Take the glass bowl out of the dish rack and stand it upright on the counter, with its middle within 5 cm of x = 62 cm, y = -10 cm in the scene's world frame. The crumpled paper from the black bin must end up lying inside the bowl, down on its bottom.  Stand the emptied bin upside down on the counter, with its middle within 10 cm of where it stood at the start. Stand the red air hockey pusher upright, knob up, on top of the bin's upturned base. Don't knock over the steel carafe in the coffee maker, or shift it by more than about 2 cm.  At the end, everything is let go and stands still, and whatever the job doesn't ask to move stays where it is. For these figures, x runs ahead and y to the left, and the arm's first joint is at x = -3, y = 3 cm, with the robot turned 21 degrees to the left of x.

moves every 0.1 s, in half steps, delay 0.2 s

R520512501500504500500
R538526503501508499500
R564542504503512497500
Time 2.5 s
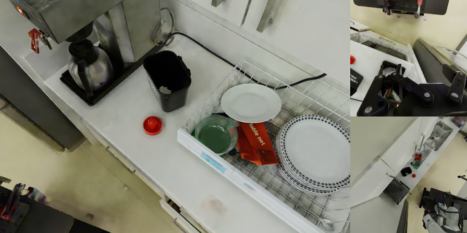C563 R352585327494599508404492526088e325526206

R580556505503514494500
R590562503503516494500
R569548501502510493500
R571548500502510493494
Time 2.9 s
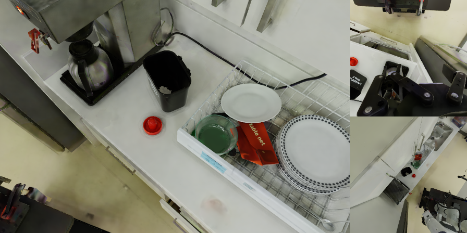C563 R361591328495599510406492533088e325525208

R575548501502510493494
R586556502505512493495
R569546501503510494500
R571548500503508494500
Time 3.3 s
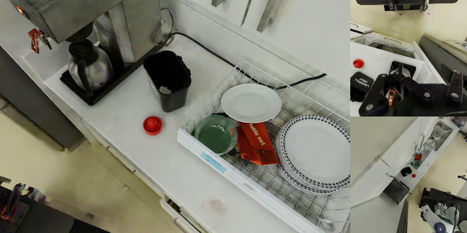C563 R369596329497599510408493538082e325524211

R575548501502510493500
R585554500503512492500
R569544498502508493500
R569548498502508493495
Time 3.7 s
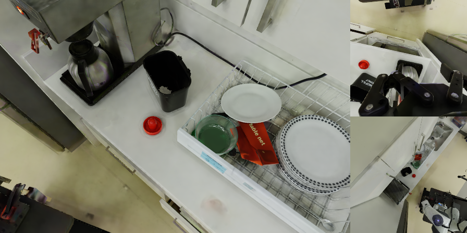C563 R379603330499599512410494544082e327523215

R574550500502510493495
R585556500503512492500
R569544498502508493500
R571548497500510494500
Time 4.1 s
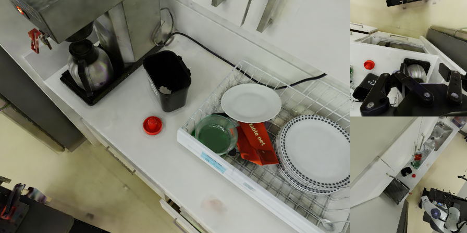C563 R390610330502599513413495550076e329521220

R574548500502510493500
R585554500502512493500
R568542500502510493500
R569546498500510494500
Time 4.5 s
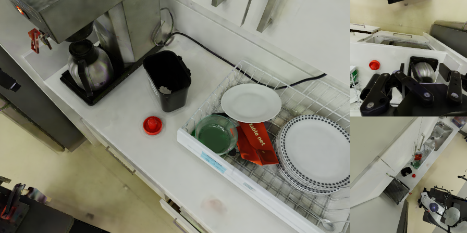C563 R398616331504599514416496554076e332520225

R575546501502510493500
R586550502502512493500
R572540501499510493500
R575542501499510493493
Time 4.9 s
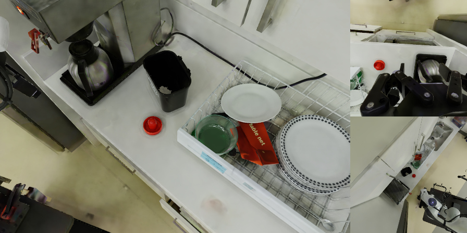C563 R408624331506599515420496560076e336520232

R579542506499510493493
R590548506502514493495
R575538504500510494500
R578542504500512494500
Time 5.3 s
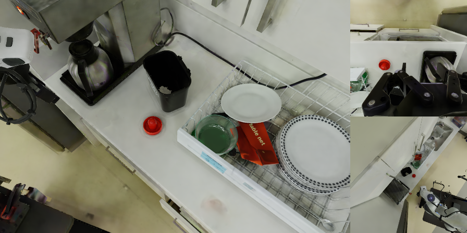C563 R416629331508599515423497564069e340520238

R579542509500512494500
R587548509502514493500
R570538508502512496500
R573542508502514496495
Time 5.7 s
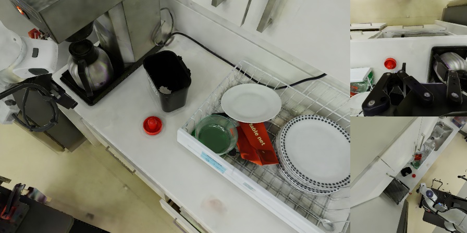C563 R426636331512598515426499568070e345520245

R576544511503516497495
R584550512504516496500
R569540510503514497500
R572544510503512497500
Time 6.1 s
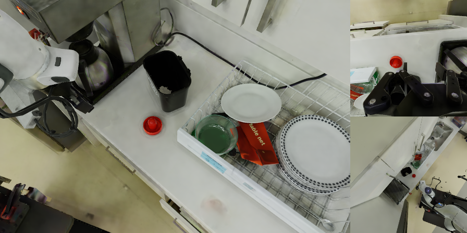C563 R437643332515598514431500573065e351523253

R575548513503512497500
R584554512504512496500
R569544510503508497500
R572548510503508497500
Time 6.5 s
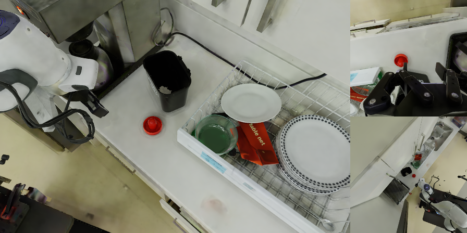C563 R446650333517598514436500577065e357526260

R575552513503506497500
R583558513503506497500
R566546510
R566554512
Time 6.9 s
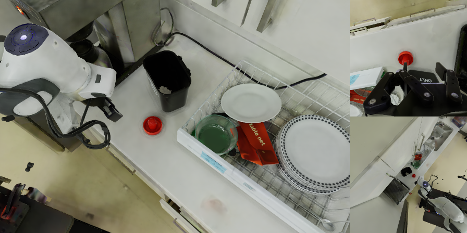C563 R454656333518597514439500580065e363530266

R567558517501502499500
R569562518
R559552516
R555550518
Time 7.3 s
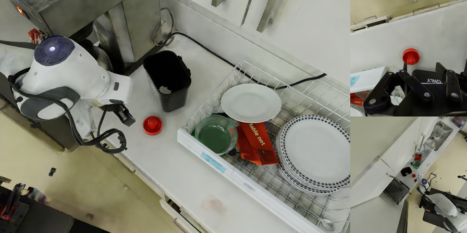C563 R462664333519597513441500581065e369536272

R546542517
R543536517
R538532514
R533528513
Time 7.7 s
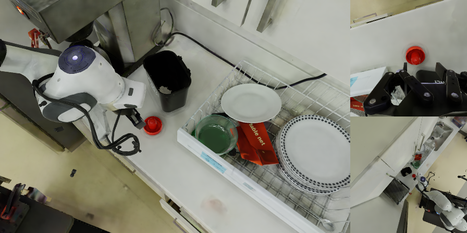C563 R469671335519597512441501581065e375542276

R528522512
R524518511
R521516511
R521516511
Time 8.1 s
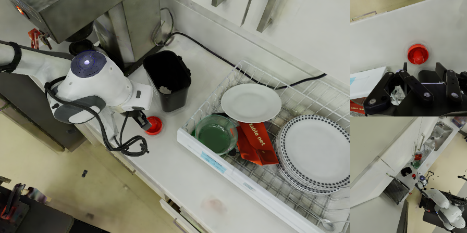C563 R472675335519597512441501581065e378546278

R521516511
R517512509
R512508508
R510504507
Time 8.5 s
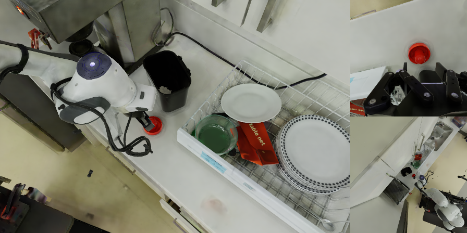C563 R474676336519597512441501581065e379547279

R508502506
R505502506
R506502503
R504502502
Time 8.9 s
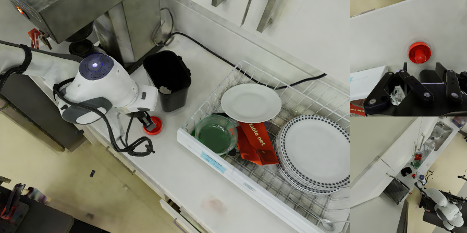C563 R474677336519597513441500581065e380548279

hold
hold
hold
hold
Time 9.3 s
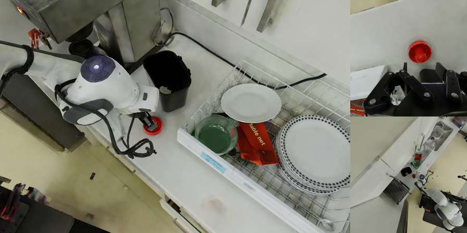C563 R475677337519597514441500581065e380549279

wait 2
R498514504500500500493
R500530508500500500493
R501552513500500500491
R505568517
R509570516
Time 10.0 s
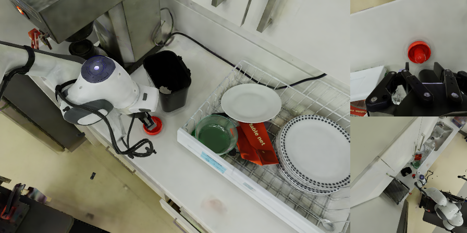C563 R474680337519597514441499580057e381550280

R515566513
R517560512
R518554511
R514536509
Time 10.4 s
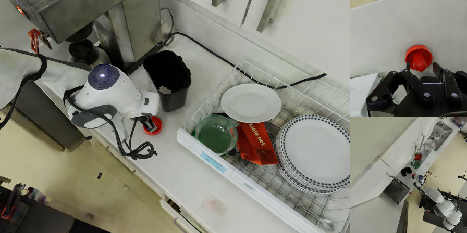C563 R475690339519597514441500581054e384556283

R511520506
R508506506501500499460
R504498504501500499460
R503496503500500500460
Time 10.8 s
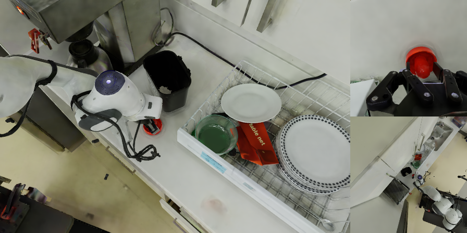C563 R477695340519597514441500581047e387561284

R499498501500500500460
R500498500500500500468
R497500500500500500469
R499500499500500500469
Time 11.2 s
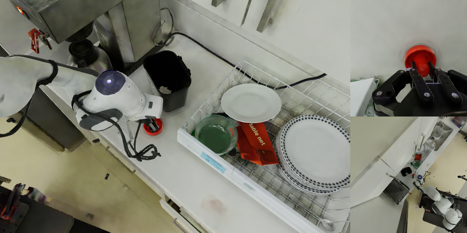C563 R477694340519597515441500581030e387561284

R499500499500500500469
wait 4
R499494499
R499490499
R499474487
R500458476
R500444450
R496434428
R489440423
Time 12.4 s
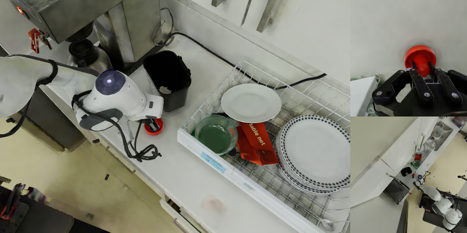C563 R479691338520597515441500581031e387558282

R483448431
R475464455
R473476476
R472486488
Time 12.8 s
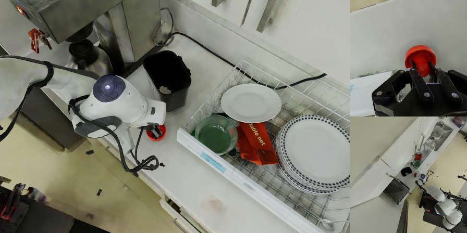C563 R481685330521597515441500581031e386554279

R476488492
R480488494
R483488494
R485488495
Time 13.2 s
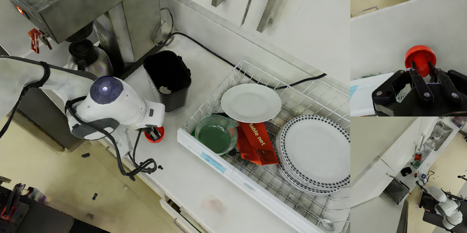C563 R479685329520597515441500581031e385552277

R487490495
R492494497
R496498498
hold
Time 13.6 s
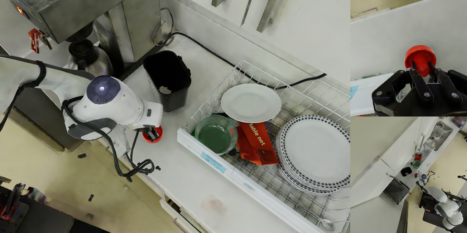C563 R477683328520597515441500581031e384551277

hold
hold
R503502500
R503502500
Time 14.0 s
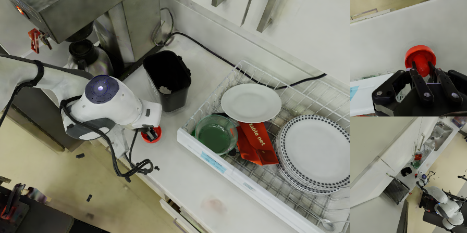C563 R477683328519597515441499581031e384550277

R504502502
R504502502
R504502502
R506502500
R504502499
R504502499
R504502499
R506502500
R504502502
R504502502
R503502503
R503502503
R515504481500506500490
R528504460500512500490
R542506437500520500490
R551506423500526500490
R554506417501528501490
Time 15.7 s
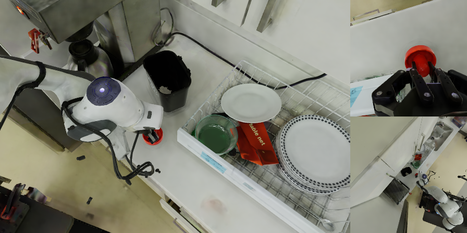C563 R480684324520597513444501583031e385551276

R542506437501524501490
R541508438501524501490
R540510441503524500490
R540512441504524502490
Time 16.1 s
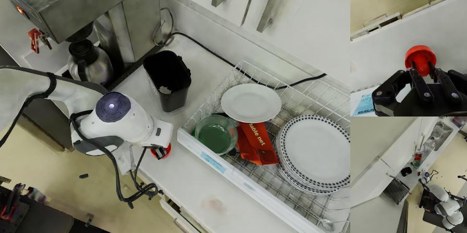C563 R488684311522597510454501589031e388552274

R533512450504520502490
R527522461503516500490
R521530472503512500490
R516534482503510500490
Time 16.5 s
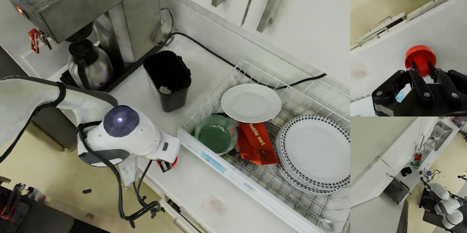C563 R492685303522597509461501592031e390553273

R515534486503508500490
R516528491503506500490
R513524496504506499490
R511522500504504499490
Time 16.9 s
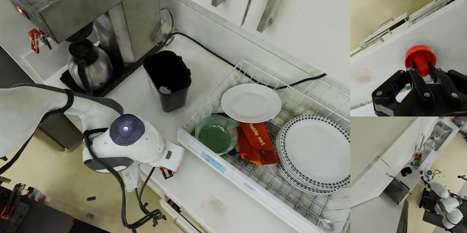C563 R493690300521597507464501593031e392556272

R508522503
R507522505
R507520505506502497490
R507514505504502496490
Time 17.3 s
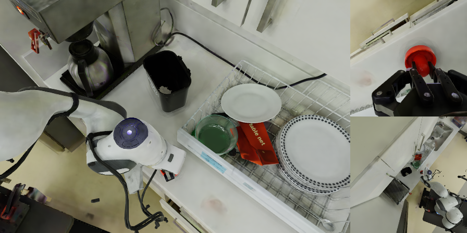C563 R494693300521598507464501593031e393558273

R507508505504502496490
R507504505504502496490
R507502505504502496490
R505502506504502496490
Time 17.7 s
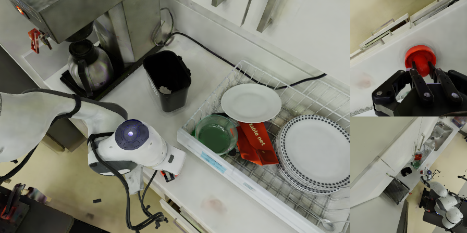C563 R494694300521598507464501593031e394559273

R504504504
hold
hold
hold
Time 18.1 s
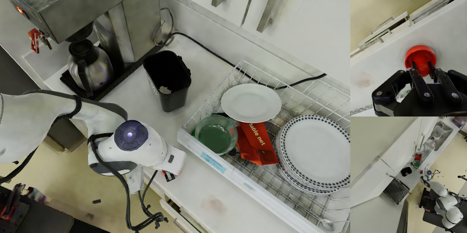C563 R495694300523597508465500594031e394559272

hold
hold
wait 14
R497500500500500500524
R497500500500500500524
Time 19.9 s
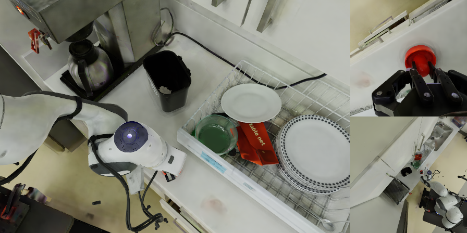C563 R495694300523597508465500594031e395560272

R497500500500500500524
R500498500500500500517
R504494499500500500508
R506492500
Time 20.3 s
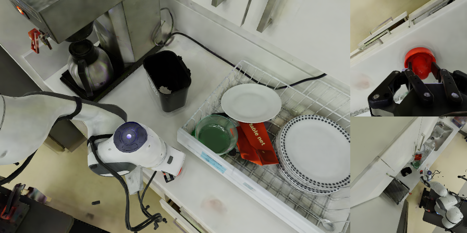C563 R494695300522597508465500594055e395560272

R506492500
R506492500
R506492500
R504494499
R503494497
R502496496
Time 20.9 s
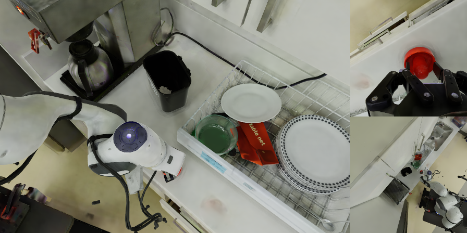C563 R495695301523597508465500594055e395560272

R500482497
R500470497
R501432504504506499500
R500400508510512499500
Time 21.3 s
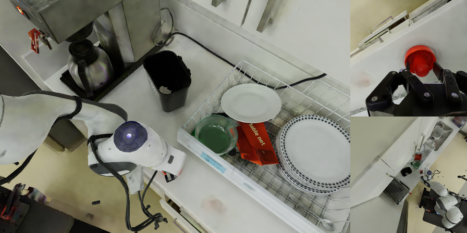C563 R496692301524597509466500594055e394558271

R502370517519520496500
R502352523524528494500
R515360540530532491494
R528374556531534493494
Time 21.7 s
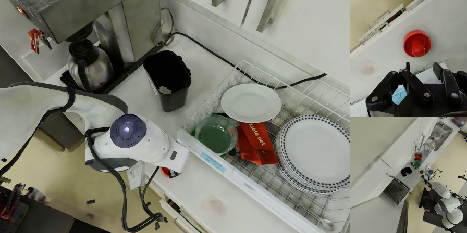C563 R501677303529595514474494596055e390552269

R537416564527530494488
R548450570523524495493
R560476570520520495494
R552496556513514496500
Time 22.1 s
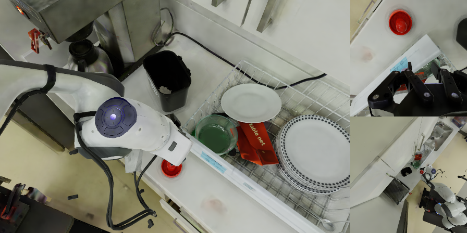C563 R507658311537590523489480597041e386547268

R560510559513514496493
R568516565513514496493
R579518574514514495494
R567520563510510496500
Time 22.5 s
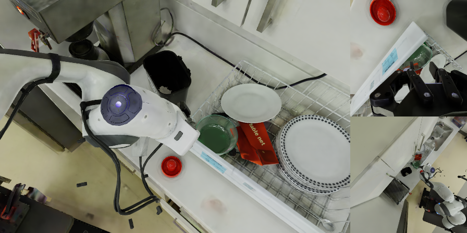C563 R513655318541587526496473596034e388550270

R567530566507508496495
R568540571507508496495
R571546573507508499500
R560544562504506499500
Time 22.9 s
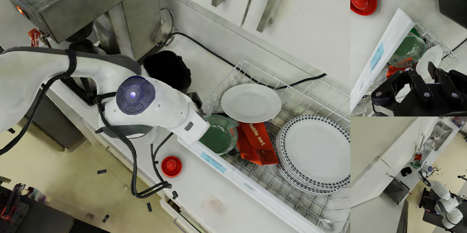C563 R522655327545585529501468595029e392558274

R555550553
R546550544
R540550540
R534548534
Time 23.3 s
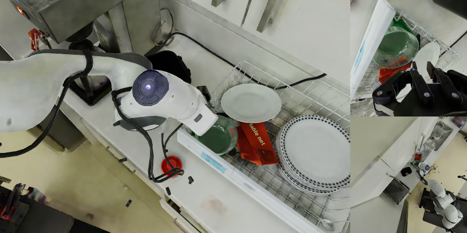C563 R529660336546583530503465593029e397569278

R530544529
R525538524
R520534519
R518532516
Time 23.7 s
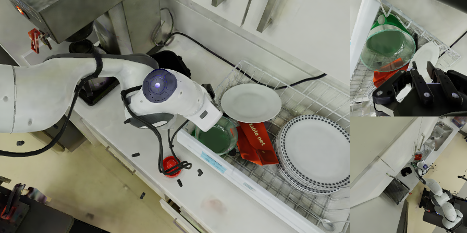C563 R532663339546583531503464593029e399576279

R516532515
R517534512
R514532509
R510530505494498500500
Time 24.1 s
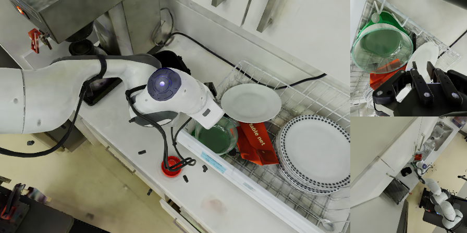C563 R534665342546583531503463593029e400581280

R507526502494498500500
R506522497494498500500
R504520496493500501500
R503520494493500501500
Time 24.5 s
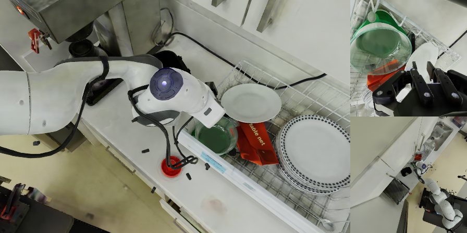C563 R534666343547583531503463593029e401584280

R503520494
R503514497
R500508500
R501502501
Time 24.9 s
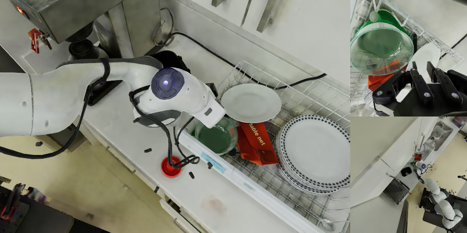C563 R535668342546584529503466594029e401585280

hold
R500496500
hold
hold
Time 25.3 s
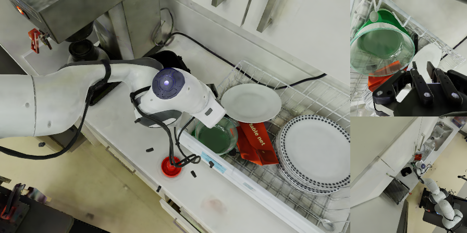C563 R535669342546584529503466594029e401587281

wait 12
R500516500499502501500
R501532501497506500500
R504552502496508501500
R507562505494508500500
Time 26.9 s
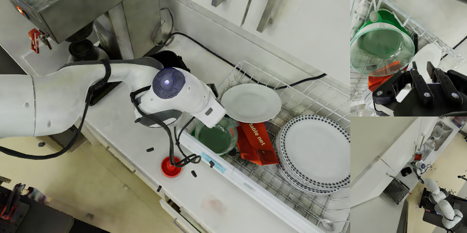C563 R535670342546584528504466594029e401588281

R512556508494506497500
R515548510496504496500
R515540510
R515534510
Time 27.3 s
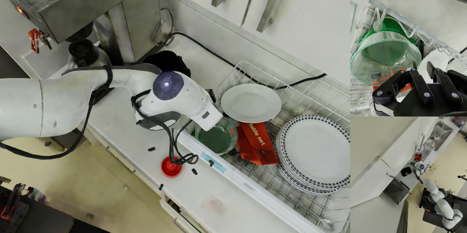C563 R534678341546586524508469595029e401592282

R514522509
R514518509
R515516508
R514518506
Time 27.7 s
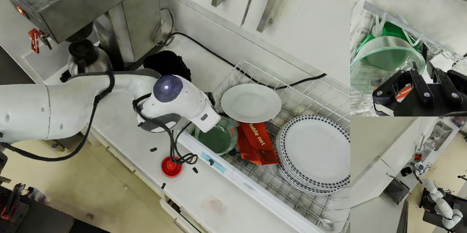C563 R534683342546586523509470595029e401597282

R513520505
R513522505
R514516503
R514510503
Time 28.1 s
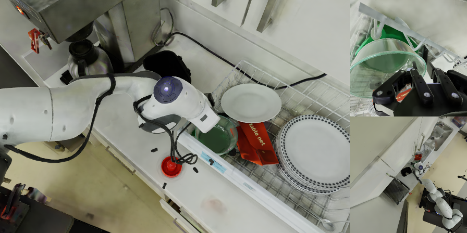C563 R534685342546586523509470595029e402600282

R513504505
R511502503
R511500503
R511500503
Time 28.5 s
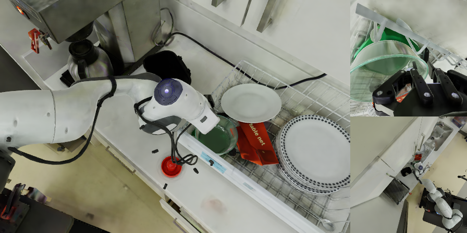C563 R535686342547586523509470595029e402602282

R510502502
R507502502
R503502503
R501500504
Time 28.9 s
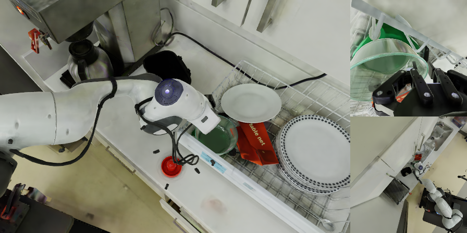C563 R536686342547585523508470595029e402603281

hold
hold
hold
hold
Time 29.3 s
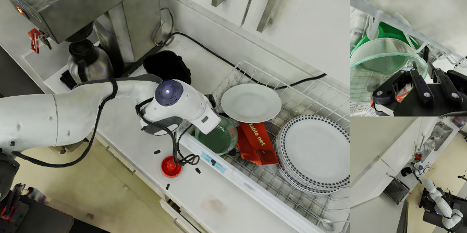C563 R536686343548585523508469595029e402605281

hold
hold
R499500499501500501470
R499500499501500501470
R499500499501500501473
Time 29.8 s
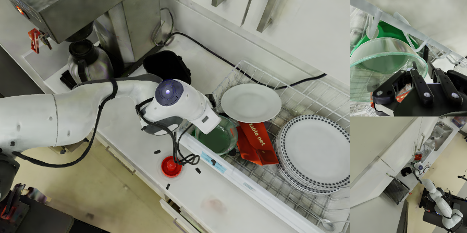C563 R536686343548585523508469595022e402605281

R497500500501500501482
R494502500501500501483
R494504500501500501483
R494504500
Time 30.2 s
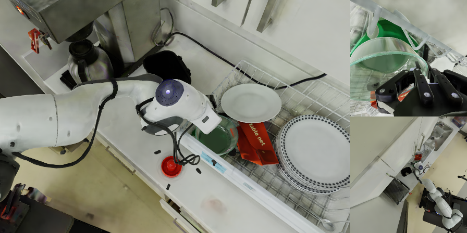C563 R537686343548585524508469595017e402605281

R494504500
R494504500
R494504500
R494500500
R494496500
R497490500
R499482499
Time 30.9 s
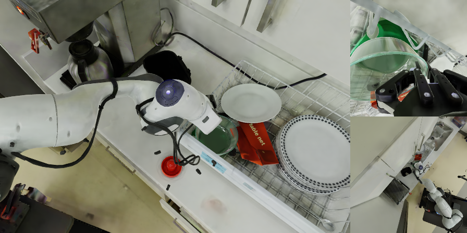C563 R536686343547585524508469595017e402604281

R500476497499496499490
R500472497496494498490
R502468496494490497490
R502466496493488495490
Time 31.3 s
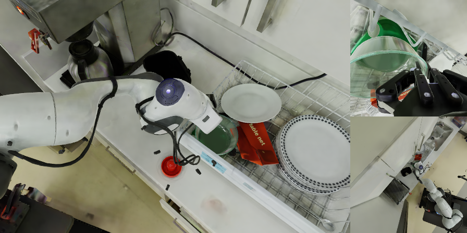C563 R536684343547585524507469595014e402602281

R502464496490486495490
R503462497490486495487
R504460496489484494488
R503462494489484494489
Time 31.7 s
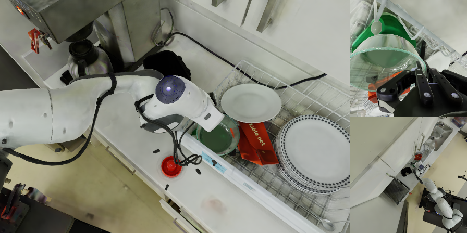C563 R536680343547585525502471596010e402598281

R503456494486482494491
R503446492486480494491
R502414490482474489491
R496386487479468489492
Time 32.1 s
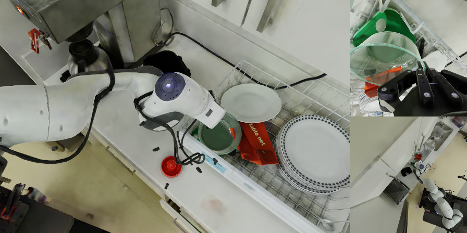C563 R536676343547585525492476597007e402593281

R492374486478464488493
R491372484475462488493
R489394483481472491493
R491416481486484494493
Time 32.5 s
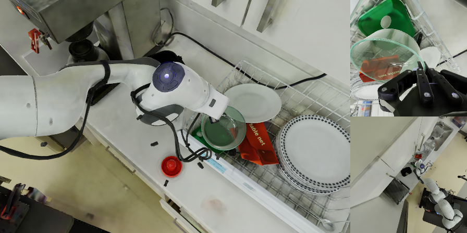C563 R535663343547584526475485596007e401585280

R495444480492492497493
R501462480492496497493
R506472483493498495493
R512472483495498494493
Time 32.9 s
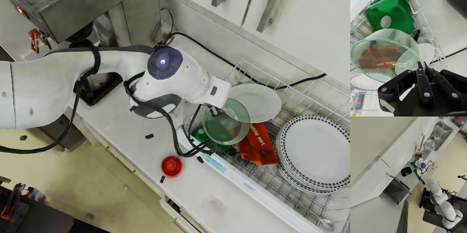C563 R533657343546585526471487595007e399578280

R513470485495498494493
R516468485495498494493
R516468485496500496493
R512478486
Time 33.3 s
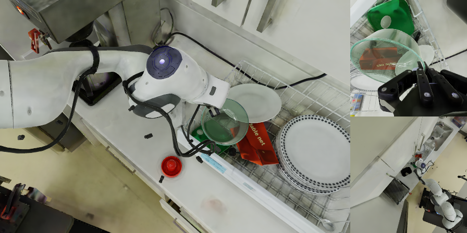C563 R533657343546585525470488595007e399577280

R507490490
R503500497
R501506501
R500506503
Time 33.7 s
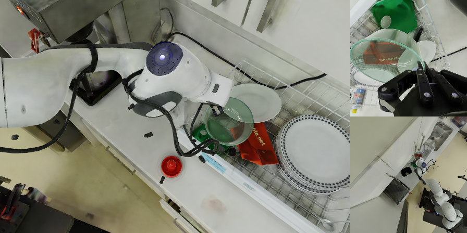C563 R534653340547585524470490595007e399575279

R501504504
R501504504
R503504503
R503504503
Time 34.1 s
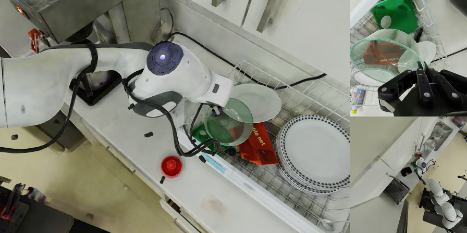C563 R534653341547585524470490595007e399575279

R504504502
R504502502
R504502502
R504500502
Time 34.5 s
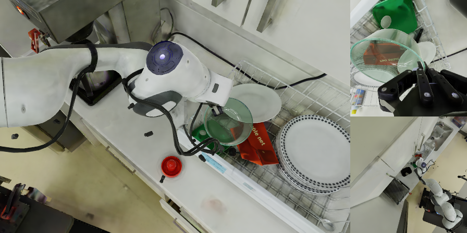C563 R534654341546585524470490595007e399576279

R504498502
R506498503
R504498504
R504498504
R503498503
hold
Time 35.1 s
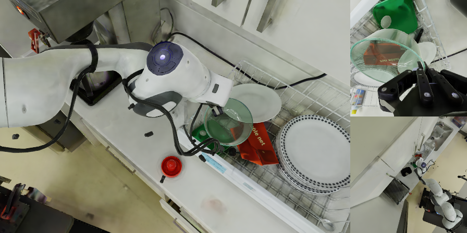C563 R534654341547585524470490595007e399576280

hold
hold
hold
hold
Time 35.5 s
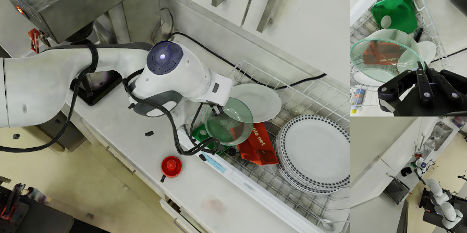C563 R534654341547585524470490595007e398575280

R480488502499494499493
R459478505497488497493
R432464509497480497493
R406454508496474498493
R385446505494470500493
R394454500496474501493
R384456498494472503493
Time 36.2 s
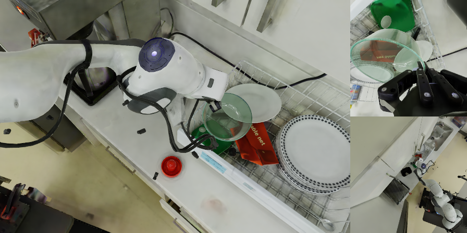C563 R528649344548584527461493592007e395568279

R377460497494470503493
R370458498493468501493
R385464497494474500493
R381470495494472500493
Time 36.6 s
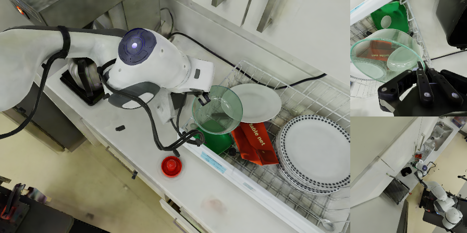C563 R517643345544584530451495587007e389557277

R374476494493470498493
R364480492492466497493
R384482490494472497493
R382488487494472497493
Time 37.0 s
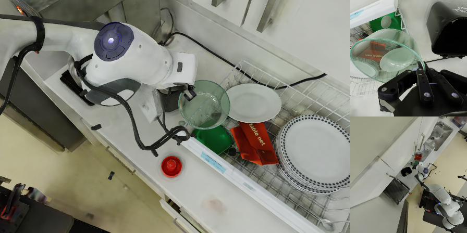C563 R507641346542585533443497582007e384549274

R379494484494470497493
R370502484493468495493
R389500483494474497493
R387504482496474496493
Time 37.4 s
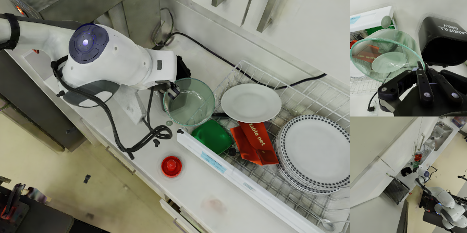C563 R495642346539585535434499575007e379542271

R386508480496474496493
R379516478496472496493
R396510479497476497493
R397514480499476496493
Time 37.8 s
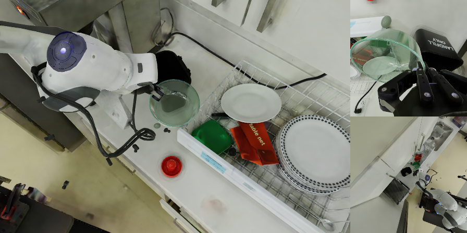C563 R483646346536586537426502568007e376538268

R399518479497474494493
R392526477497470494493
R410518480497476494493
R417528478495474494493
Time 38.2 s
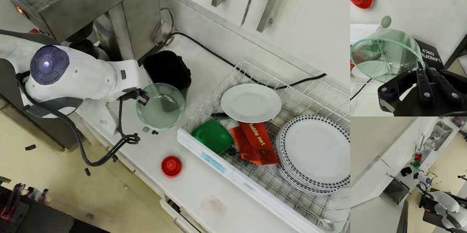C563 R470652345531586540419502558007e374535264

R426538479495472491493
R424552480495470491493
R436568483495468491493
R450580487493468493493
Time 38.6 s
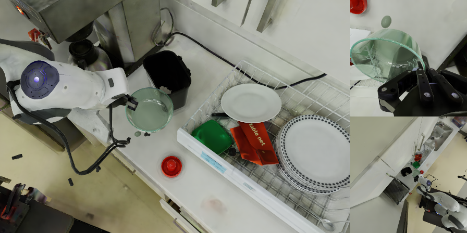C563 R462658343528587541413504550007e376536262

R462584491495468491493
R472588496496468493493
R477582499496470493493
R481572504498472491493
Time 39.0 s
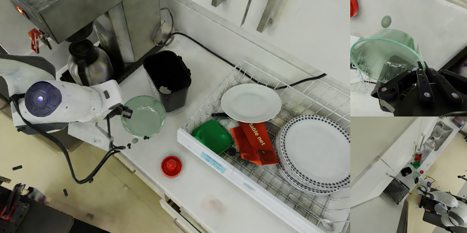C563 R456671341523588542407507537007e382540260

R490542510500480492493
R494530514500482492493
R495520515500484492493
R497518514500484492493
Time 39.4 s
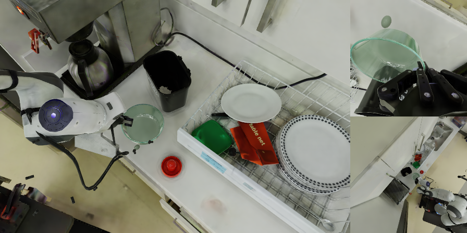C563 R454683340520589542405508529007e390546260

R495516513502486493493
R498510510502488493493
R498506510502490493493
R498504510502490493493
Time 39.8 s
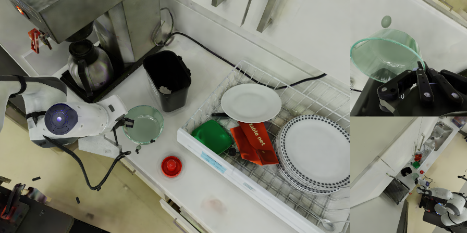C563 R453688340519589542404509525007e393550260

R497504511502492493493
R497504511503492494493
R494506511502492496493
R493506510502492496493
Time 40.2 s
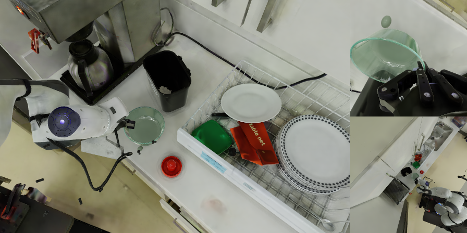C563 R454689340520588542403510524007e394552260

R490504510501494499493
R488502508501494499493
R488502508501494499493
R487502507501494499493
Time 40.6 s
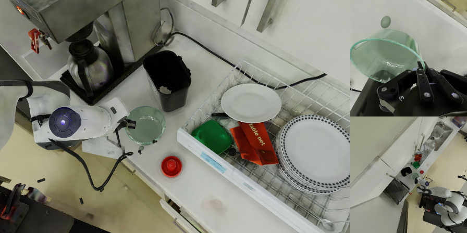C563 R455690340520588543403511523007e395553260

R487502507501494499493
R487502507
R488502505
R490500504
R490500501
R492500500
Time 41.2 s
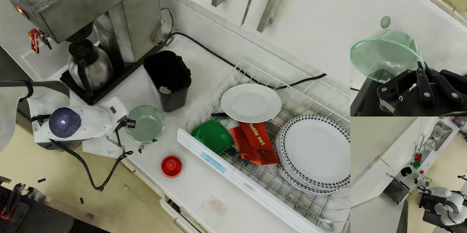C563 R454690341520588544403511522007e396553259

R494500497
R494500497
R496500496
R496500496
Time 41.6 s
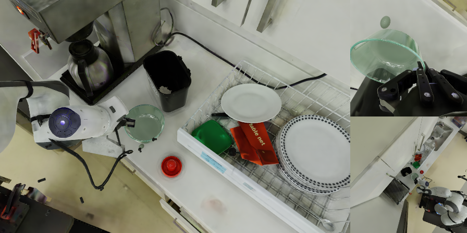C563 R454690342520588544403511521007e396553259

R496500496
R496500496
R497500497499500501530
R497500497499500501530
R499500496499500501529
R504496499500500500520
R508494500500502500511
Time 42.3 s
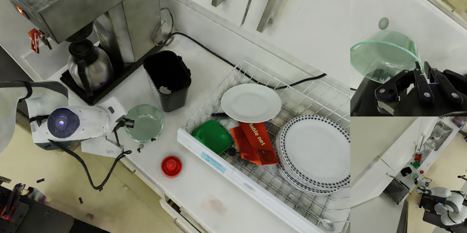C563 R452691341519588544403511520030e396553259

R508494500
R507494502
R507494502
R507494502
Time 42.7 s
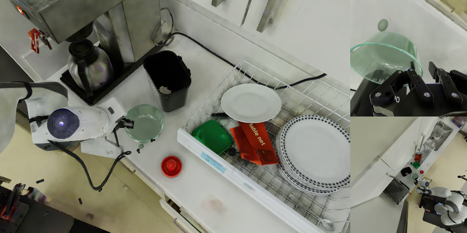C563 R452691341519588544403511521037e396553259

R507494502
R503496500
hold
hold
R497486500
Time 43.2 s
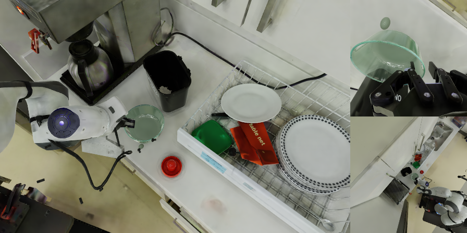C563 R453690341520588544403511521037e396553259

R497472500
R496434501506512500500
R493404501511524500500
R503390503517534501500
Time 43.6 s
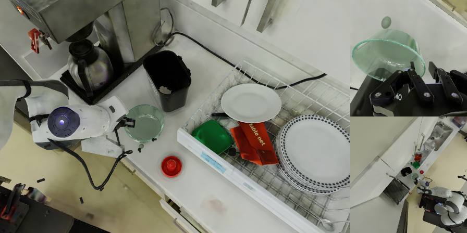C563 R455687342520588544403511523037e394551258

R516388499521542499500
R544404497523546498500
R565420497524550500500
R578438502523548501500
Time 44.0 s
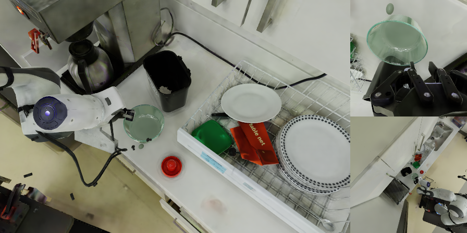C563 R458671344528583548409507541037e389545256

R585448509523544501500
R579458514518538499500
R583462516518536499500
R581466517517536498500
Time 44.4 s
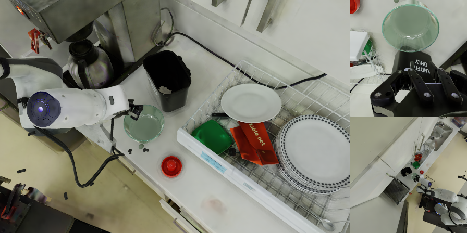C563 R471661344538578549421500561037e388543256

R579470517517534498500
R558486512511526498500
R552494509511522498500
R546500506509522498500
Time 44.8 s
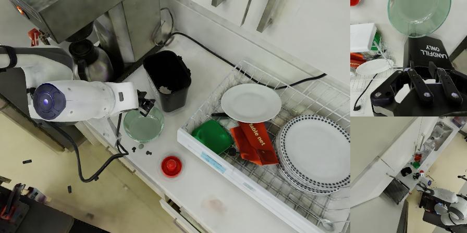C563 R479654346544575549429496570037e387543258

R546504506509520498500
R542506504507518499500
R537508507506516497500
R534510504506514497500
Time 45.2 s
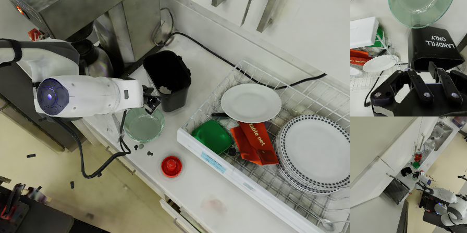C563 R484652347548573549435493575037e387544260

R530512503504514499500
R528514501504514499500
R528514501504514499500
R523516504503510497500
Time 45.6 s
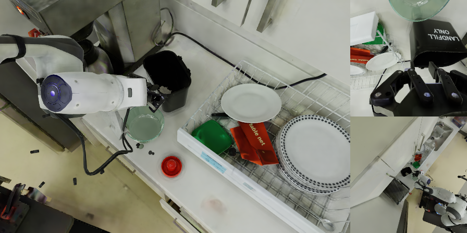C563 R488650348550572548438491578037e387545262

R517520501501508499500
R513522499501506499500
R511524498500506500500
R510524496
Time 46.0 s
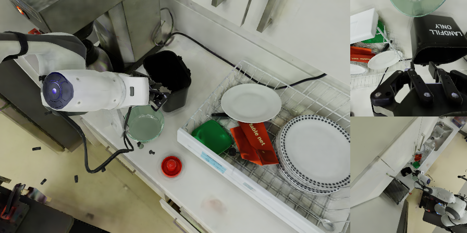C563 R489649348552571548440490579037e387545263

R509524498
R507522499
R507516499
R504508499
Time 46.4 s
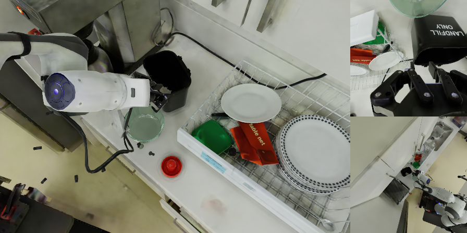C563 R490651348552571547442489581037e388546264

R504502499
R501496499
R500494500
R497496500
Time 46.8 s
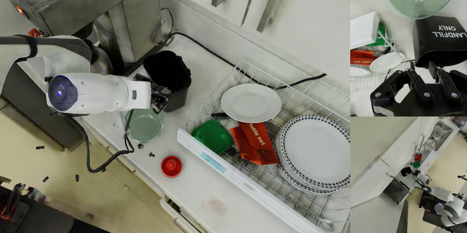C563 R491652348553571546442490581037e389548265

R496498498
R496498498
R496498498
R496498498
R496498498
R497498497
R497498497
R497498497
R497498497
R497498497
R497498497
R497500497
R497500497
R494502497
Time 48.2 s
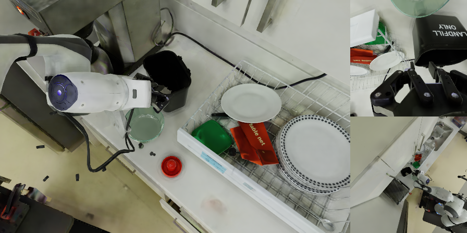C563 R491652348553571547442490581037e389548265

R494502497
R496502498
hold
hold
hold
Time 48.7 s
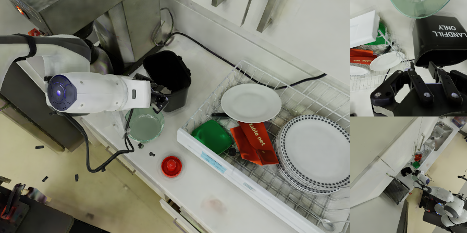C563 R491652348553571546442490581037e389548265

hold
R514506512505504493500
R529514525510506488500
R549526542515510481500
R564542555519512477500
R574546557521512478500
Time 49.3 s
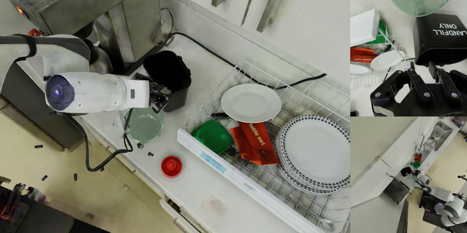C563 R491651349556568547443491582037e391550265

R573550552521510481500
R570544544519510485500
R565536535518508487500
R554524526515506489500
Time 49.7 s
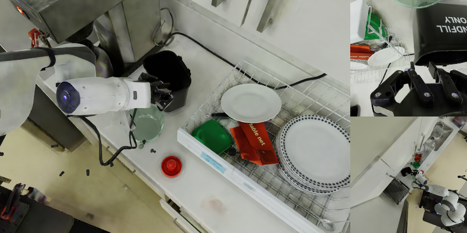C563 R498659355563560548445491583037e399562266

R547520522513506491500
R542516519513506491500e521556511
R539516518512504492500e517552512
R536518516510504490500
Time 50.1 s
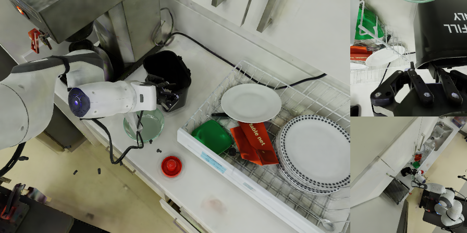C563 R501661357565557549445490583037e402569267

R535520514509504492500
R533522515507504490500
R529518514506504492500
R526514511506504492500
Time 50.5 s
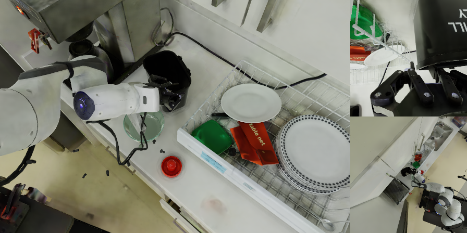C563 R503663359566555551445489583037e403572267

R525510509506504492500
R522506507506504495500
R522506507506504495500
R520506506506504495500
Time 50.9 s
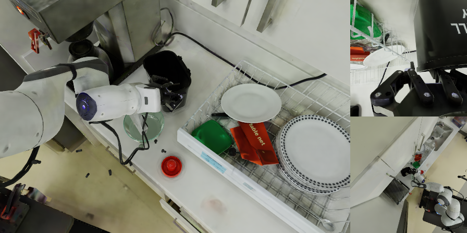C563 R504664359567555551445489583037e404574268

R518508505504502496500
R511508503
R507506502
hold
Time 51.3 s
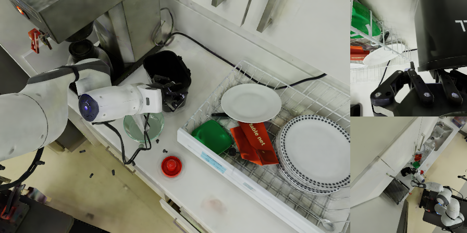C563 R506665360568552551446488583037e405576268

R500496500
R497494500
R497496500
R497498497
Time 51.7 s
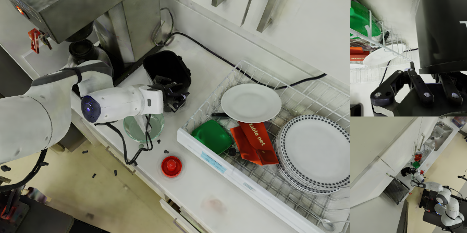C563 R507665360569552551446488584037e405578269

R497498497
R497498497
R497498497
R497498497
R497498497
R497498497
R497498497
R497498497
R496500498
R494502497
R494504497
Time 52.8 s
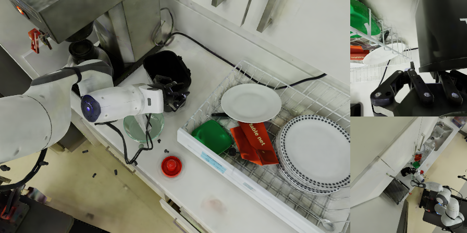C563 R507664360569551551446488584037e405578269

R494504497
R497502497
hold
hold
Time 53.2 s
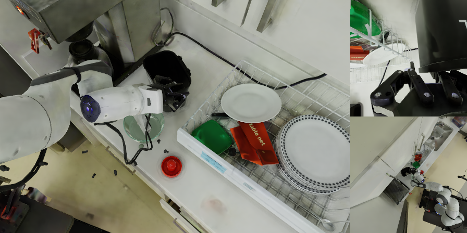C563 R506665360568552551446489583037e405578268

hold
hold
hold
R500502503500500500463
R501500501500500500463
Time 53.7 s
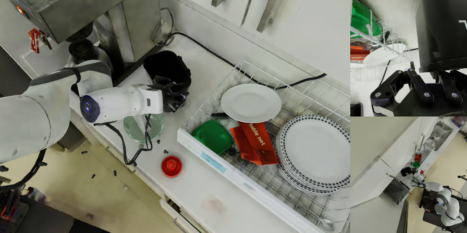C563 R506665360568552551446489583037e405577268

R501500501500502500465
R501500501500502500475
R501500501500502500485
R501500501500502500494
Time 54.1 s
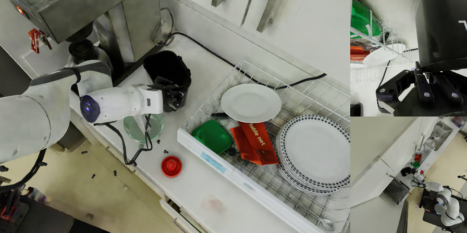C563 R506665360568552551446488583006e405577268

R501500501500502500494
R501500501500502500494
hold
hold
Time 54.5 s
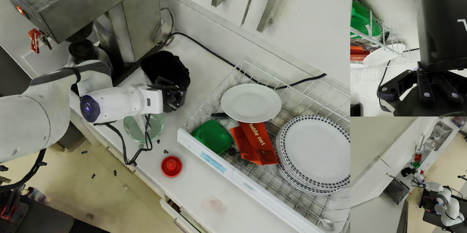C563 R506665360568552551446488583006e405577268

hold
hold
R501494501
R501490501
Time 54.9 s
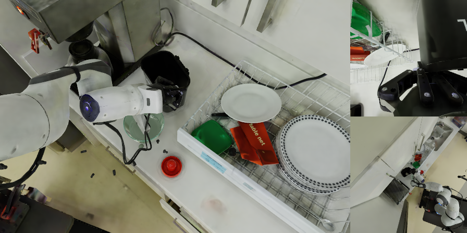C563 R506665360568552551447488584006e405577269

R501468501
R501444501
R501416501
R500398500
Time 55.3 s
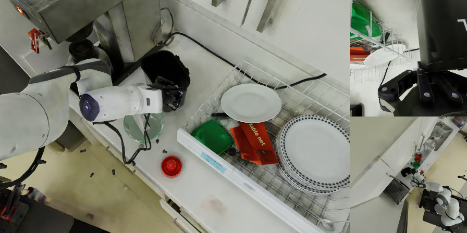C563 R506663360569552550448488584006e404575269

R496406498
R490422495496496498494
R486454491494496500494
R486482491494496500494
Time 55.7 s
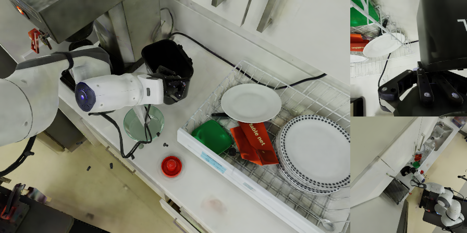C563 R508650361570551551448486584006e401569269

R488498490494496500494
R490502493494496500494
R492500494496496498494e492486500
R493496495
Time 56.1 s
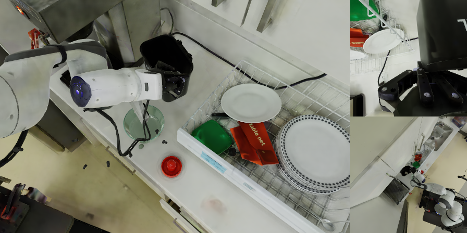C563 R507648361569551551448487584006e399565269

R493494498
R493494501
R494496503
hold
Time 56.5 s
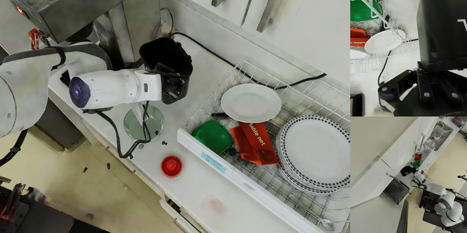C563 R507648360569552550447489584006e399564269

hold
hold
hold
hold
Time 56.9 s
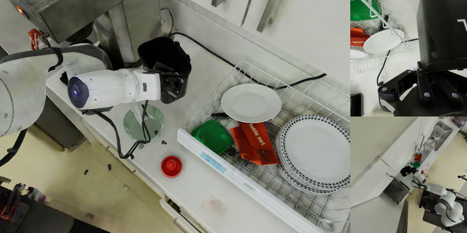C563 R506647360569552551446489584006e398563269

hold
R499498496501504507494
R493498490504508513494
R487496480507518526494
R477492469509524536494
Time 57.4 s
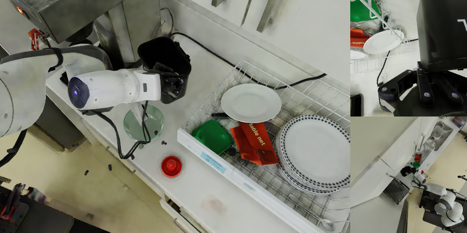C563 R506648360568553551447487584006e397562270

R469488469508528541494
R462482470510530543494
R457480471512532543494
R456482473512532543494
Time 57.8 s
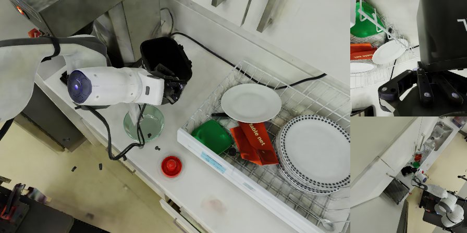C563 R504648353562565544464474590006e389555274

R453492476512530543494
R450502475514530544494
R447512481514528544494
R445516485515526543494
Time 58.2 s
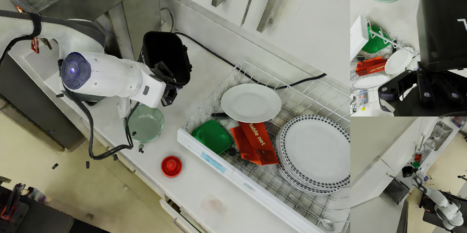C563 R500645349554574539484463592006e379548280

R444518492518524543494
R441518498518522543494
R439520502520520542494
R437522506521518540494
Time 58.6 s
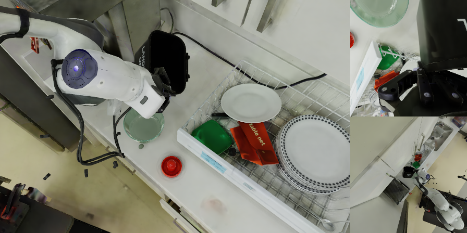C563 R494648342540583539511454588006e374544280

R436524513525516539494
R437526517528516539494
R437528520533518538494
R438528525533518538494
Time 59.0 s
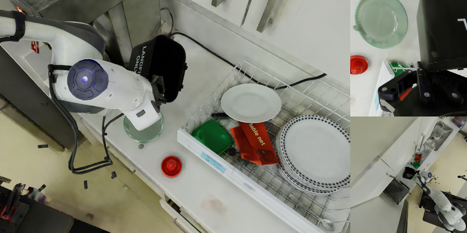C563 R486653339526586543532450580006e374542277

R437530529534516537494
R437530532535516535494
R437532532538516535494
R437532532538516535494
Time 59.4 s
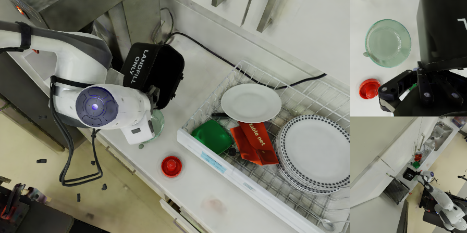C563 R479658338516584552549448570006e376542274

R438532530538516533494
R441532530538516533494
R444534530537516531494
R448536529537516528494
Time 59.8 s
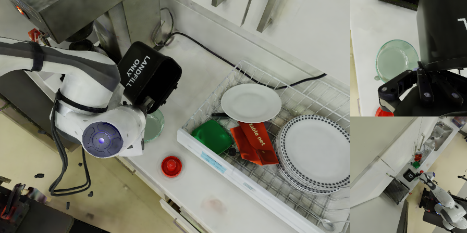C563 R470664338506577564568450554006e379542271

R465526530528510518494
R472528529528510515494
R479526530531512515494
R486520532526510511494
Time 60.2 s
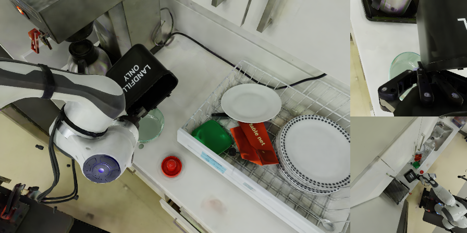C563 R463669338500568573580456541006e381543269

R492524527526512511494
R495522527529512511494
R499518528525510507494
R500518527527512505494
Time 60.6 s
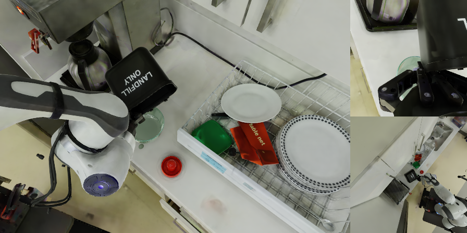C563 R459671338499560580587461530006e384544267

R505518526528514507494
R506516527532516508494
R509518524534518510494
R510518523535518508494
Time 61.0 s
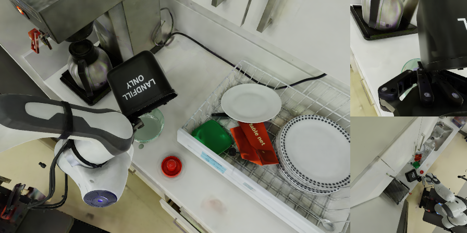C563 R458672339500550586592466519006e387546266

R512518522535520508494
R513518523534520507494
R513518523534522507494
R513514523524516502494
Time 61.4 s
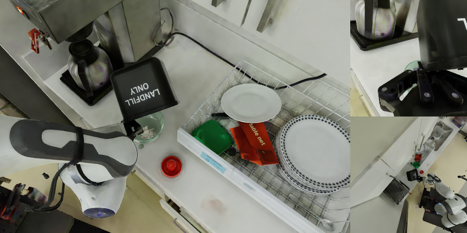C563 R458674339506535593596474504006e392550263

R512512522517510498494
R513508523510506493494
R515504525506504492494e508516512
R513502526506504492494e505514512
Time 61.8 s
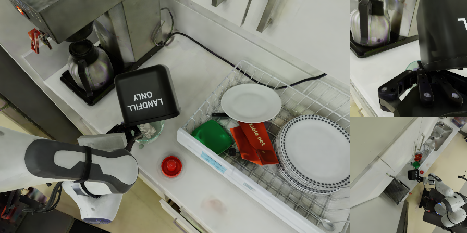C563 R458675338508529595597478499006e394553262

R513504526505504490494
R509508522503502492494
R508510517502500493494
R507510510
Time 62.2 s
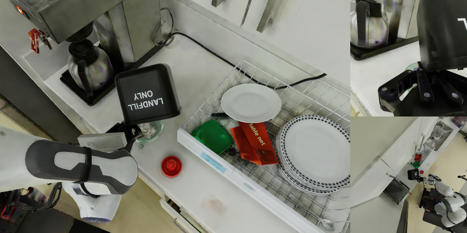C563 R459674340511527596597475496006e394553263

R507506505
R506502500
hold
hold
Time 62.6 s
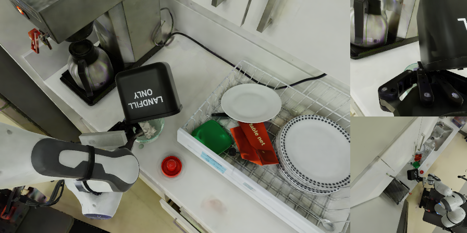C563 R460676342511527596596473497006e395555264

R500496497
R497498497
R497498497
R497498497
R497498497
R497498497
R497498497
R497498497
R497498497
R497498497
R497498497
R497498497
R497484517503504506494
R497470535505508509494
R500456562509514516494
R500448582511516520494
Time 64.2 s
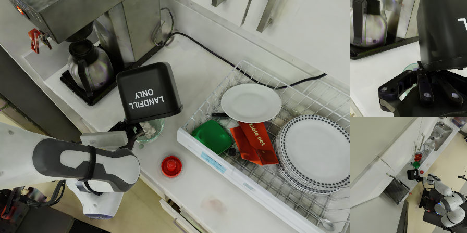C563 R460675343512526596597474495006e395555264

R498448592510518523494
R503462598512520527494
R510474599512524530494
R515488584510520526494
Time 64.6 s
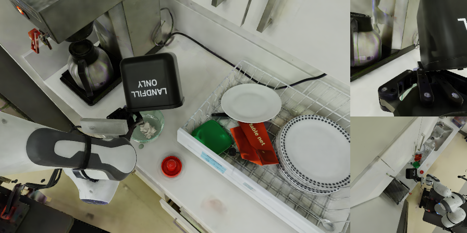C563 R460667355517518597598485485006e393553266

R522500586512522527494
R529508590514524530494
R530516576512520527494
R529524585513522529494
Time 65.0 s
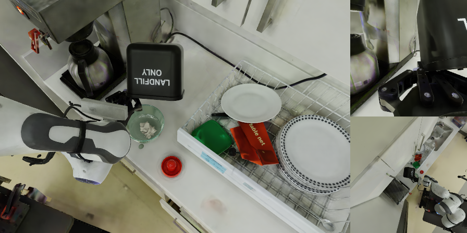C563 R461663366526513596597499474006e392554269

R532526590514524533494
R530526579512520527494
R528526589513520529494
R530526595514522530494
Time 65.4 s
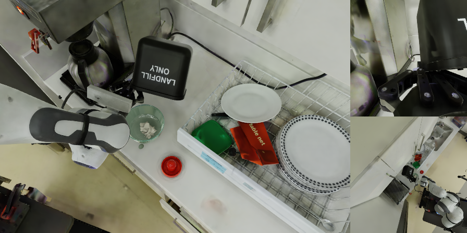C563 R464663376535509593592515464006e393558273

R528524580512520527494
R528530589512518527494
R532536593512520527494
R532538590512518527494
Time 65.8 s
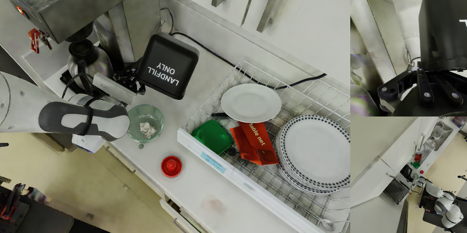C563 R467664386543506590586529457006e394564277

R533550589509514522494e523592533
R532558579504510516494e524600526
R536562568502508511494
R535556552501506507494
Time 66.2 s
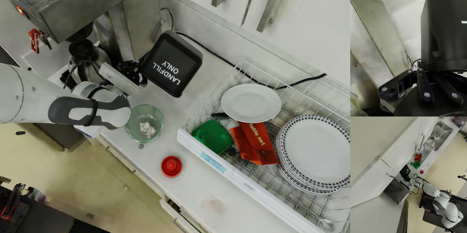C563 R470667399549505587579540454006e396573282

R528556534500506506494
R518554522498504504494
R509550516e520556492
R504540513e522548488
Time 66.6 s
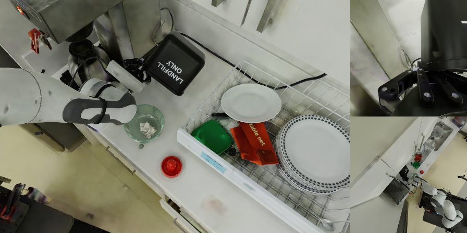C563 R473673402550505586577542453006e398581283

R501534507
R499530501
R496530498494498500494
R490530498494496500494e518526481
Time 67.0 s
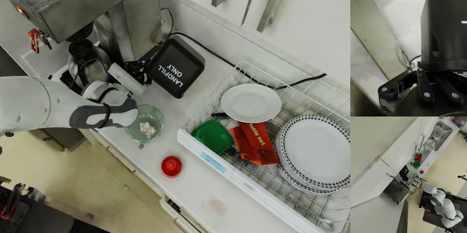C563 R473675402552505585576543452006e400584282

R487532498496496501494e521526478
R489530500496496501494
R490530498494498503494
R490530501494498503494
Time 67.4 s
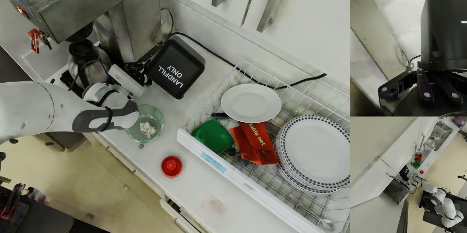C563 R473676401552504585576543452006e401585280

R489528502494496503494
R489528502494496503494
R489528502494496503494
R489526502496498504494
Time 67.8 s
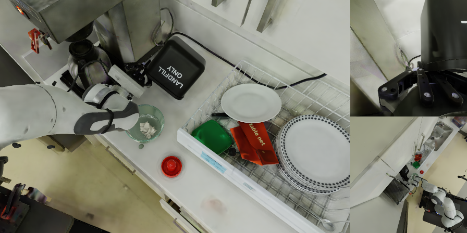C563 R473676401552504585577542452006e402586279

R491522502497498506494
R496518501
R500512503
R504506502
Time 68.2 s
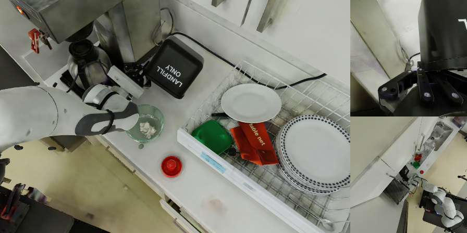C563 R471679401551506586577542452006e402586279

R504502502
R504500502
hold
hold
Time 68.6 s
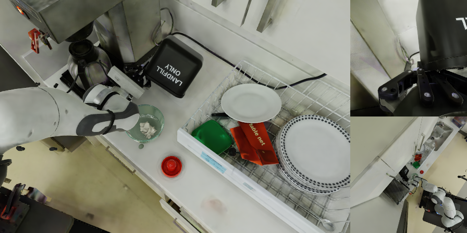C563 R472679401551506586577542452006e402587279

hold
hold
hold
hold
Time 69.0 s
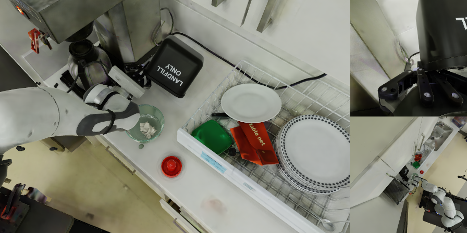C563 R472679402551506586577543452006e402587279

R497504497500500500514
R496504496
R493508493499500499520
R493502490496500493511
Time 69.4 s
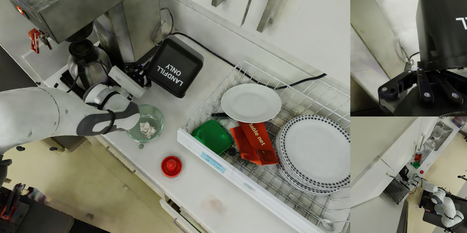C563 R471681401551508586576544452018e402588279

R491502484485496484510e506486486
R485506478471494475505e503474486
R478508474462490467505
R473508471456490462500
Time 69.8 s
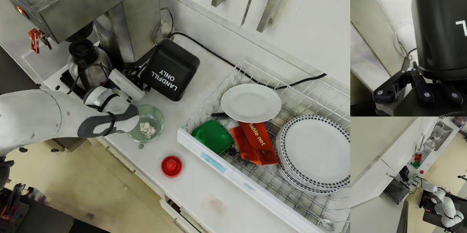C563 R470686399550513586577538449031e403588279

R467504468456488462500
R465502465455488463500
R465502462460488469500
R463500460464490473500e486440499
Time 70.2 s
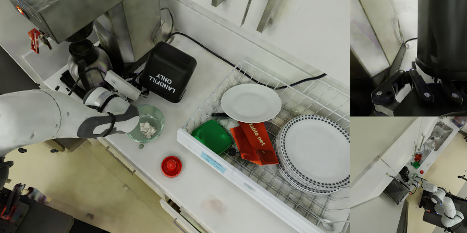C563 R466693396547524585584517449031e402587279

R462498459471492480500e490444493
R461498455475494485500
R458490452483496488500
R455480446489498488500
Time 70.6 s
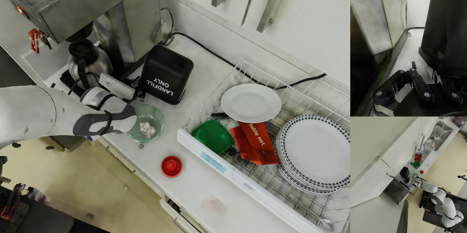C563 R462697392544532584587507451031e402584279

R454464442492500488500
R450454434495500488500
R452416436498500489500
R457378439499502487500
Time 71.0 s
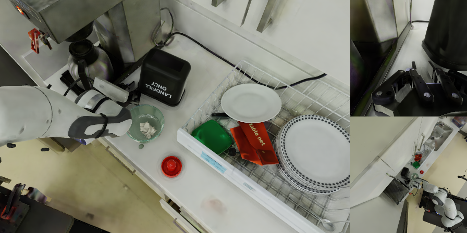C563 R456699387543536583588505452031e401579277

R467346432496496484500
R474364445496496484500
R474362431495490483500
R475390417491482481509
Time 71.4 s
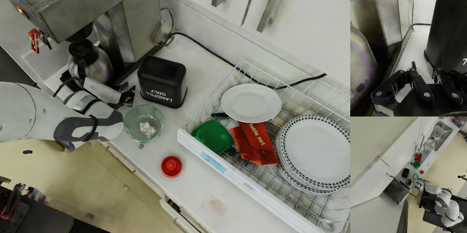C563 R453687381543536583588503453031e399568272

R477406404488474478509
R483420399487472477508
R484428395485468475507
R483432396484466477507
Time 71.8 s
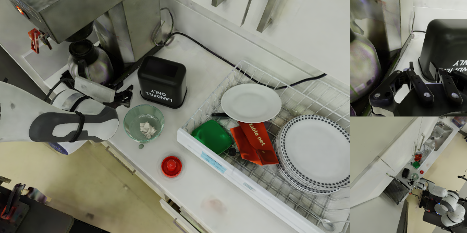C563 R453676371538537585592494461041e395556265

R480438407485468478507
R485440407485470481507
R487444406484470482506
R491448402482470484506
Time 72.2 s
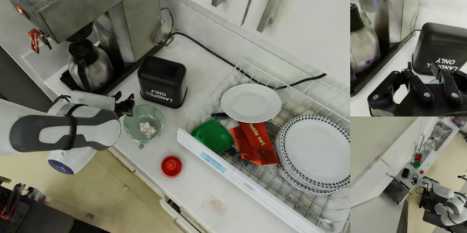C563 R455671356527542587596483478050e392548257

R489454423486478485500
R493462425483484491505
R497470423482486495505
R503472415479486498500
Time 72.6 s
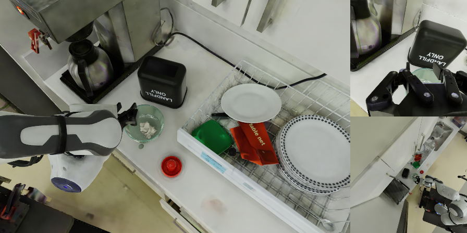C563 R458668343521549585597478488057e389543253

R503472429485488498500
R508476430482494501500
R513484428480498505500
R517490424477500508500
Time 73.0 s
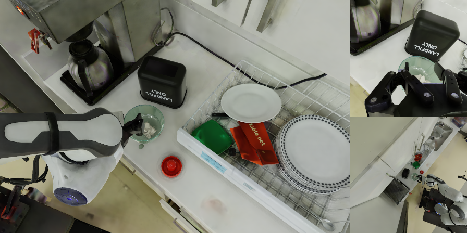C563 R463667334519556580597478493059e387541251

R512486442483500505500
R522490444481504506500
R528496444480506511500
R535500443477508513500
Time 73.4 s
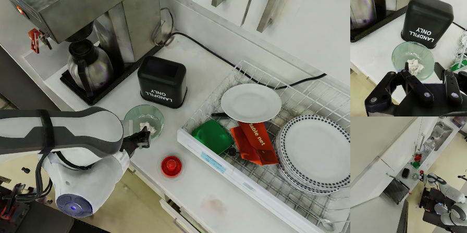C563 R468669322519566573598482492059e386540250

R540504444475512515500
R543512444474514516500
R537516455477512516500
R539522453477514519500
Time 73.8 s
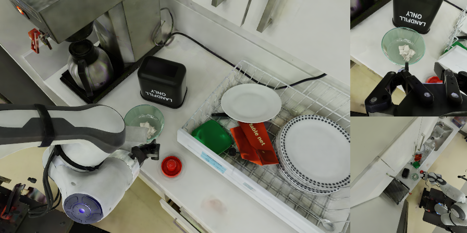C563 R478670310519578560598488484059e386540251

R539526453477514519500
R539528453478512518500
R522522471485506514500
R515520478488504511500
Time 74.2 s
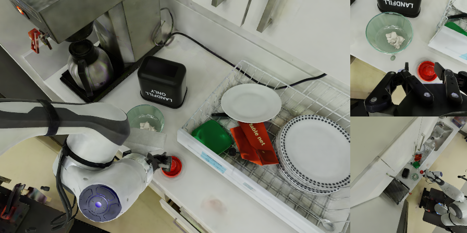C563 R485672303518585549597493475059e388542253

R509518483490502512500
R506516483490500512500
R503514486492498512500
R496512490495498513500
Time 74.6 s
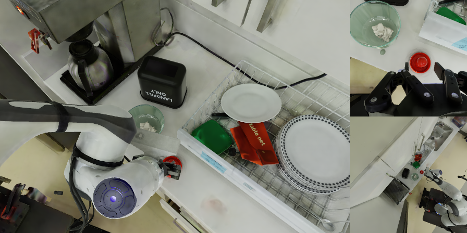C563 R491675297519590540595494469059e390545256

R492510491495496513500
R489510491495496513500
R489510494495494513500
R489510494495494513500
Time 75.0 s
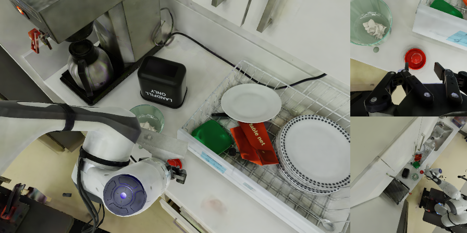C563 R494676295518591537594495466059e391547257

R486508497498494513500
R480508499500492511500
R477506502501492510500
R474504505501490510500
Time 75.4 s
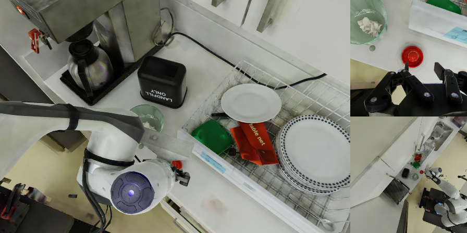C563 R496676294517592534593496464059e392548258

R473504506501490507500
R473504506501490507500
R474502505501490507500
R480500502501492504500
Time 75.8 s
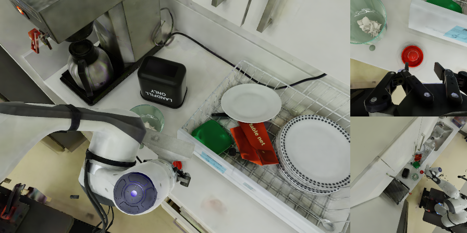C563 R495677294515593535594498465059e392548258

R489498500501494501500
R493496498
R496494498
R497494500
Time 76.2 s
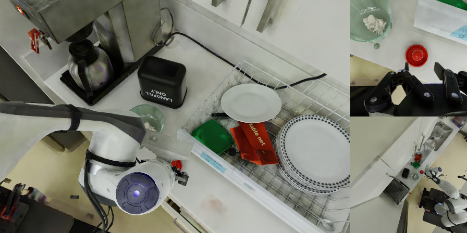C563 R493677294512593535595500468059e392548258

R497494500
R497494500
R496496501
R494498500
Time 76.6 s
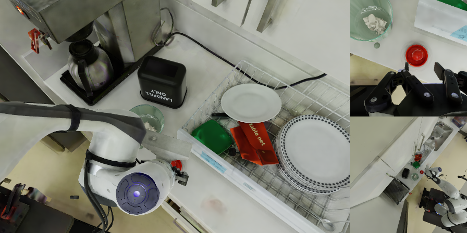C563 R493677294512593535595499468059e392548258

R494500500
R494500500
hold
hold
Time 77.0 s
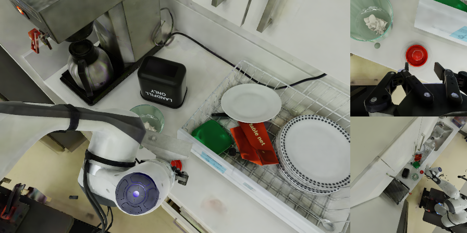C563 R493677294512593535595500468059e392548258

hold
hold
hold
hold
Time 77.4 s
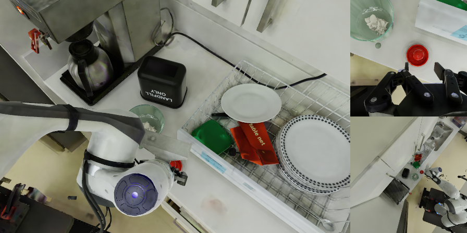C563 R492677294512593536595500468059e391548258

R505516509
R506530516
R512554527500500500495
R517576536499500499495
R524584538
R533584535
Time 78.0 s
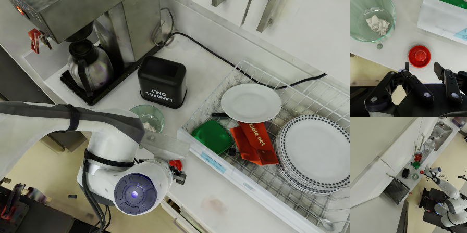C563 R491680296511592537595502468054e393549259

R536578533
R538572530
R536554524
R533538518
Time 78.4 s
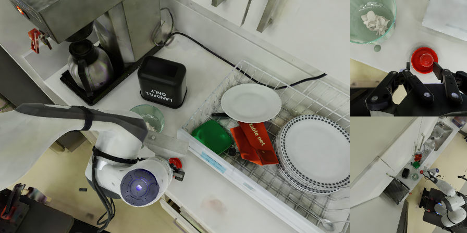C563 R491690300510593536595502468054e396555261

R529526514499502496460
R528518512499502496460
R522514509499502496460
R514512506499502499460
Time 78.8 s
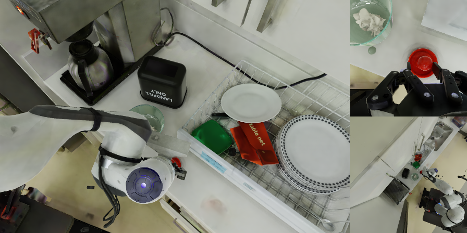C563 R493693301511593536595501468041e398558263

R507508502500500500468
R501508499499502501470
R497508497499502501470
R496508496499502501470
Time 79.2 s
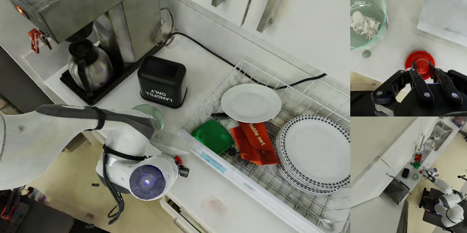C563 R496693302513592536595499468030e399560263

R496508496
R496508496
R496508496
R496508496
R496504496
R496500496
R494486497
R493472498
R487438507
R480406513
R473386515
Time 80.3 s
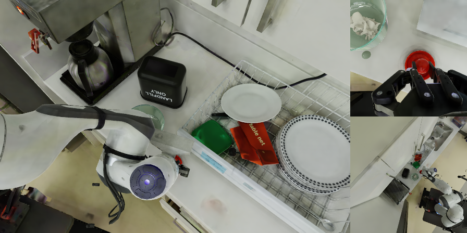C563 R496692303514592536595498468030e398559264

R461378514
R453398502498498507490
R449418492497498508490
R453446481497498508490
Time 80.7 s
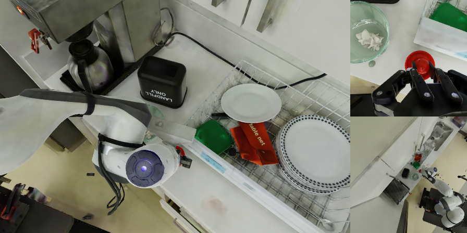C563 R497678309516592537594497467030e394554265

R457466477497498508490
R460478477495498507490
R463482480495498507490
R464480482495496507490
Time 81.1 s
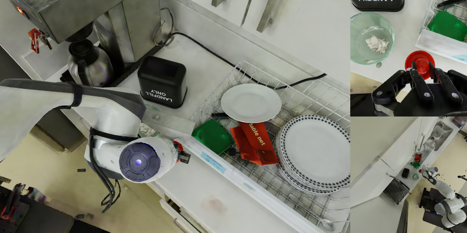C563 R496676308516592537594498467030e391551265

R468478483495496507490
R472476485497498506490
R479478489
R486486494
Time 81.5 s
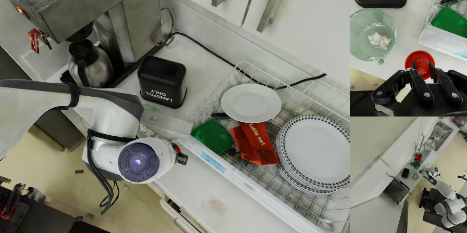C563 R493675307513593536595499468030e390549264

R493494498
hold
R504506502
R507506502
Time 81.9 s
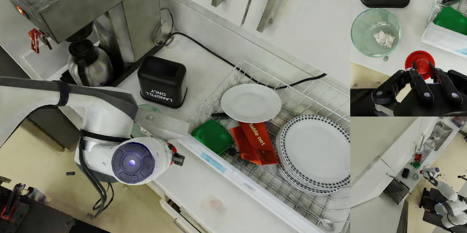C563 R490672306512593535595500468030e388546263

R508506503
R508506503
R508506503
R510506502
R510506502
R510504502
R510502502
R508502503
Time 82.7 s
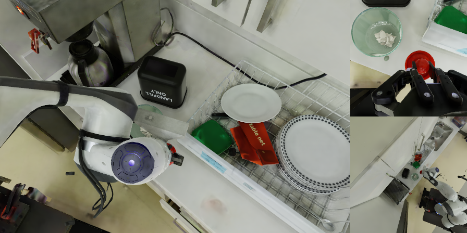C563 R490673306512593535595500468030e388547264

R507500502
R504500502
hold
hold
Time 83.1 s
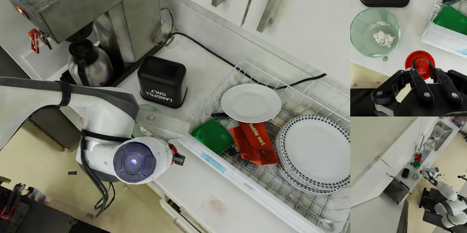C563 R491673306512593535595500468030e389547264

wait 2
R490482512
R482464525
R467430550500504500490
R454398568
R440378583500506500490
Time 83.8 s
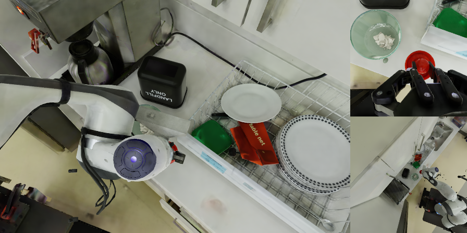C563 R491669311513593535594499467030e386545265

R429372588501506501490
R430394581501506504490
R438418571500506506490
R449440563500506506490
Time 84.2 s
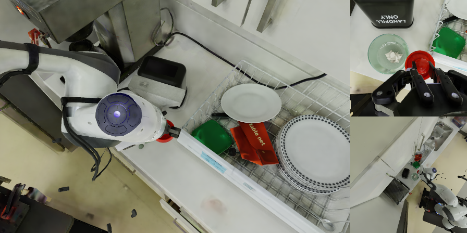C563 R486652327516592535593498464030e379540268

R463464537
R474474546
R484476556498504504490
R490474575
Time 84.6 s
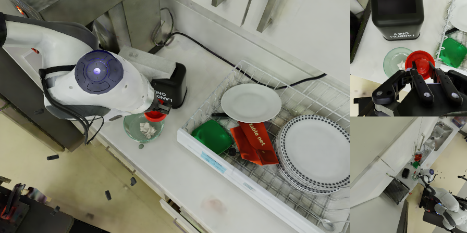C563 R482647335516592535592499461030e375538269

R493480561
R502490567499502501490
R510500570497504503490
R514502583497504503490
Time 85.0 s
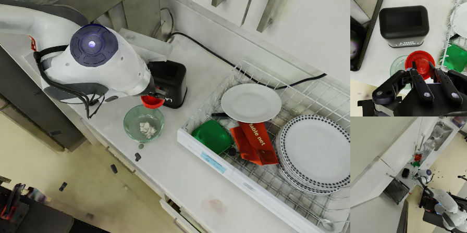C563 R480643345516592535591499460030e374539272

R513504567
R514504571499504501490
R517504574
R519502586497504503490
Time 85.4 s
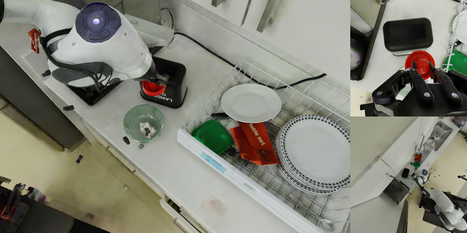C563 R482643358517592535590500457030e375544278

R516502567
R517510571497504500490
R517516569
R516518570497504500490
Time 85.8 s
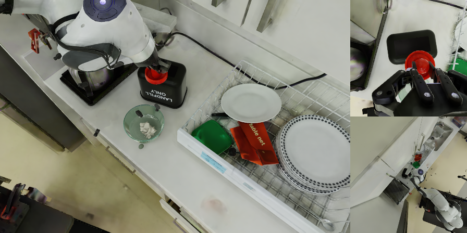C563 R483643367517592534590500455030e377549283

R512516554
R510524540
R510530526
R508532517
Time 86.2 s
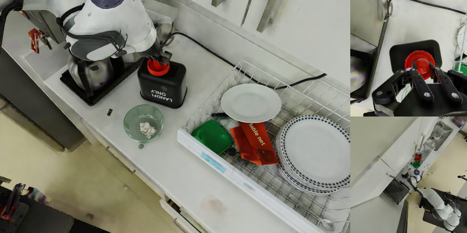C563 R484645377519592534589499454030e378555288

R505530514
R502522511
R502518509
R503518506
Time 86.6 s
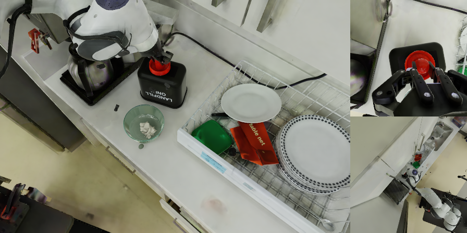C563 R484650379519593533589499454030e379559290

R501518504
R501520504
R501516504
R503512503
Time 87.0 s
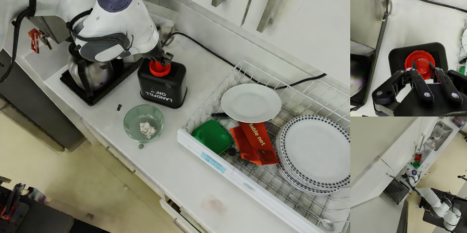C563 R484652380518593533589499454030e380560291

R501512501
R501512501
R501512501
R501512501
R500512500
R500512500
R500510500
R500506500
R500502500
R500502500500500503524
R500502500500500503524
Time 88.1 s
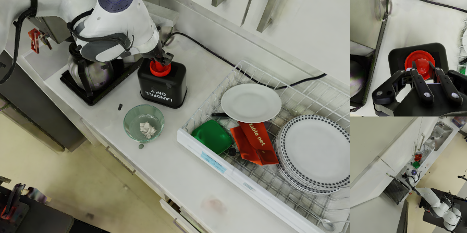C563 R485652380519593533589498454030e380561291

R499504499501500504524
R499500499503500503517
R499494501503500503508
R499490501
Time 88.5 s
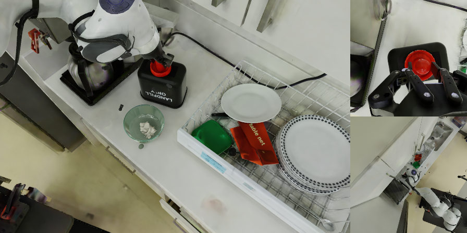C563 R485654380518593532589499454054e380562292

R499490501
R497494500
R496496498
R496498498
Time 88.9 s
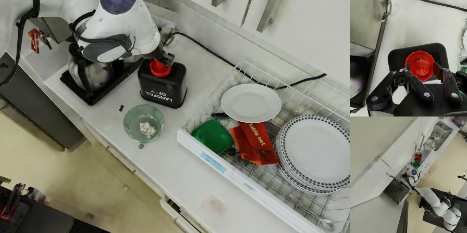C563 R485653380518593533588500453054e381562292

R496498498
R496498498
R492490488
R487482480
R475464458500500500512
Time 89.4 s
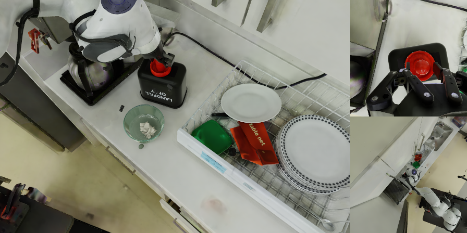C563 R485652380518593533589500454054e380561291

R461450435500500500512
R447444419499500501517
R434442411500500500508
R428448411500500500507
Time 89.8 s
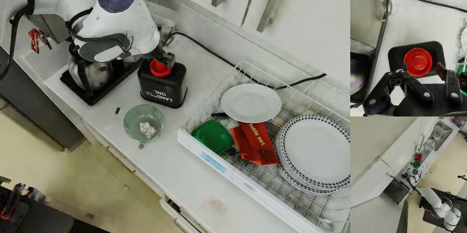C563 R484647375517593533589500454066e378556288

R426454411500500500507
R426458411500502497507
R430460415500502497506
R440470433
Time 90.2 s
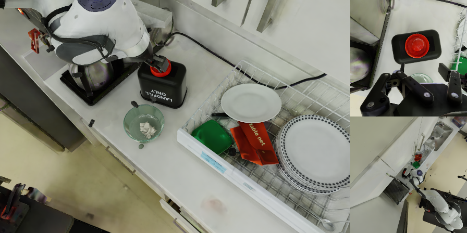C563 R477640364516593533589501454081e372544281

R447474440499500496507
R457478447497500494507
R464482452497500494505
R469482455496500493500
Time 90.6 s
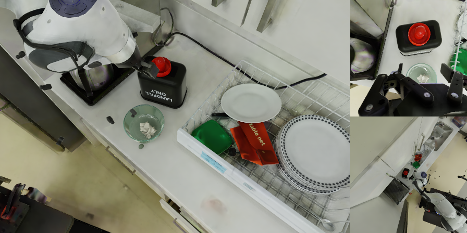C563 R470635357515593534589503454088e367536275

R475484461498498491500
R480486467498498491500
R481488471498500491500
R484490471496500493500
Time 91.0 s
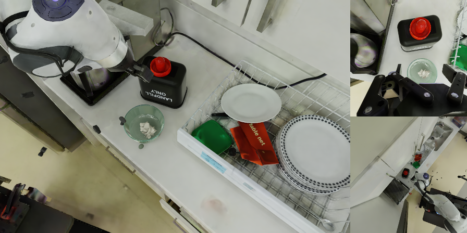C563 R467633352515593534589503454088e364533271

R485490473496500493500
R485488473496500493500
R488488475496500493500
R489490480498500491500
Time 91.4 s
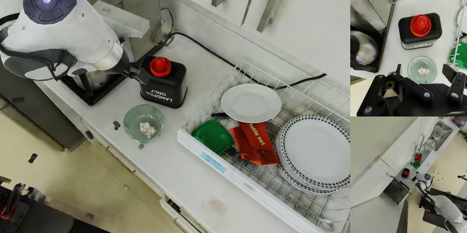C563 R466632350514593534589503454088e363531269

R492494486498500491500
R493496487496500493500
R496496490496500493500
R498496489496500493500
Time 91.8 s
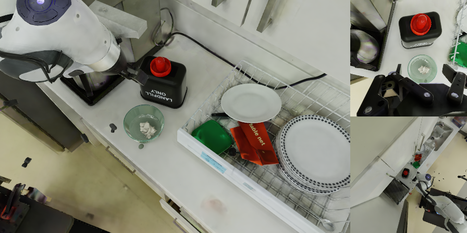C563 R465631349514593534589503454088e362530268

R498496491497502494500
R497496494
R497498497
hold
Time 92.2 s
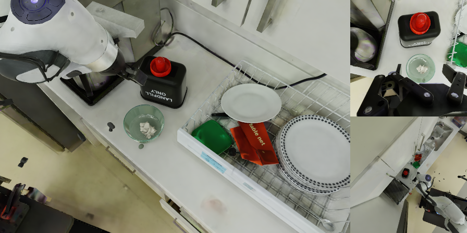C563 R464631348517593533589499455088e361530267

hold
hold
hold
hold
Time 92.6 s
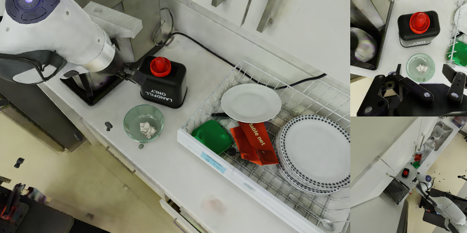C563 R464631348518593533589499454088e360529267

hold
hold
hold
hold
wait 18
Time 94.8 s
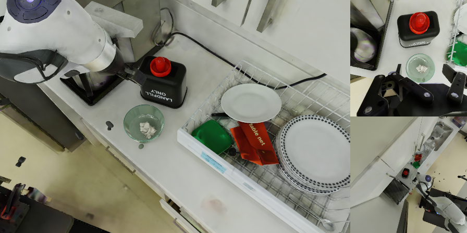C563 R464631348518593533589499454088e360529267

done
